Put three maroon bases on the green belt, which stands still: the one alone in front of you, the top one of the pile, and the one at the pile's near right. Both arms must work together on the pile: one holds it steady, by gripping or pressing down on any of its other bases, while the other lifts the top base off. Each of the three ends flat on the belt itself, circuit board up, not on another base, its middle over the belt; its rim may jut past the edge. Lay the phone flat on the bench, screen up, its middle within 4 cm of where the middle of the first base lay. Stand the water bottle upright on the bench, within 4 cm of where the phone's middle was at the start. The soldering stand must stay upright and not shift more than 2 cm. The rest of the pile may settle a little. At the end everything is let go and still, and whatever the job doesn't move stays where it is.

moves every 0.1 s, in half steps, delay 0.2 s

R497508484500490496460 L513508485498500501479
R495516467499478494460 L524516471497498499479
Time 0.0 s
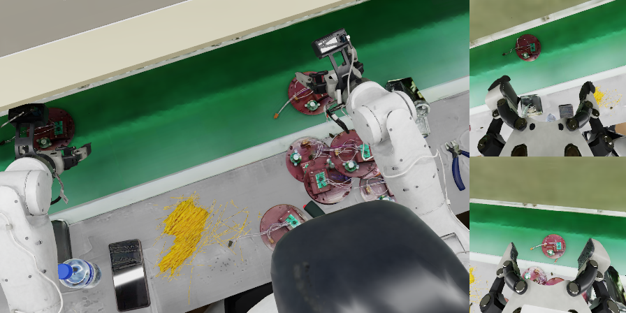C575 R544762378463555575590500544121e603757267 L403763328497582557600500506121e419732217

R494524452497470490471 L533524458496498500487
R497524448498468487491 L538528450494498501500e486496447
R495526444498466487500 L541530447494498501500e482488444
R495528444498466487500 L541530447494498501500
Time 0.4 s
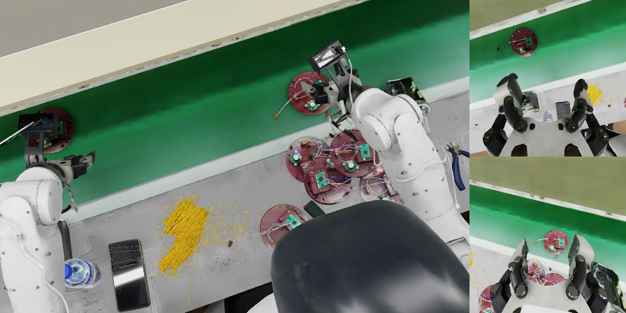C575 R542766369453558566579495561081e609756264 L409767321496584555600499508100e419733211

R495528444498466487500 L544530448494498501500
R494526445497466490500 L542530449494498501500
R493526444497466490500 L541528447e489486454
R493528444498466487500 L541528447495498498500e487480455
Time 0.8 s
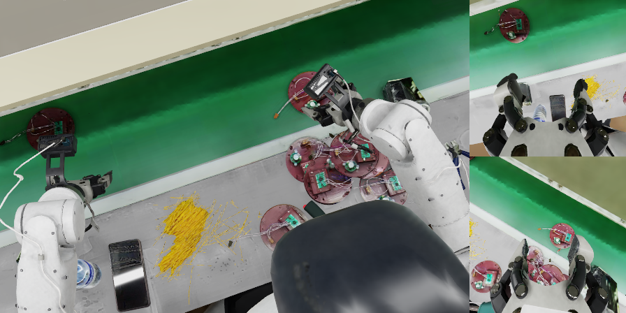C575 R541772358443564552560490579081e617754262 L417773311495586551599500510100e418732202

R493528444498466487500 L541530447493498499500
R492526442498464487500 L546530449493500499500
R492526442498464487500 L544530448494500501500
R491526444497466488500 L544530448494498501500e494484465
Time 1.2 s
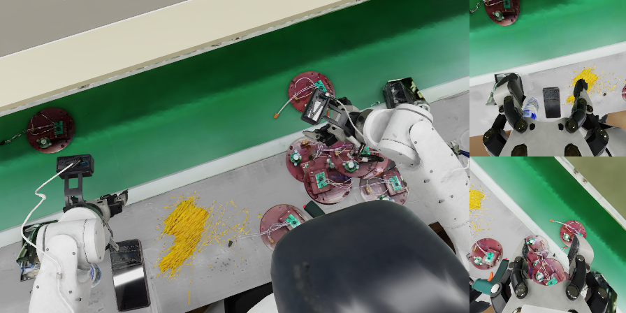C575 R540777346437569535537487592081e623751262 L426778301494587548599500512100e417730194

R493528444497466488500 L544530448495498498500e493482468
R494528445498466487500 L543530446493500499500
R494528445498466487500 L545530445493498499500
R494528445498464487500e526468527 L545530447
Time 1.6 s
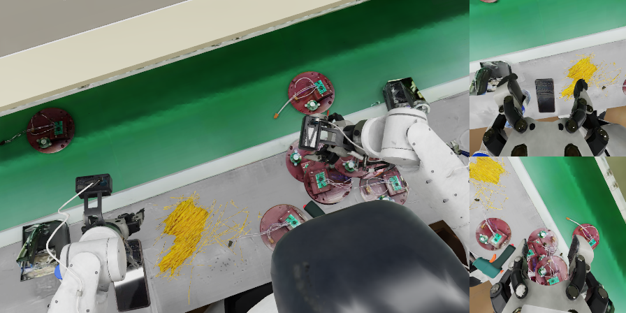C575 R538782334437575518511486598081e627747264 L434783291494589545599500514100e417728187

R494528445497464488500e528464535 L544530448495500498500
R496528446498464487500 L542530444493498499500
R494526445498466487500 L535530443493498499500
R494528445498466487500e507476532 L533532440493498499500
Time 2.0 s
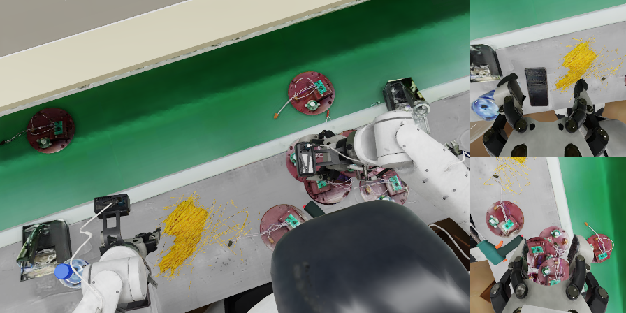C575 R536788323441580500484488598081e630742269 L442789281493590542599500516100e418727181

R494526445498466487500e507472539 L521534439493498499500
R499528447498464487500 L515536435492498497500
R494526447498464487500 L499536434493496499500
R494526450498468487500 L490532438495498498500
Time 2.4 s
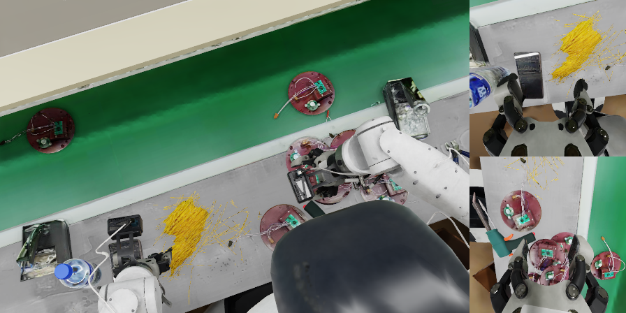C575 R535793311450585485459491591081e631738275 L446795270493592538598500518100e419725174

R500516471500480491500e502458546 L492520460
R500514478501482493500e499464540 L486516467496498502500
R500514478501480493500 L483516470
R499514474499480494500 L484518468496500500500
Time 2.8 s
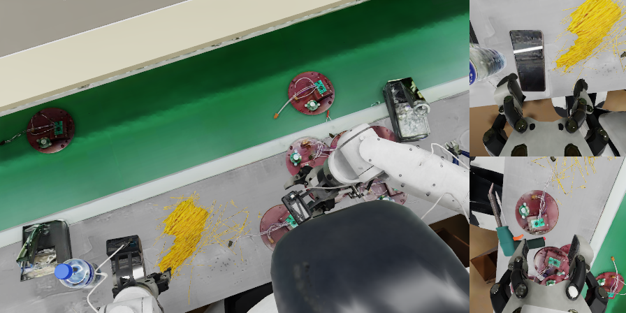C575 R534797303458588476443495582081e630732283 L444800261493593536598500519100e419719168

R499510480500486496500 L487514473
R499508485500488496500 L486510480
R498508486500490496500e490480525 L488510484
R499506489501492497500 L489508486
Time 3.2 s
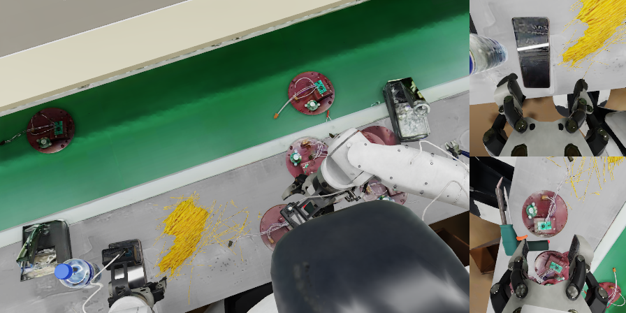C575 R534800298464589471434498575081e628729288 L442802256493593535598500519100e419716165

R501506493501492497500 L489506487497498499500
R499506489499492498500 L489506487
R497506490499492498500e488480521 L490506489
R498504492501494497500e489476523 L492506488
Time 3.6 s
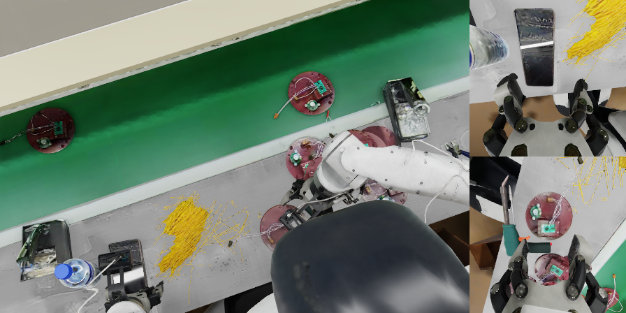C575 R534801296468589469430499571081e627726291 L440803254493594534598500520100e419714164

L495504494
L496502497
hold
hold
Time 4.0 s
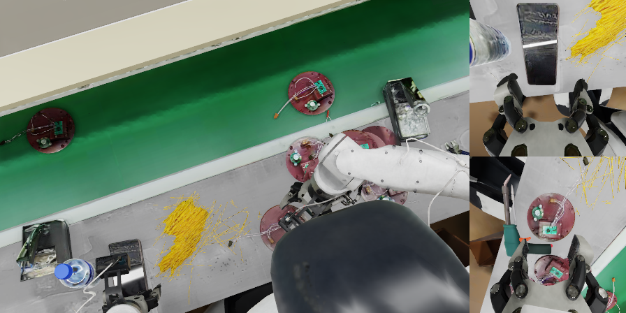C575 R534801295470590469428500570081e625724294 L439804253493594534598500520100e419713163

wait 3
R495514494 L491516495
R488528488500504500500 L483530493
R489546486499506498500 L480544490
R490554485e480506510 L481552493
R496548491e482496513 L488546497
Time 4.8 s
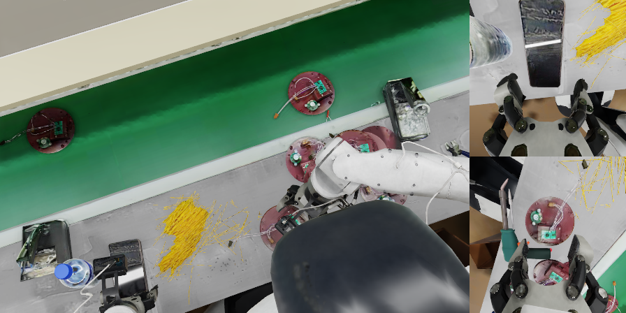C575 R531806293468590470430499571081e624725294 L436809252493594534598500520100e420714163

R504538503 L497536499
R503526507 L501524502
R504518503 L504516503
R503512501499502498460e494486514 L502508504500498500460
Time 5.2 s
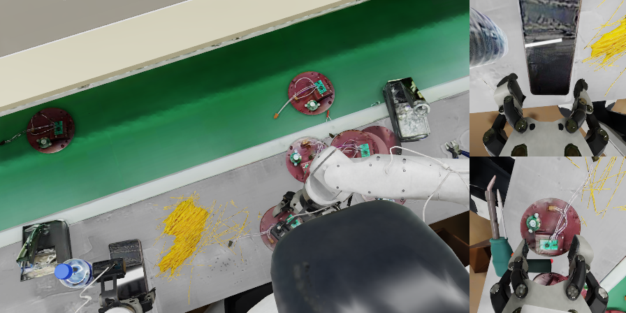C575 R530813292469590469430500571081e621726295 L434817251493594533598500520100e422718163

R503508501499502498460e494480516 L502504504500498500460
R504502505502500499460 L501502502500500500460
R504502505502500499460 L500502500500500500460
R504502505500500500460 L500502500500500500460
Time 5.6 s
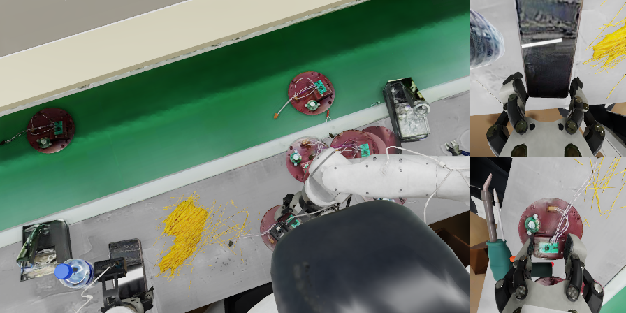C575 R530814291468590469430500572061e620725297 L434818251493594533598500521085e422719163

R504502503500500500460 L501502497500500500460
R503494505 L501494497
R501484506 L500488500
R496466506 L503474501
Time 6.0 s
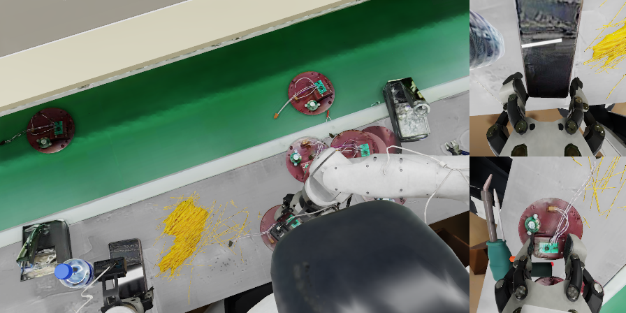C575 R530814292468590469430500572061e620724297 L434818251493594533598500521085e422719163

R492454506e500466518 L504464505
R491454509e499462521 L506462504
R496460511 L506462504
R499478507 L504476503
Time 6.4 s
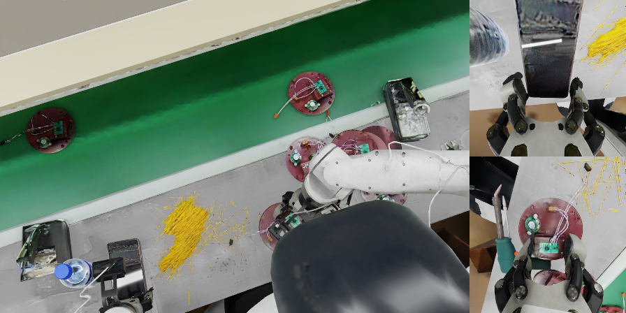C575 R529806292468589468430501572061e620720299 L435812251493594533598500521085e421716163

R502492504 L502490504
hold
hold
hold
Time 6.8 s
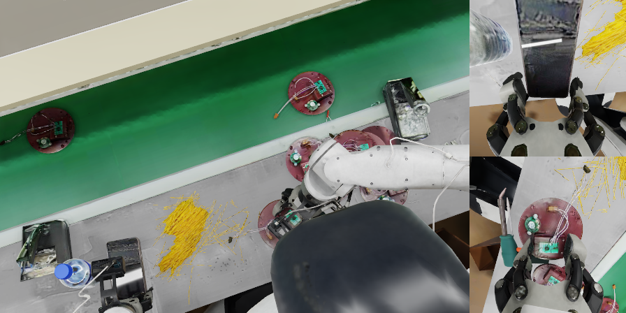C575 R528803293468590469430500572061e620718300 L435810251493594533598500521085e420714163

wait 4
R489500514500510500490 L518492505
R479500526500518500490 L537482509
R471502541502526499490 L558478514
R466502545502532499490 L564478518
R464502549500532500490 L570480522502506499490
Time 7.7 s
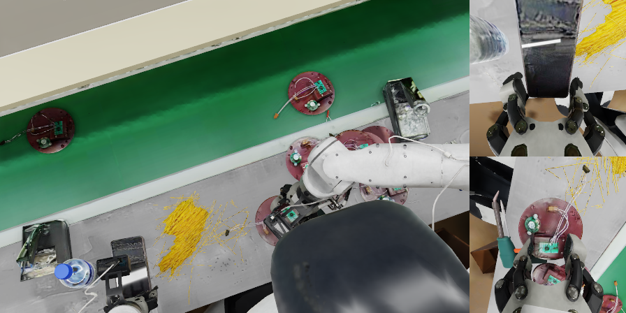C575 R525803297465590473439500579061e619718301 L441807252492594533598501521085e420716164

R464502546500532500490 L572484525502510499490
R465504548500532500490 L572490525503512496490
R464502546500532500490 L573492527503514496490
R465504548500532500490 L570496526502514499490
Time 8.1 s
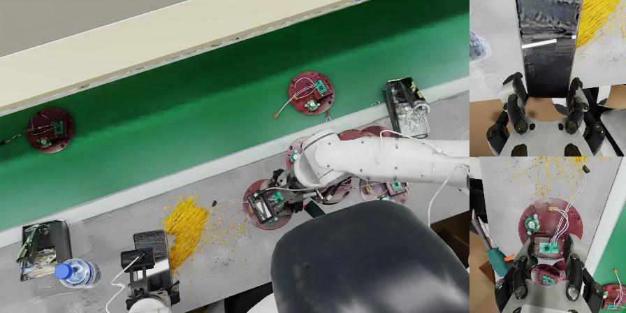C575 R518803306460590482460500591061e615719302 L454804256494594534599501515085e422724168

R464502546500532500490 L571498528502514499490
R466504545500532500490 L571500528501514497490
R464502546500532500490 L571502528499514498490
R466504545500532500490 L571500528500514500490e533550537
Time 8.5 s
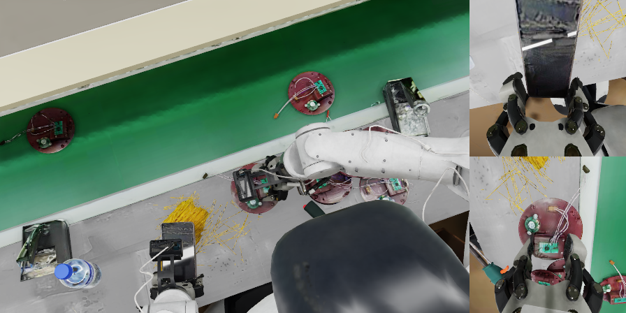C575 R511804316457590492482500598061e609722303 L468803261497594534600501506085e426733175

R464502546500532500490 L571500528502514499490
R466504545500532500490 L572500525501514497490
R464502546500532500490 L570500526501514497490
R466504545498532501490 L571500528502514499490
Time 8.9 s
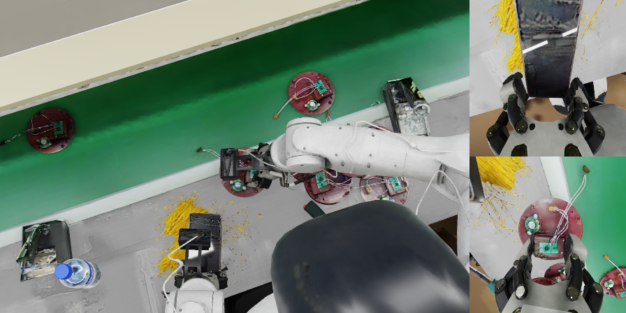C575 R504804326456590503506500600061e603724304 L481804266500594534600501496085e432742183

R464502544498532501490 L568500527500514500490
R466504545500534500490 L570500526499516498490e523526558
R464502544500532500490 L568500527502516499490e522522560
R465504543500532500490 L568500527503514501490
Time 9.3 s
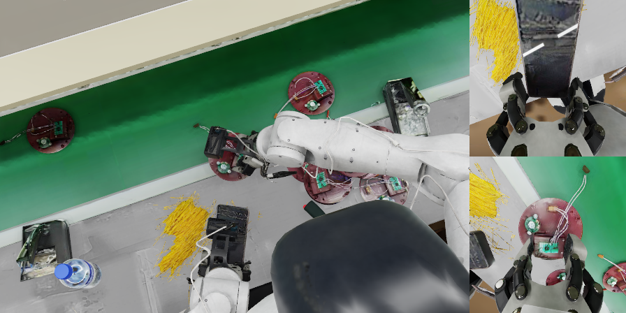C575 R496804335458590513530500595061e594726304 L495804270504594533599500486085e439749192

R464504546500532500490e446518490 L570500526500514500490
R467508542500532500490e445518487 L570506526500516500490
R470512539498534501490 L566512526502516499490
R475528532500522500490 L553534519500510500490e525508537
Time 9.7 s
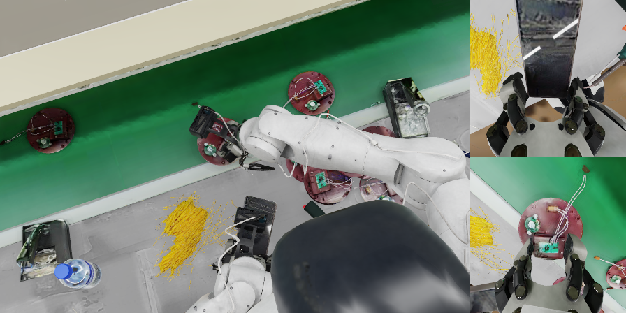C575 R489804344462590523551500586061e584729303 L508804276507594533597501476085e445753202

R479540526500512500490 L541550516e522506527
R490544516 L522552509
R495538509 L515548504
R500526504 L509534500
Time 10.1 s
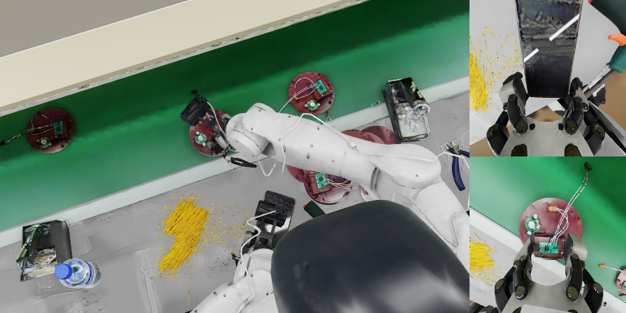C575 R485810350464590526560500580061e575730300 L516812279509594533596501473085e450754207

R502520504 L510522497
R501512502500500500520 L509510500502502499515
R502508499500500500520 L508506498499502498515
R502504499502500499517 L505504496499502498513e493498508
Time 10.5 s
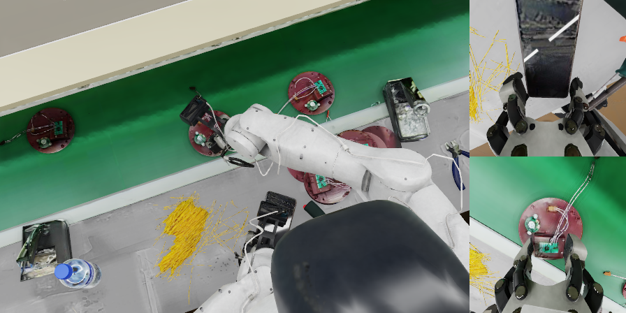C575 R485814350464590526560501580063e572731299 L517817280509594534596501473086e452755207

R502504499 Le493498508
R502490499 L498486501
R502476499 L502472499
R503452501 L504452503
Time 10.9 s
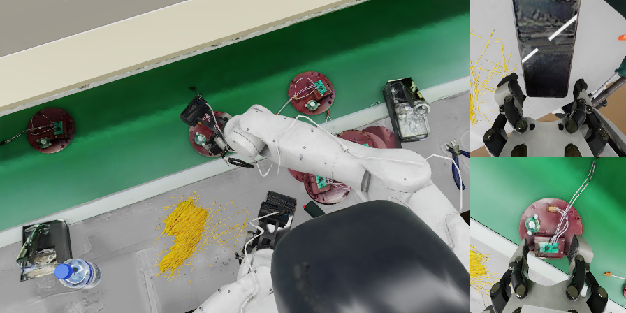C575 R485814350465590526560500580079e573731300 L518817279510594533596500472099e451755208

R505436502 L504440505
R508444503 L510444511
R512458501 L511458510e494494534
R508480498 L510478506e494494525
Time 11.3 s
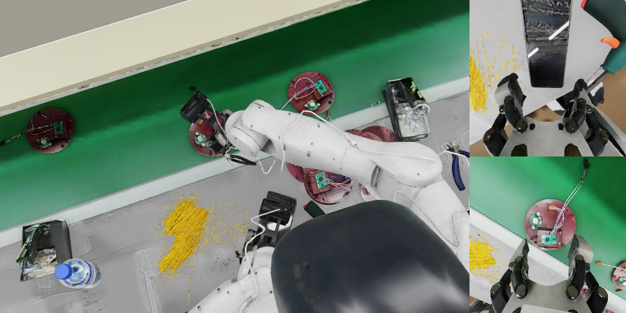C575 R486803350465590527560500580079e577729302 L518807280509594533596500472099e450754211

R501494502 L504492505
R500500500 L501502497
hold
hold
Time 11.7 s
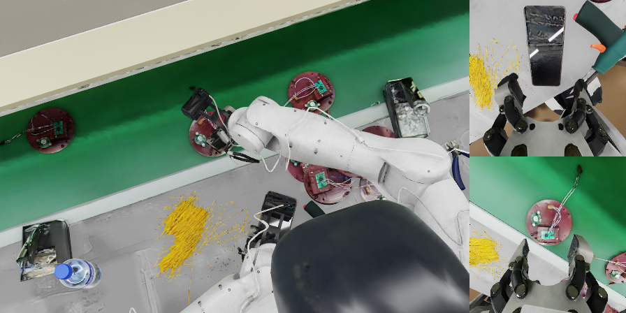C575 R487801350465590527560500580079e580728303 L519804281510594533596500472099e449753214

R521500501500504500500 L504500503500504500481
R541498502500510500500 L508500507502508499481
R560500504500514500500 L511498519504512498488
R565498502500516500500 L515496522505516497500
R569498500500516500500 L515494526507518497500e486488531
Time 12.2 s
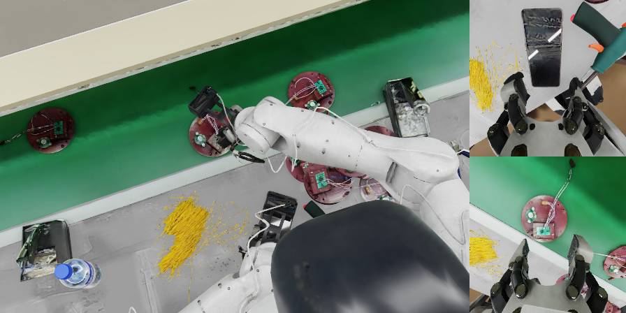C575 R494800351466589529565500576079e586728303 L521804282512593533594499467081e449753216

R568498498501514502500 L515496526505518497500e483486535
R570498497501516502500 L509496529506518499500
R570498497500516500500 L512496525506518499500
R566498495500516500500 L514496524505518497500
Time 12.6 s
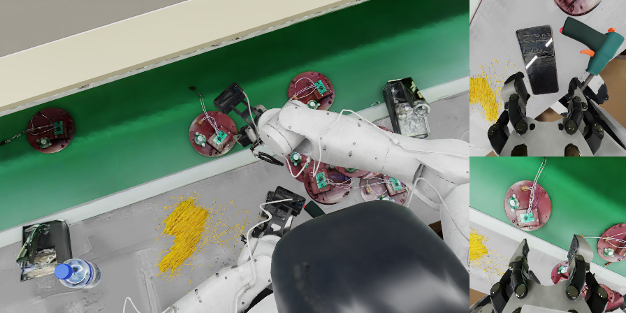C575 R508799351470589534574499568079e599729302 L524803287520592535589498455081e447751220

R568498494501516502500e558510477 L517496525507518497500
R569498491501516502500e558510472 L516494528507516497500e490486529
R571500490500518500500 L515496526505518497500e491486531
R568498489502516499500 L511496528506518499500
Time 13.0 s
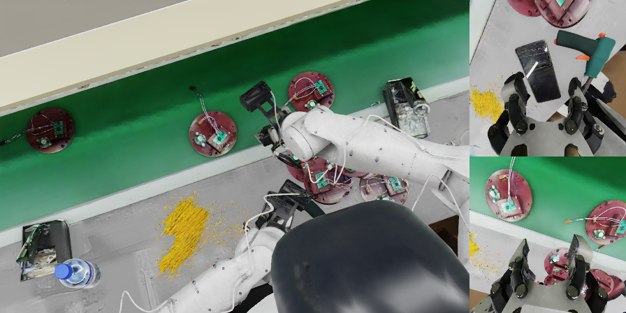C575 R522798350473589538581500559080e610729298 L528802291527589536583498444081e446750223

R568498489503516501500 L512498525505518497500
R567498488501516502500 L515494526505518497500
R568500485500516500500 L513494527505516497500
R567500483500516500489 L518494527507518497500
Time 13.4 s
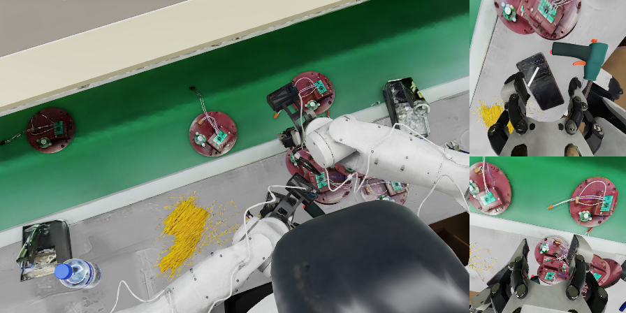C575 R536797348477588542588500548080e621728293 L530801296533588535574499433081e445748228

R568500480501516502489e549502459 L515496526507518497500
R568500480503516501492e548502457 L515494526505518497500
R568502476500516500500 L515494526505516497500
R566502475500516500500 L516494528505516497500
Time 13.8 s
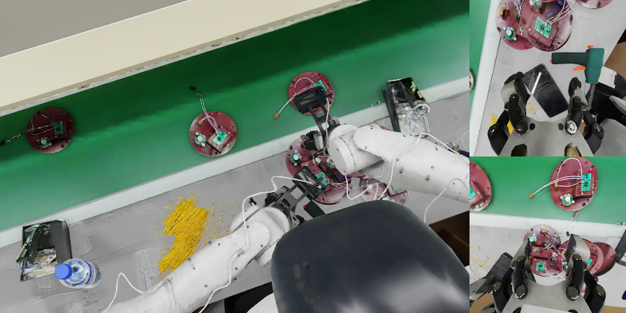C575 R549796345482587545593500538069e631727286 L533800300540585534564500424081e445746232

R567500477502518499500 L515496526505518496500
R565500473500516500500 L515494526507518497500
R565500473500516500500 L513494527505516497500
R567500472502516499500e540482454 L517496525505518497500
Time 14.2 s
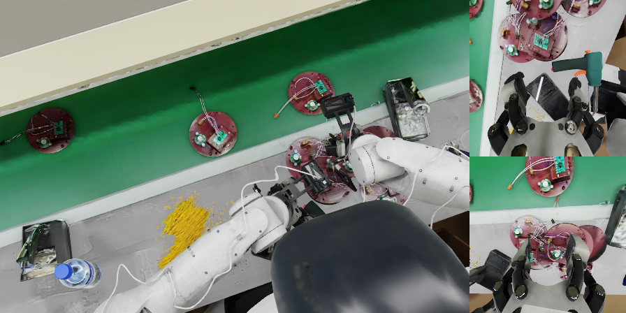C575 R562796341487587547596500526069e640724279 L536799306547582532554502416081e446744236

R563502470502514499500e536480456 L517496525505518497500
R541504478500510500500 L510498515504510498500
R535504481500508500500 L510498515504510498500
R535500485500508500500 L512498516504514498500
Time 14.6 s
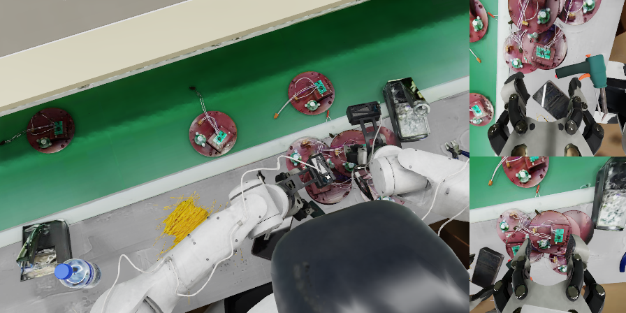C575 R574796336492587549599500517069e647719272 L539798310552580530545504411081e447742240

R531504485499508498500 L510498515504510498500
R513502494 L510498517504512498500
R503502496 L513498518504516498500
L510496515504510498500
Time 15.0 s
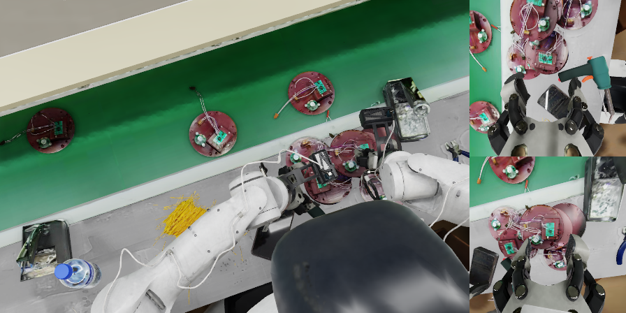C575 R578796334494587550599500512069e649716270 L541798313556579526537505407081e448741243

L508498512504508498500
L509500509504510498500
L508498512502510499500
L508498512503508501500
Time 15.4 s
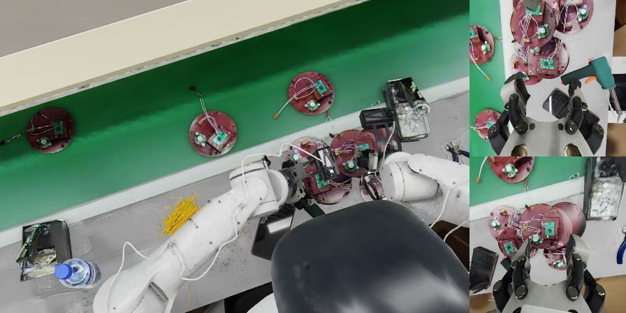C575 R578796334494587550599500512069e649716269 L543797315559577524530507405081e450739246

L508498512504508498500
L510500511504508498500
L503502507
L504500503
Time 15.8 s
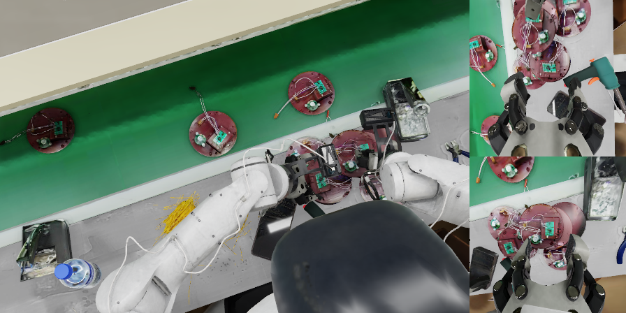C575 R578796334494587550599500512069e649716269 L544796318561576523525509404081e451738248

Re501508493
Re501508493
hold
hold
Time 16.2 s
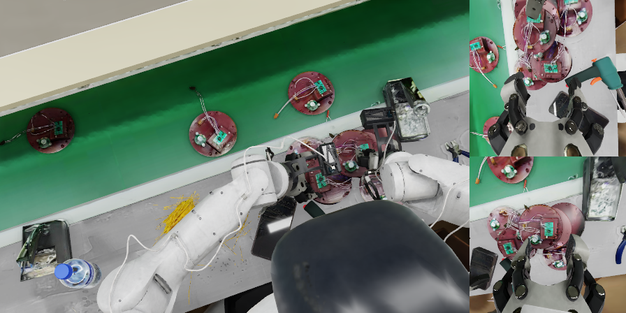C575 R579796334494586550599500512069e649717269 L545796318561576523525509403081e452738248

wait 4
R501512511510498502500 L512512503500502500500
R499526521519498502500 L524526504
R505544520521502501500 L530540503498502501500
R502554519521502503500 L531550505498502501500
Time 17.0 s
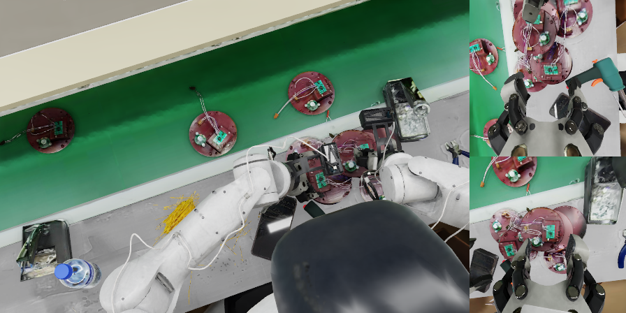C575 R578797337492582556599500513069e649720267 L547799319561576522523509403081e454738249

R505554506512502501500 L518550500
R505548496 L505544497
R504530498 L498532496
R504520498 L500520496
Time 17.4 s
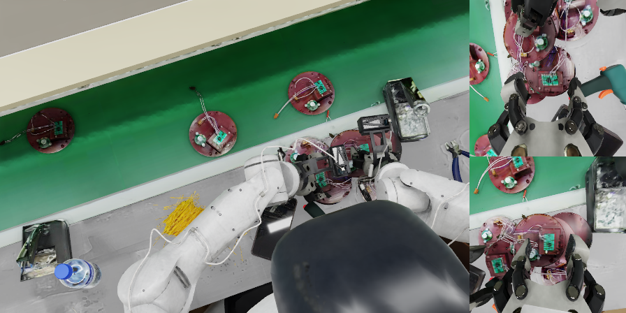C575 R578806339492576564599501512069e647726264 L551807320561576521522509403081e460738251

R504510500499500498460e497514488 L501510497500500500460
R502506499499500498460e497512488 L501506497500500500460
R503504501500500500460 L501504497499500498460
R504504500500500500460 L496504502500500500460
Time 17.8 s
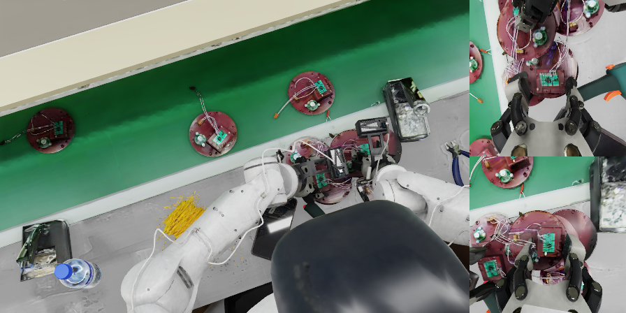C575 R578809339492576564599500513050e646728263 L552810319562576521522509403058e461739251

R504504500500502500460 L495504503498500501460
R504504500499502498460 L494504501499498503460
R504494498 L494504501
R504486500 L496502500
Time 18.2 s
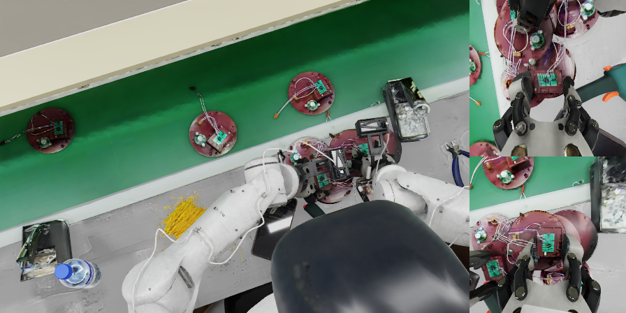C575 R578809339492576564599500513050e646728262 L552810319562576520521509403058e462739251

R501470502 L494502501
R498462505 L495504503
R497462508 L496504502
R499474507 L496504500
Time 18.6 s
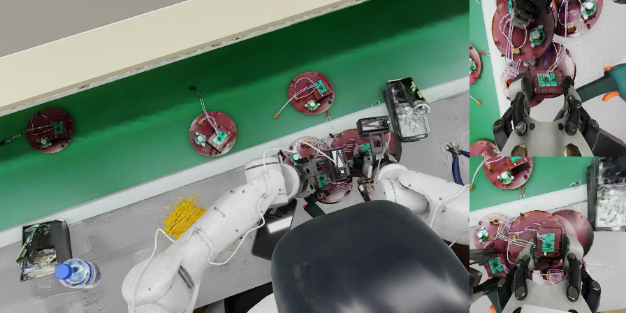C575 R578804339492577564599500512050e647727263 L552810319562576521522509403058e462739251

R500480504e503500492 L494504501
R500482504e502502490 L496502502
R499484503 L496502502
R499486503 L496502500
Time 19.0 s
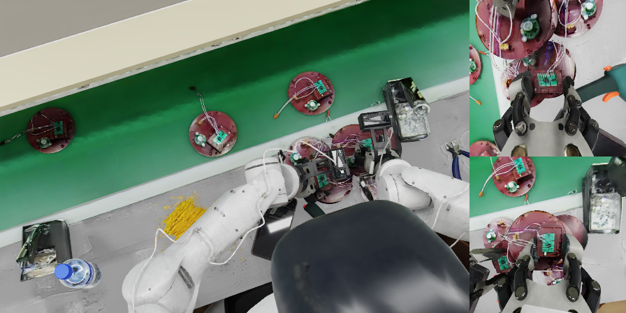C575 R578800340492577564599500512050e647725263 L552810319562576521522509403058e462739251

R499486503 L496504500
R499484503 L496504500
R500484504 L496502502
R502490504 L496502502
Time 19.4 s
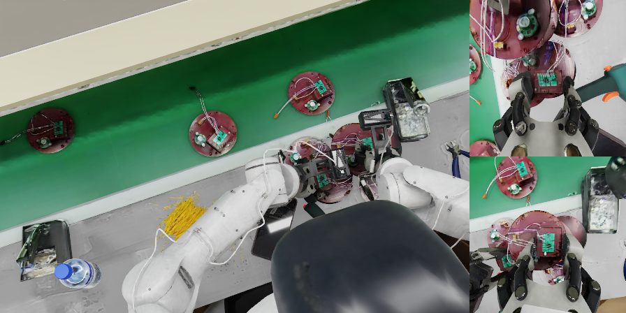C575 R577797340492577564599500512050e648725263 L552810319562576521522509403058e462739251

R501496502e500506491 L496502500
Re500508491 L496504500
L496504502
L496502502
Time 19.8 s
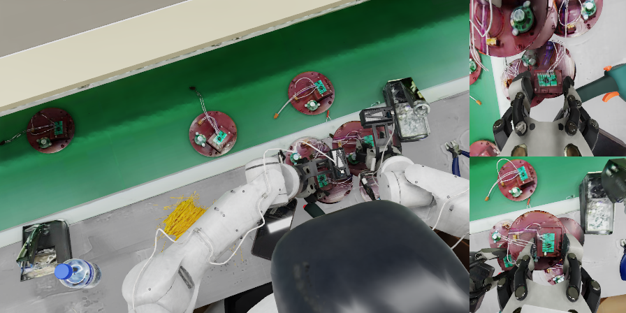C575 R577796340493576564599500512050e648725263 L552810319561576521522509403058e462739251

L494502501
L494504501
L496504500
L496502502
L496502502
L496504500
L496504500
L496502502
R499502521500502500490 L496502502
R499502540500504500490 L496504500
R500502560500506500490 L496504500
R500504569500508500490 L496502502
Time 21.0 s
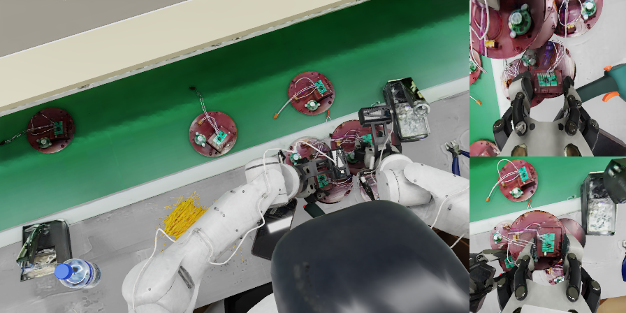C575 R577796344493577564599500511050e646727264 L552810319562576521522509403058e462739251

R500502573503508501490e463540520 L496502502
R499502572503508501490e460540519 L496502500
R500506569500510500490 L496504500
R502504572500508500490 L496504502
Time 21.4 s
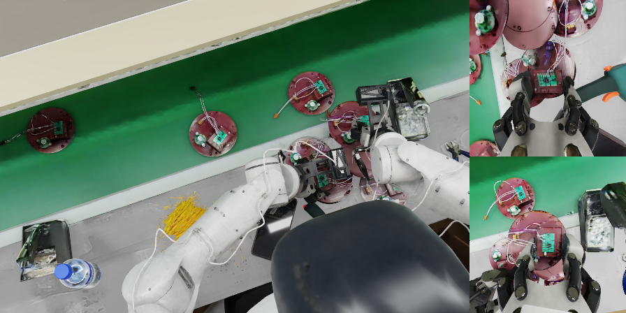C575 R576798357495577564600500507050e639733269 L552810319562576521522509403058e462739251

R503504572500508500490 L496502502
R505506571500510500490 L494502501
R504508569500508500490e450526526 L494504501
R507508570500508500490e448524525 L496504500
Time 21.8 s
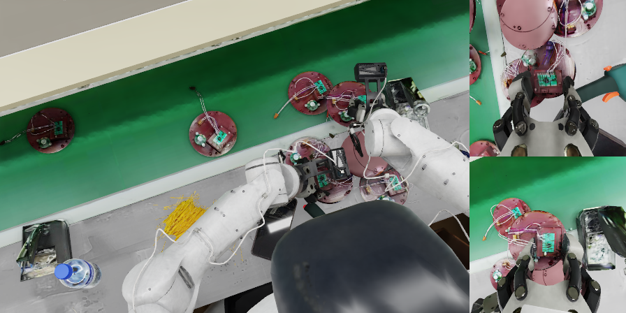C575 R576799371499577564600501501050e631738275 L552810319562576521522509403058e462739251

R511510568500510500490 L496502502
R513508569500510500490 L496502502
R513510569500508500490 L496504500
R513510569502508499490 L496504500
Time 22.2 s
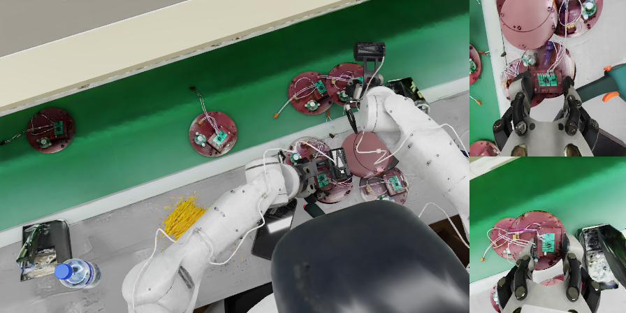C575 R578801384502577564600501496050e621741281 L552810319562576521522509403058e462739251

R515512568502508499490 L496502502
R514512566500508500490 L496502502
R515526559499508498490 L496504500
R512538552500508500490 L496504500
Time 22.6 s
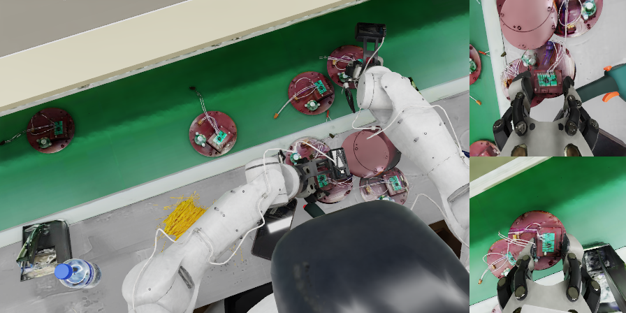C575 R580804398505577564600501491050e611740288 L552810319562576521522509403058e462739251

R506544530 L496502502
R506540517 L496502502
R504530509 L496502500
R504520505 L494502501
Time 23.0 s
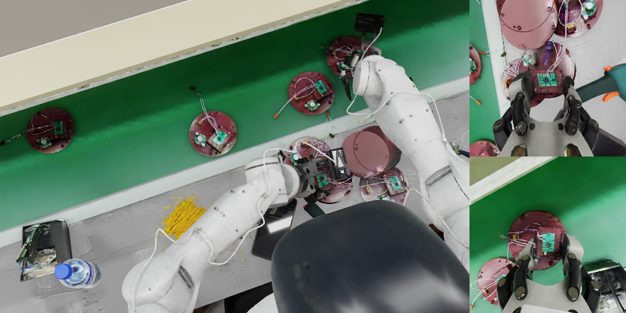C575 R581811405507576564599501489050e601739294 L552810319562576521522509403058e462739251

R504508503500500500519 L495502503500500500523
R503504501499500498519 L496504502500500500523
R504504498499500498516 L496504500500498500519
hold
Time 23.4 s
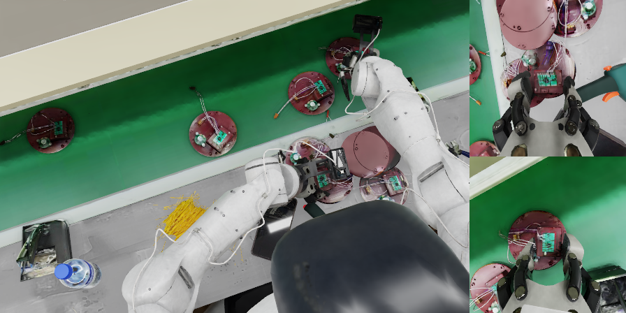C575 R581814406507576564599501488065e599738295 L552810319562576521521509403076e461739251

R504486500 L497484499
R504470500 L497468499
R502446499 L489444501
R499434494 L480430501
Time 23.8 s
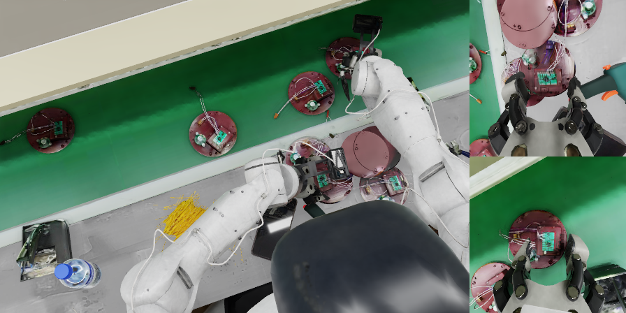C575 R581811406507577564599501488067e601738295 L552807319561576520522509403079e460739250

R499442494 L473440500
R498458492e520504490 L475456499
R501482493e507506492 L484480499
R501494497 L494492501
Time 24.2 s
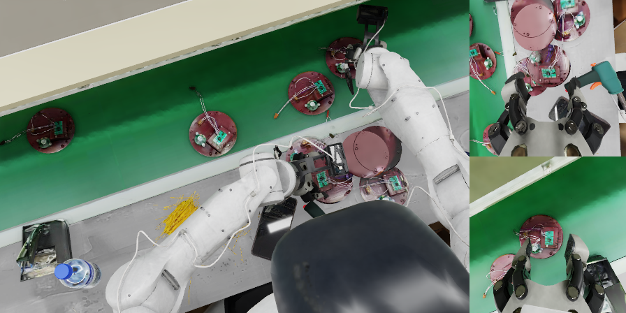C575 R581800404507577564599500489067e606738293 L547796318561576521522509403079e454738250

hold
hold
R504502500
R504502500
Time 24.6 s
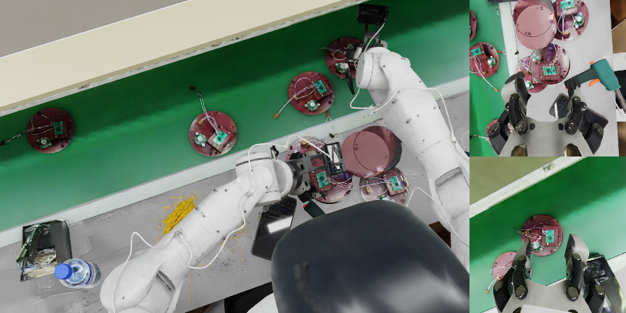C575 R580799404507577564599500489067e608738292 L546795318561576521522509403079e451737249

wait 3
R501498488 L481492493500498500493
R496494478498498501500 L462484485498494501493
R490492465498494501500 L446480480497492499495
R489490459498494501500 L441476475499492498500
R488492452497494499500 L437476475500490500500
R488490452497494499500 L439476474499490498500
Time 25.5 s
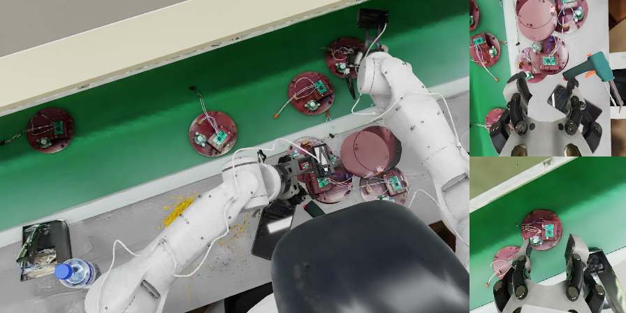C575 R580798398506577563600500491067e612739289 L536791315560576523527508404073e443737244

R486490453497492499500 L439476474499490498500
R486490453496492500500 L437476475500490500500
R486492453496492500500 L439474474500492500500
R486492453498492501500 L439474474499490498500
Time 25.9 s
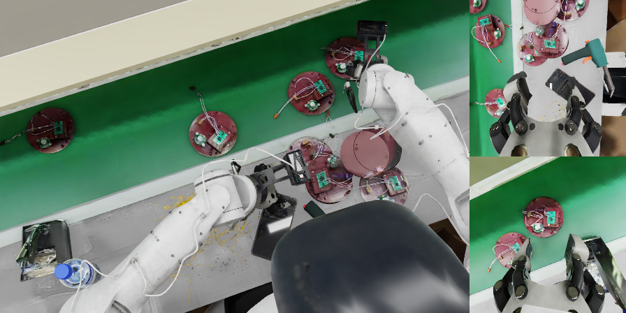C575 R578795389504579562600499495067e618740285 L523786310559576528534507406073e432736235

R487492451498494501500e522510472 L437476475499490498500
R489492450496494500500e517510472 L439478474500490500500
R490492452496494500500 L437476475500490500500
R493492452497492499500 L439476474497490499500
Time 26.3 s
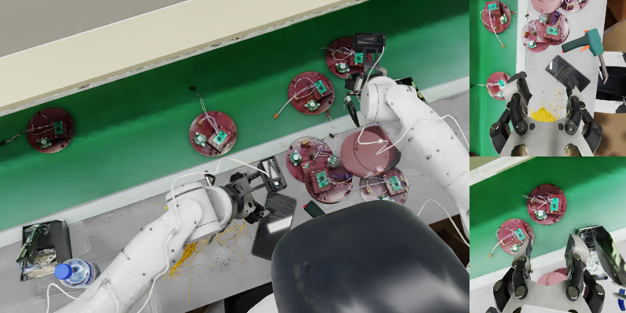C575 R576793379501580560600499499067e624740280 L511781305557576531541507409073e422732226

R494492452497492499500 L437476475497490499500
R496494451496494502500 L437476475500490500500
R498496450496494502500e520506468 L437476475500490500500
R500498449497492499500e518508464 L437476475500490500500
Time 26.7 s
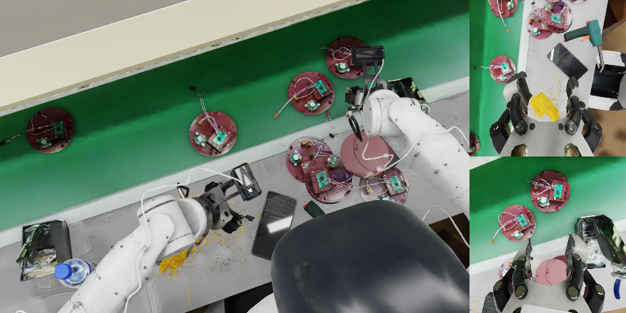C575 R575792370498581559600499504067e628740275 L498776299555576535548505412073e414725216

R500500449496492500500 L438476477500490500500e473464444
R503500450496492500500 L437476475499490498500e476462445
R505500451497492499500 L439476474499492498500
R505502451497492499500 L435476476498490501500
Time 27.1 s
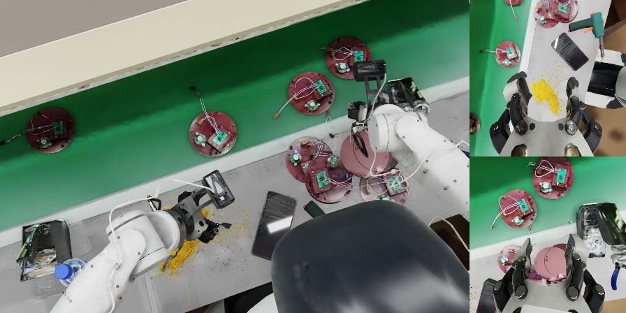C575 R575791360496582556600499509067e633740269 L485771295553576538554504416073e408717205

R508502452496494500500e518500460 L437476475498490501500
R510502451496494500500e517502456 L437476475500490500500
R511506450496494502500 L436478473500490500500
R514508451496492500500 L436478473498490501500
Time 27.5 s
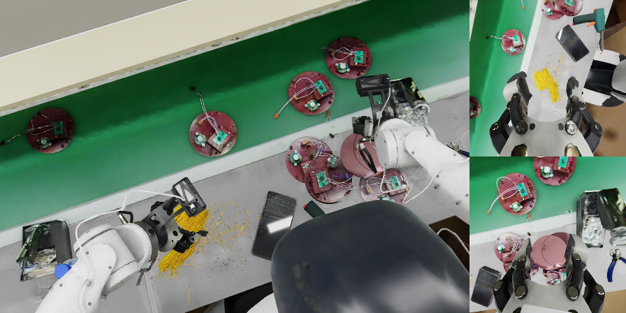C575 R577791351494584555599499513067e638738263 L472765290551575541560503420073e404705195

R517508452496492500500 L434478474498492501500
R518508454497492499500 L434478474498492501500
R519510453497494499500e520490455 L434480474498490501500
R519510453496494500500e517490452 L434478474498490501500
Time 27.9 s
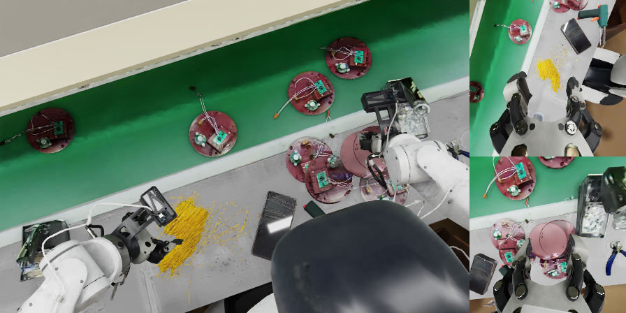C575 R581793342491585553598499518067e643735255 L459760284549576544565503424073e403689186

R520512455496494500500 L432480475498490501500
R523512456496492500500 L432482473498488501500
R526514457496492500500 L431484471496488500500
R527514458497494499500 L431486471496490500500
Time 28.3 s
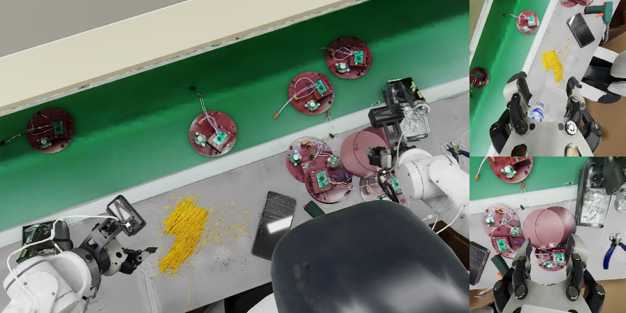C575 R585795334489586550597499523067e647732247 L446755280545575547570502429073e406674180

R526514457496494500500 L429488477498490501500
R523514456496494500500 L428490475500490500500
R525514459496496500500 L427492473500490500500
R525514459496494500500 L430496474498490501500
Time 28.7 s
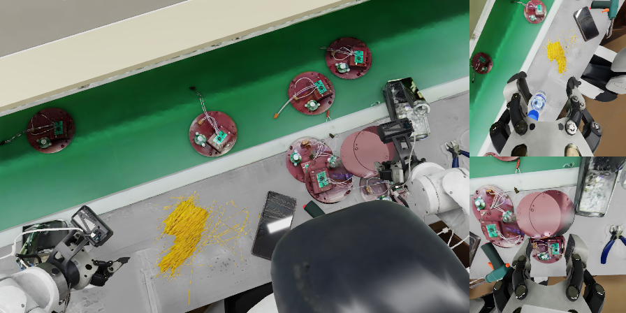C575 R590797326487587548596499527067e650727239 L433752274543576549575501434073e410665176

R516508472 L456498483498494501500
R511508477 L464500486498496501500
R509506478498496501500 L463500487500496500500
R511508477 L458500487
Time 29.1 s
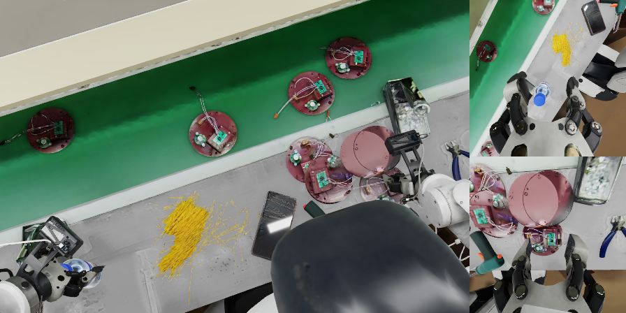C575 R594799320486588546596500530067e651724233 L423751270541576550578500437073e412661174

R509504482 L470500488500496500500
R506502486 L475502490e504486505
R504502489500498500500 L480502492500496500500e503486507
R503502492 L482504491
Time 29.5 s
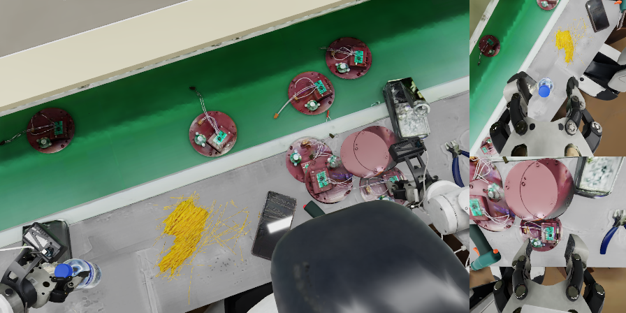C575 R597800317486588545595500531067e652722229 L417751268539576552579501439073e413660173

R501500493 L484502494
R501500493498498501500 L485504492
R499500494 L486504494
R501502493 L486502494497498499500
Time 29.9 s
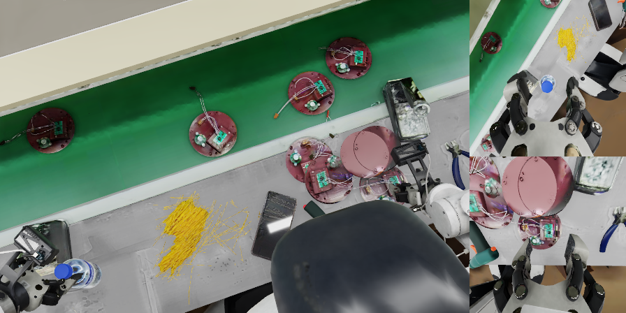C575 R598801315485588545595500532067e652721227 L414751267538576552580501440073e413658174

R499502494e497504488 L491502495
L496502497
Le501492506
Le501492506
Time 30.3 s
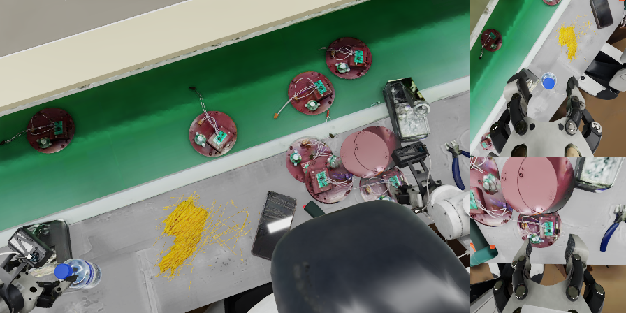C575 R598801314485588544595500532067e651721226 L412752266538577552580500441073e413658174

hold
hold
hold
hold
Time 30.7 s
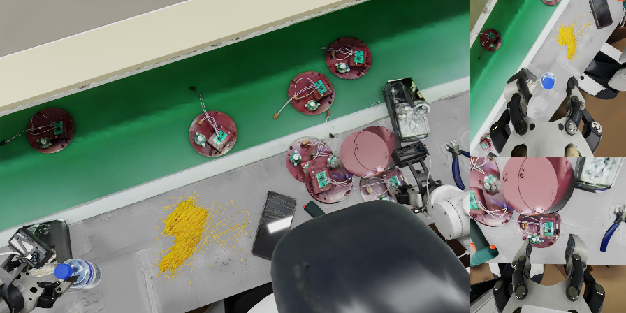C575 R598801314485588544595500532067e651722227 L412752266538577551580500441073e413658175

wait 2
R497514508 L496514495
R495528518 L491528491
R497544521500502500500 L495544489
R497552521 L497550490
R499548512 L501542493
R503538505 L501534497
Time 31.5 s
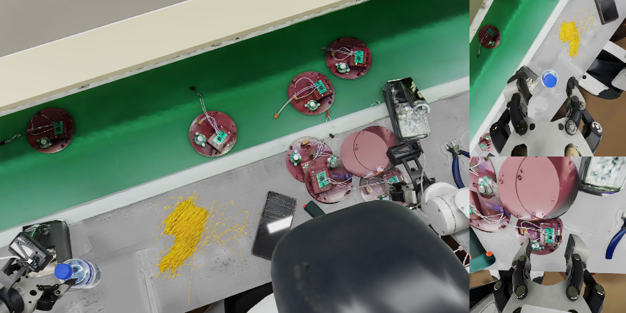C575 R596809318484588544595501532067e650725230 L410759265538577552580501440073e411660176

R503526501 L502522499
R502518499 L504516498
R502510499500502500460 L503510501502500499460
R503506501500502500460 L504506500500500500460
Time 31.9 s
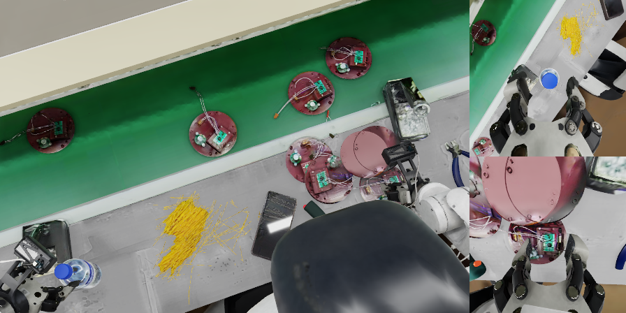C575 R596814319485588544595501532067e649728232 L410763264538577552580500441073e410663176

R503504501500502500460 L504504498499500498460
R504504500499502498460 L504502498499500498460
R504504498499500498460 L502500499499500498467
R504504498500500500460 L504500500499500498468
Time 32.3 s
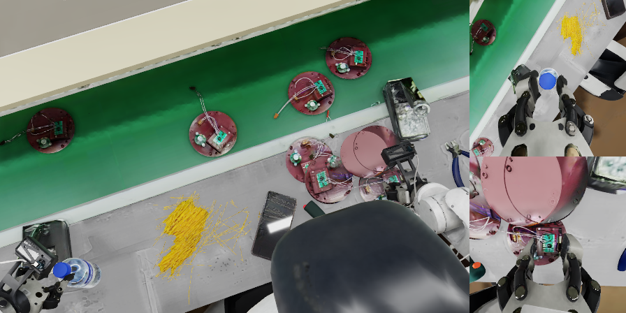C575 R596814319485588545595501531050e649729232 L410764264538577552581500441033e410664177

R507502479 L504498500500500500468
R513502458 L504494500
R515492444 L503490501
R514482442 L501488502e503484507
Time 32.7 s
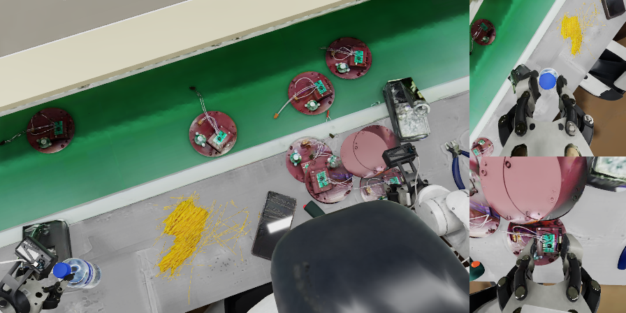C575 R597814315485588545595500531050e649727229 L410764264538577552581500441033e410663177

R507466468 L504486503e503484507
R502460490 L504490503
R500458504 L504492503
R500466504e498496492 L504492503
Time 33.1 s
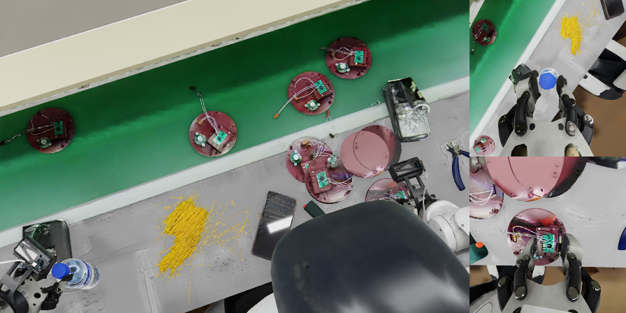C575 R598808309485588545595501531050e650721223 L410762264537577552581500441033e410661177

R499480503e497502493 L504494503
R499484503 L504494503
R499484503 L504494503
R499484503 L504494503
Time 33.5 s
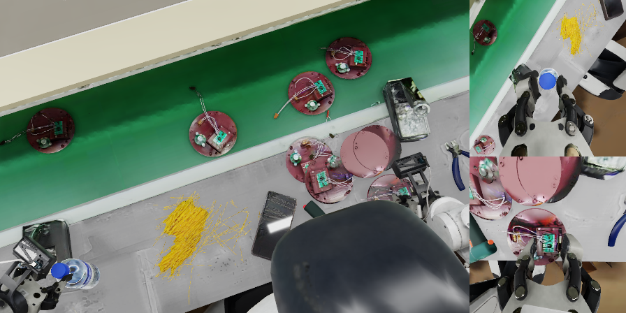C575 R598803309485588545595500531050e651720221 L410762264537577551581500441033e411661177

R501486502 L504494503
R501486502 L504492503
R501486502 L504492503e502490508
R500486500 L504492503e502490508
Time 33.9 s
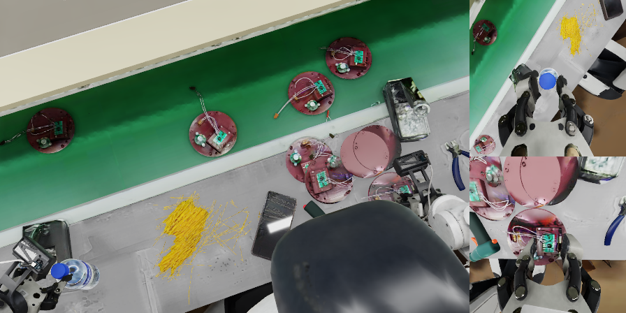C575 R598800310485588545595500531050e651720221 L410761264537577551581500441033e411660177

R500492500 L504496503
L504498503
L504498505
L504498503
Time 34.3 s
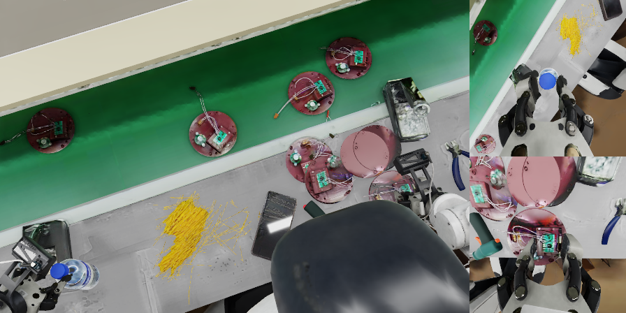C575 R598798310485588545595500531050e651719221 L410761264537577551581500441033e411659178

L504496503
L504496505
L504498503
L504498503
L504498503
L504498503
L504498503
L504498503
L504498503
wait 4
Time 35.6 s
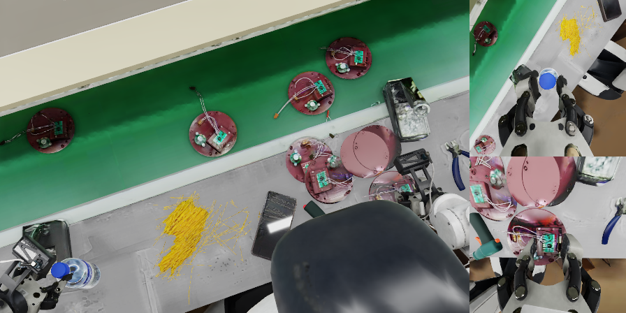C575 R598798310485588545595501531050e651720223 L410761264538577552581500441033e411659178

R484500512 L518500500
R467500525 L534500501
R451498537500500500490 L546498498
R445498542 L549498496
R440498547503500501490 L552500497
R443498547 L552500497
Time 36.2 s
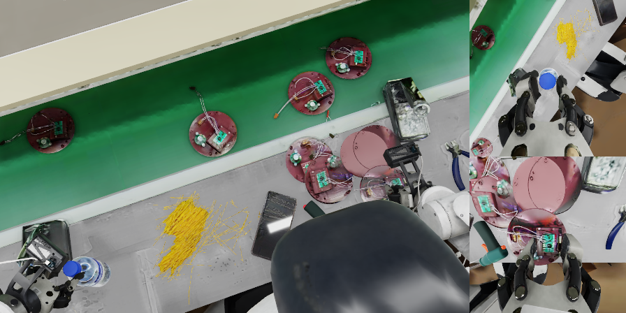C575 R590798316486589544595500530050e651724232 L419760265538577552581500441033e412657178

R443496547500500500490 L550500498
R442496550 L550500498
R440494551503500501490 L540510496
R441494548e451554546 L530518497
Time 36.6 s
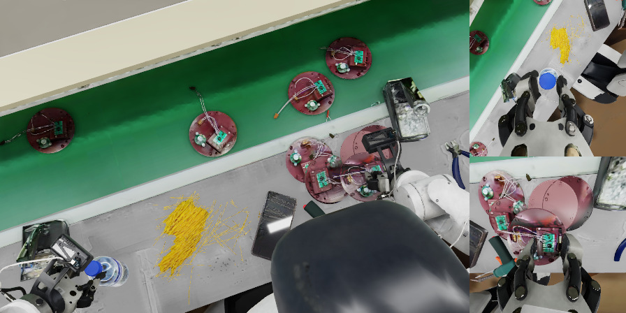C575 R579799324487589544596500529050e646733246 L429760265538577552581500441033e413656177

R441494548503502501490e446552544 L516522497
R438496547 L512520497
R438496547 L503512496
R440496547501502502490 L500506496
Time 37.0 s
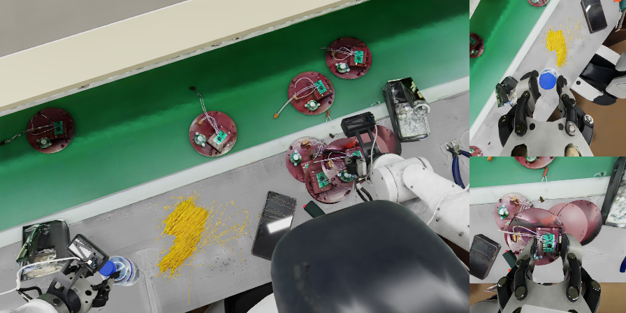C575 R567798333487589545596500528050e637742256 L433763265538576552581501441033e412657178

R443496547 L498504496500500500540
R440496547 L498504496500500500540
R440496547502502499490 L498506496498500501533
R442496546 L498506496498500501513
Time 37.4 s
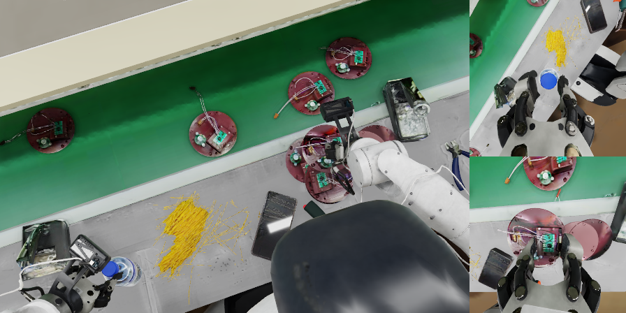C575 R556798342487589545596500526050e626747266 L434764265538576552580500441058e412657178

R442496546 L498486496
R442498546500502500490 L496466497
R445500542 L498444505
R448502539 L502434513
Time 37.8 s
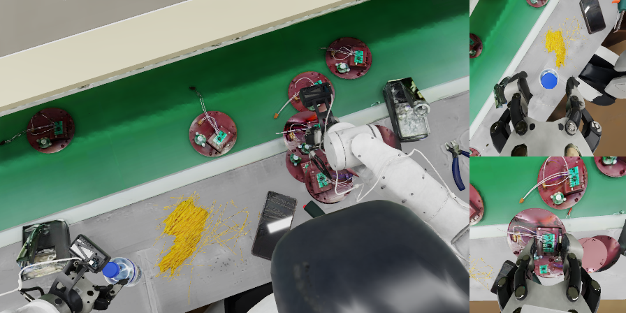C575 R545798350488589545597500525050e614750274 L434760265539576552581500441071e413655177

R463502529 L501452511
R459508531503500501490 L501464511
R452514539 L504464513
R446522539500502500490 L503476510
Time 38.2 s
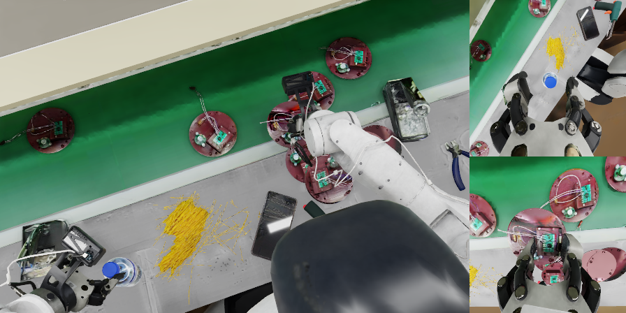C575 R537799357488588545597501524050e603750280 L435750267539576552581500441071e417650175

R447524541 L498494501
R455536535 L498504496
R461546530 L498504496
R475550517 L496504497
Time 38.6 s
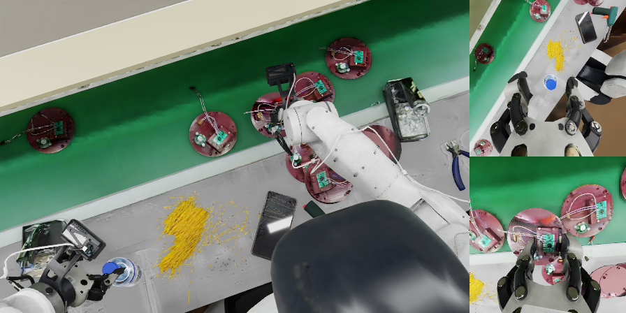C575 R526804365489588546597501523050e592750283 L435746269538576552580500441071e418648175

R482544509 L496502497
R491532504 L496502497
R495520503 L496504497
R497508504500500500519 L498504496
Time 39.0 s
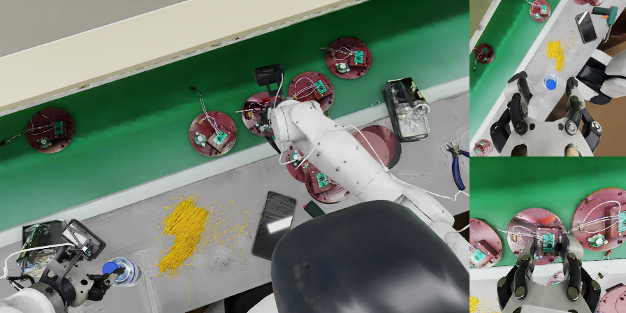C575 R523813367489588545597500523050e585749284 L435746269539576552580500441071e418648175

R498504501500500500519 L496504495
R499504498500500500517 L496504495
L496504497
R497478499 L496504497
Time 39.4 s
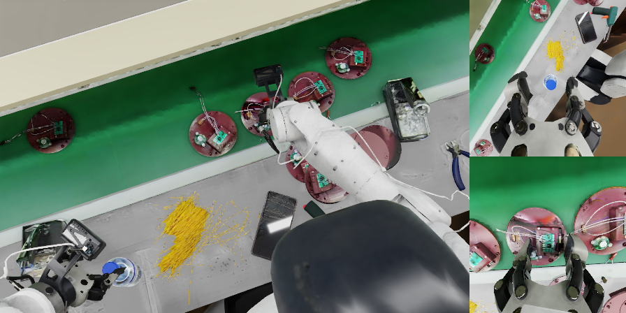C575 R523814368489588546597500523067e584749284 L435746269539576552580500441071e418648175

R497454499 L496504495
R502438499 L496504495
R505442496 L496504497
R505452493 L498504496
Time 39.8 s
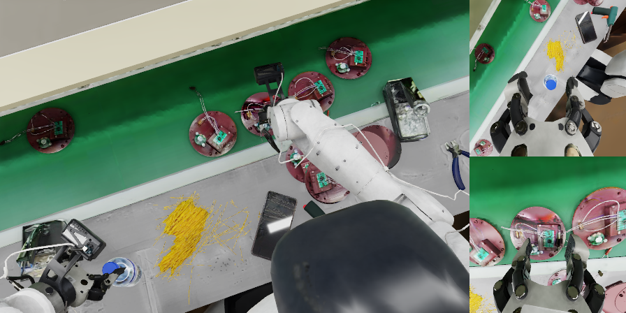C575 R523808367489589545598501522068e586749284 L435746269538576552580500441071e418648175

R504462494 L496504497
R503474496 L496504497
R503480496 L498504496
R502480495 L496502497
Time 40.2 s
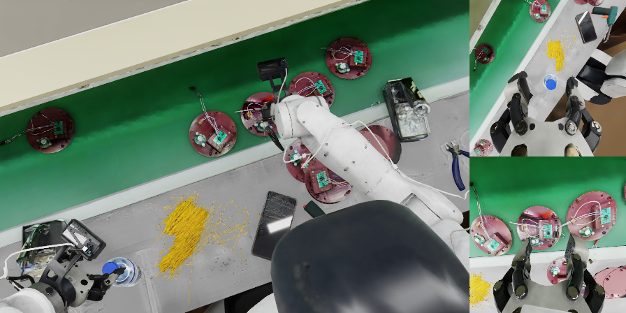C575 R524800365489588545597501522068e590748285 L435746269538576552580500441071e418648175

R502482495 L496504497
R503484496 L496504497
R503486496 L497504495
R502486495 L496504495
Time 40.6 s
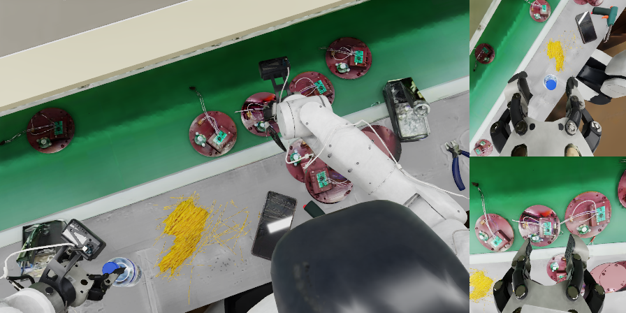C575 R525797364489588545597501522068e592748285 L435746269538576552580500441071e418648175

R500486496 L496504497
R501490497 L498502496
R500496500 L496504497
L496504497
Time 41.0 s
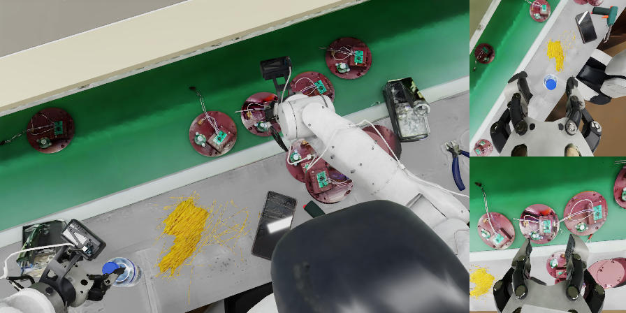C575 R525795363489588545597501522068e593748286 L435746269538576552580500441071e418648175

L496504497
L496502497
L496502497
L498502496
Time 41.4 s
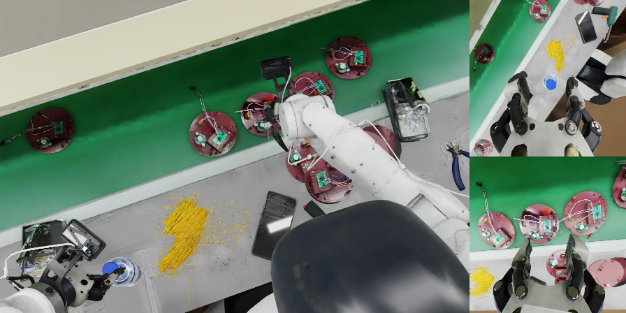C575 R526795363489588546597501522068e593748286 L435747269538576552580500441071e418648175

L498502496
L496502497
L496502497
L498502496
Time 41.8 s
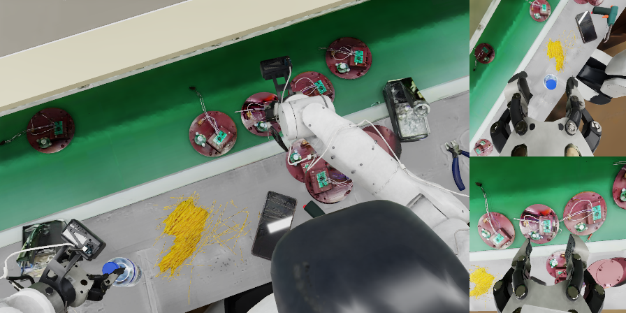C575 R526794363489588546597501523068e593748286 L435747269538576552580500441071e418648175

L498502496
L496502497
L496502497
L498502496
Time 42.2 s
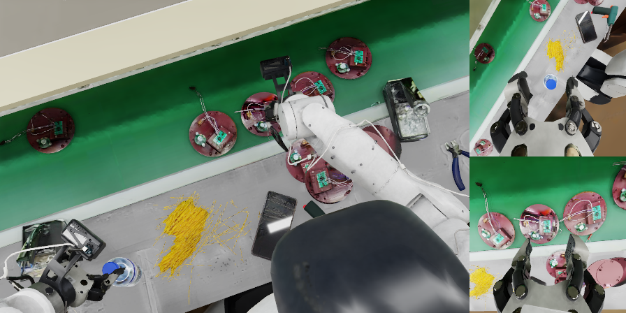C575 R525794363489588546597501523068e593748286 L435746269538576552580500441071e418648175

L498502496
L496502497
L496502497
L499502498
hold
L498502496
L496502497
L497502499
L499502498
done
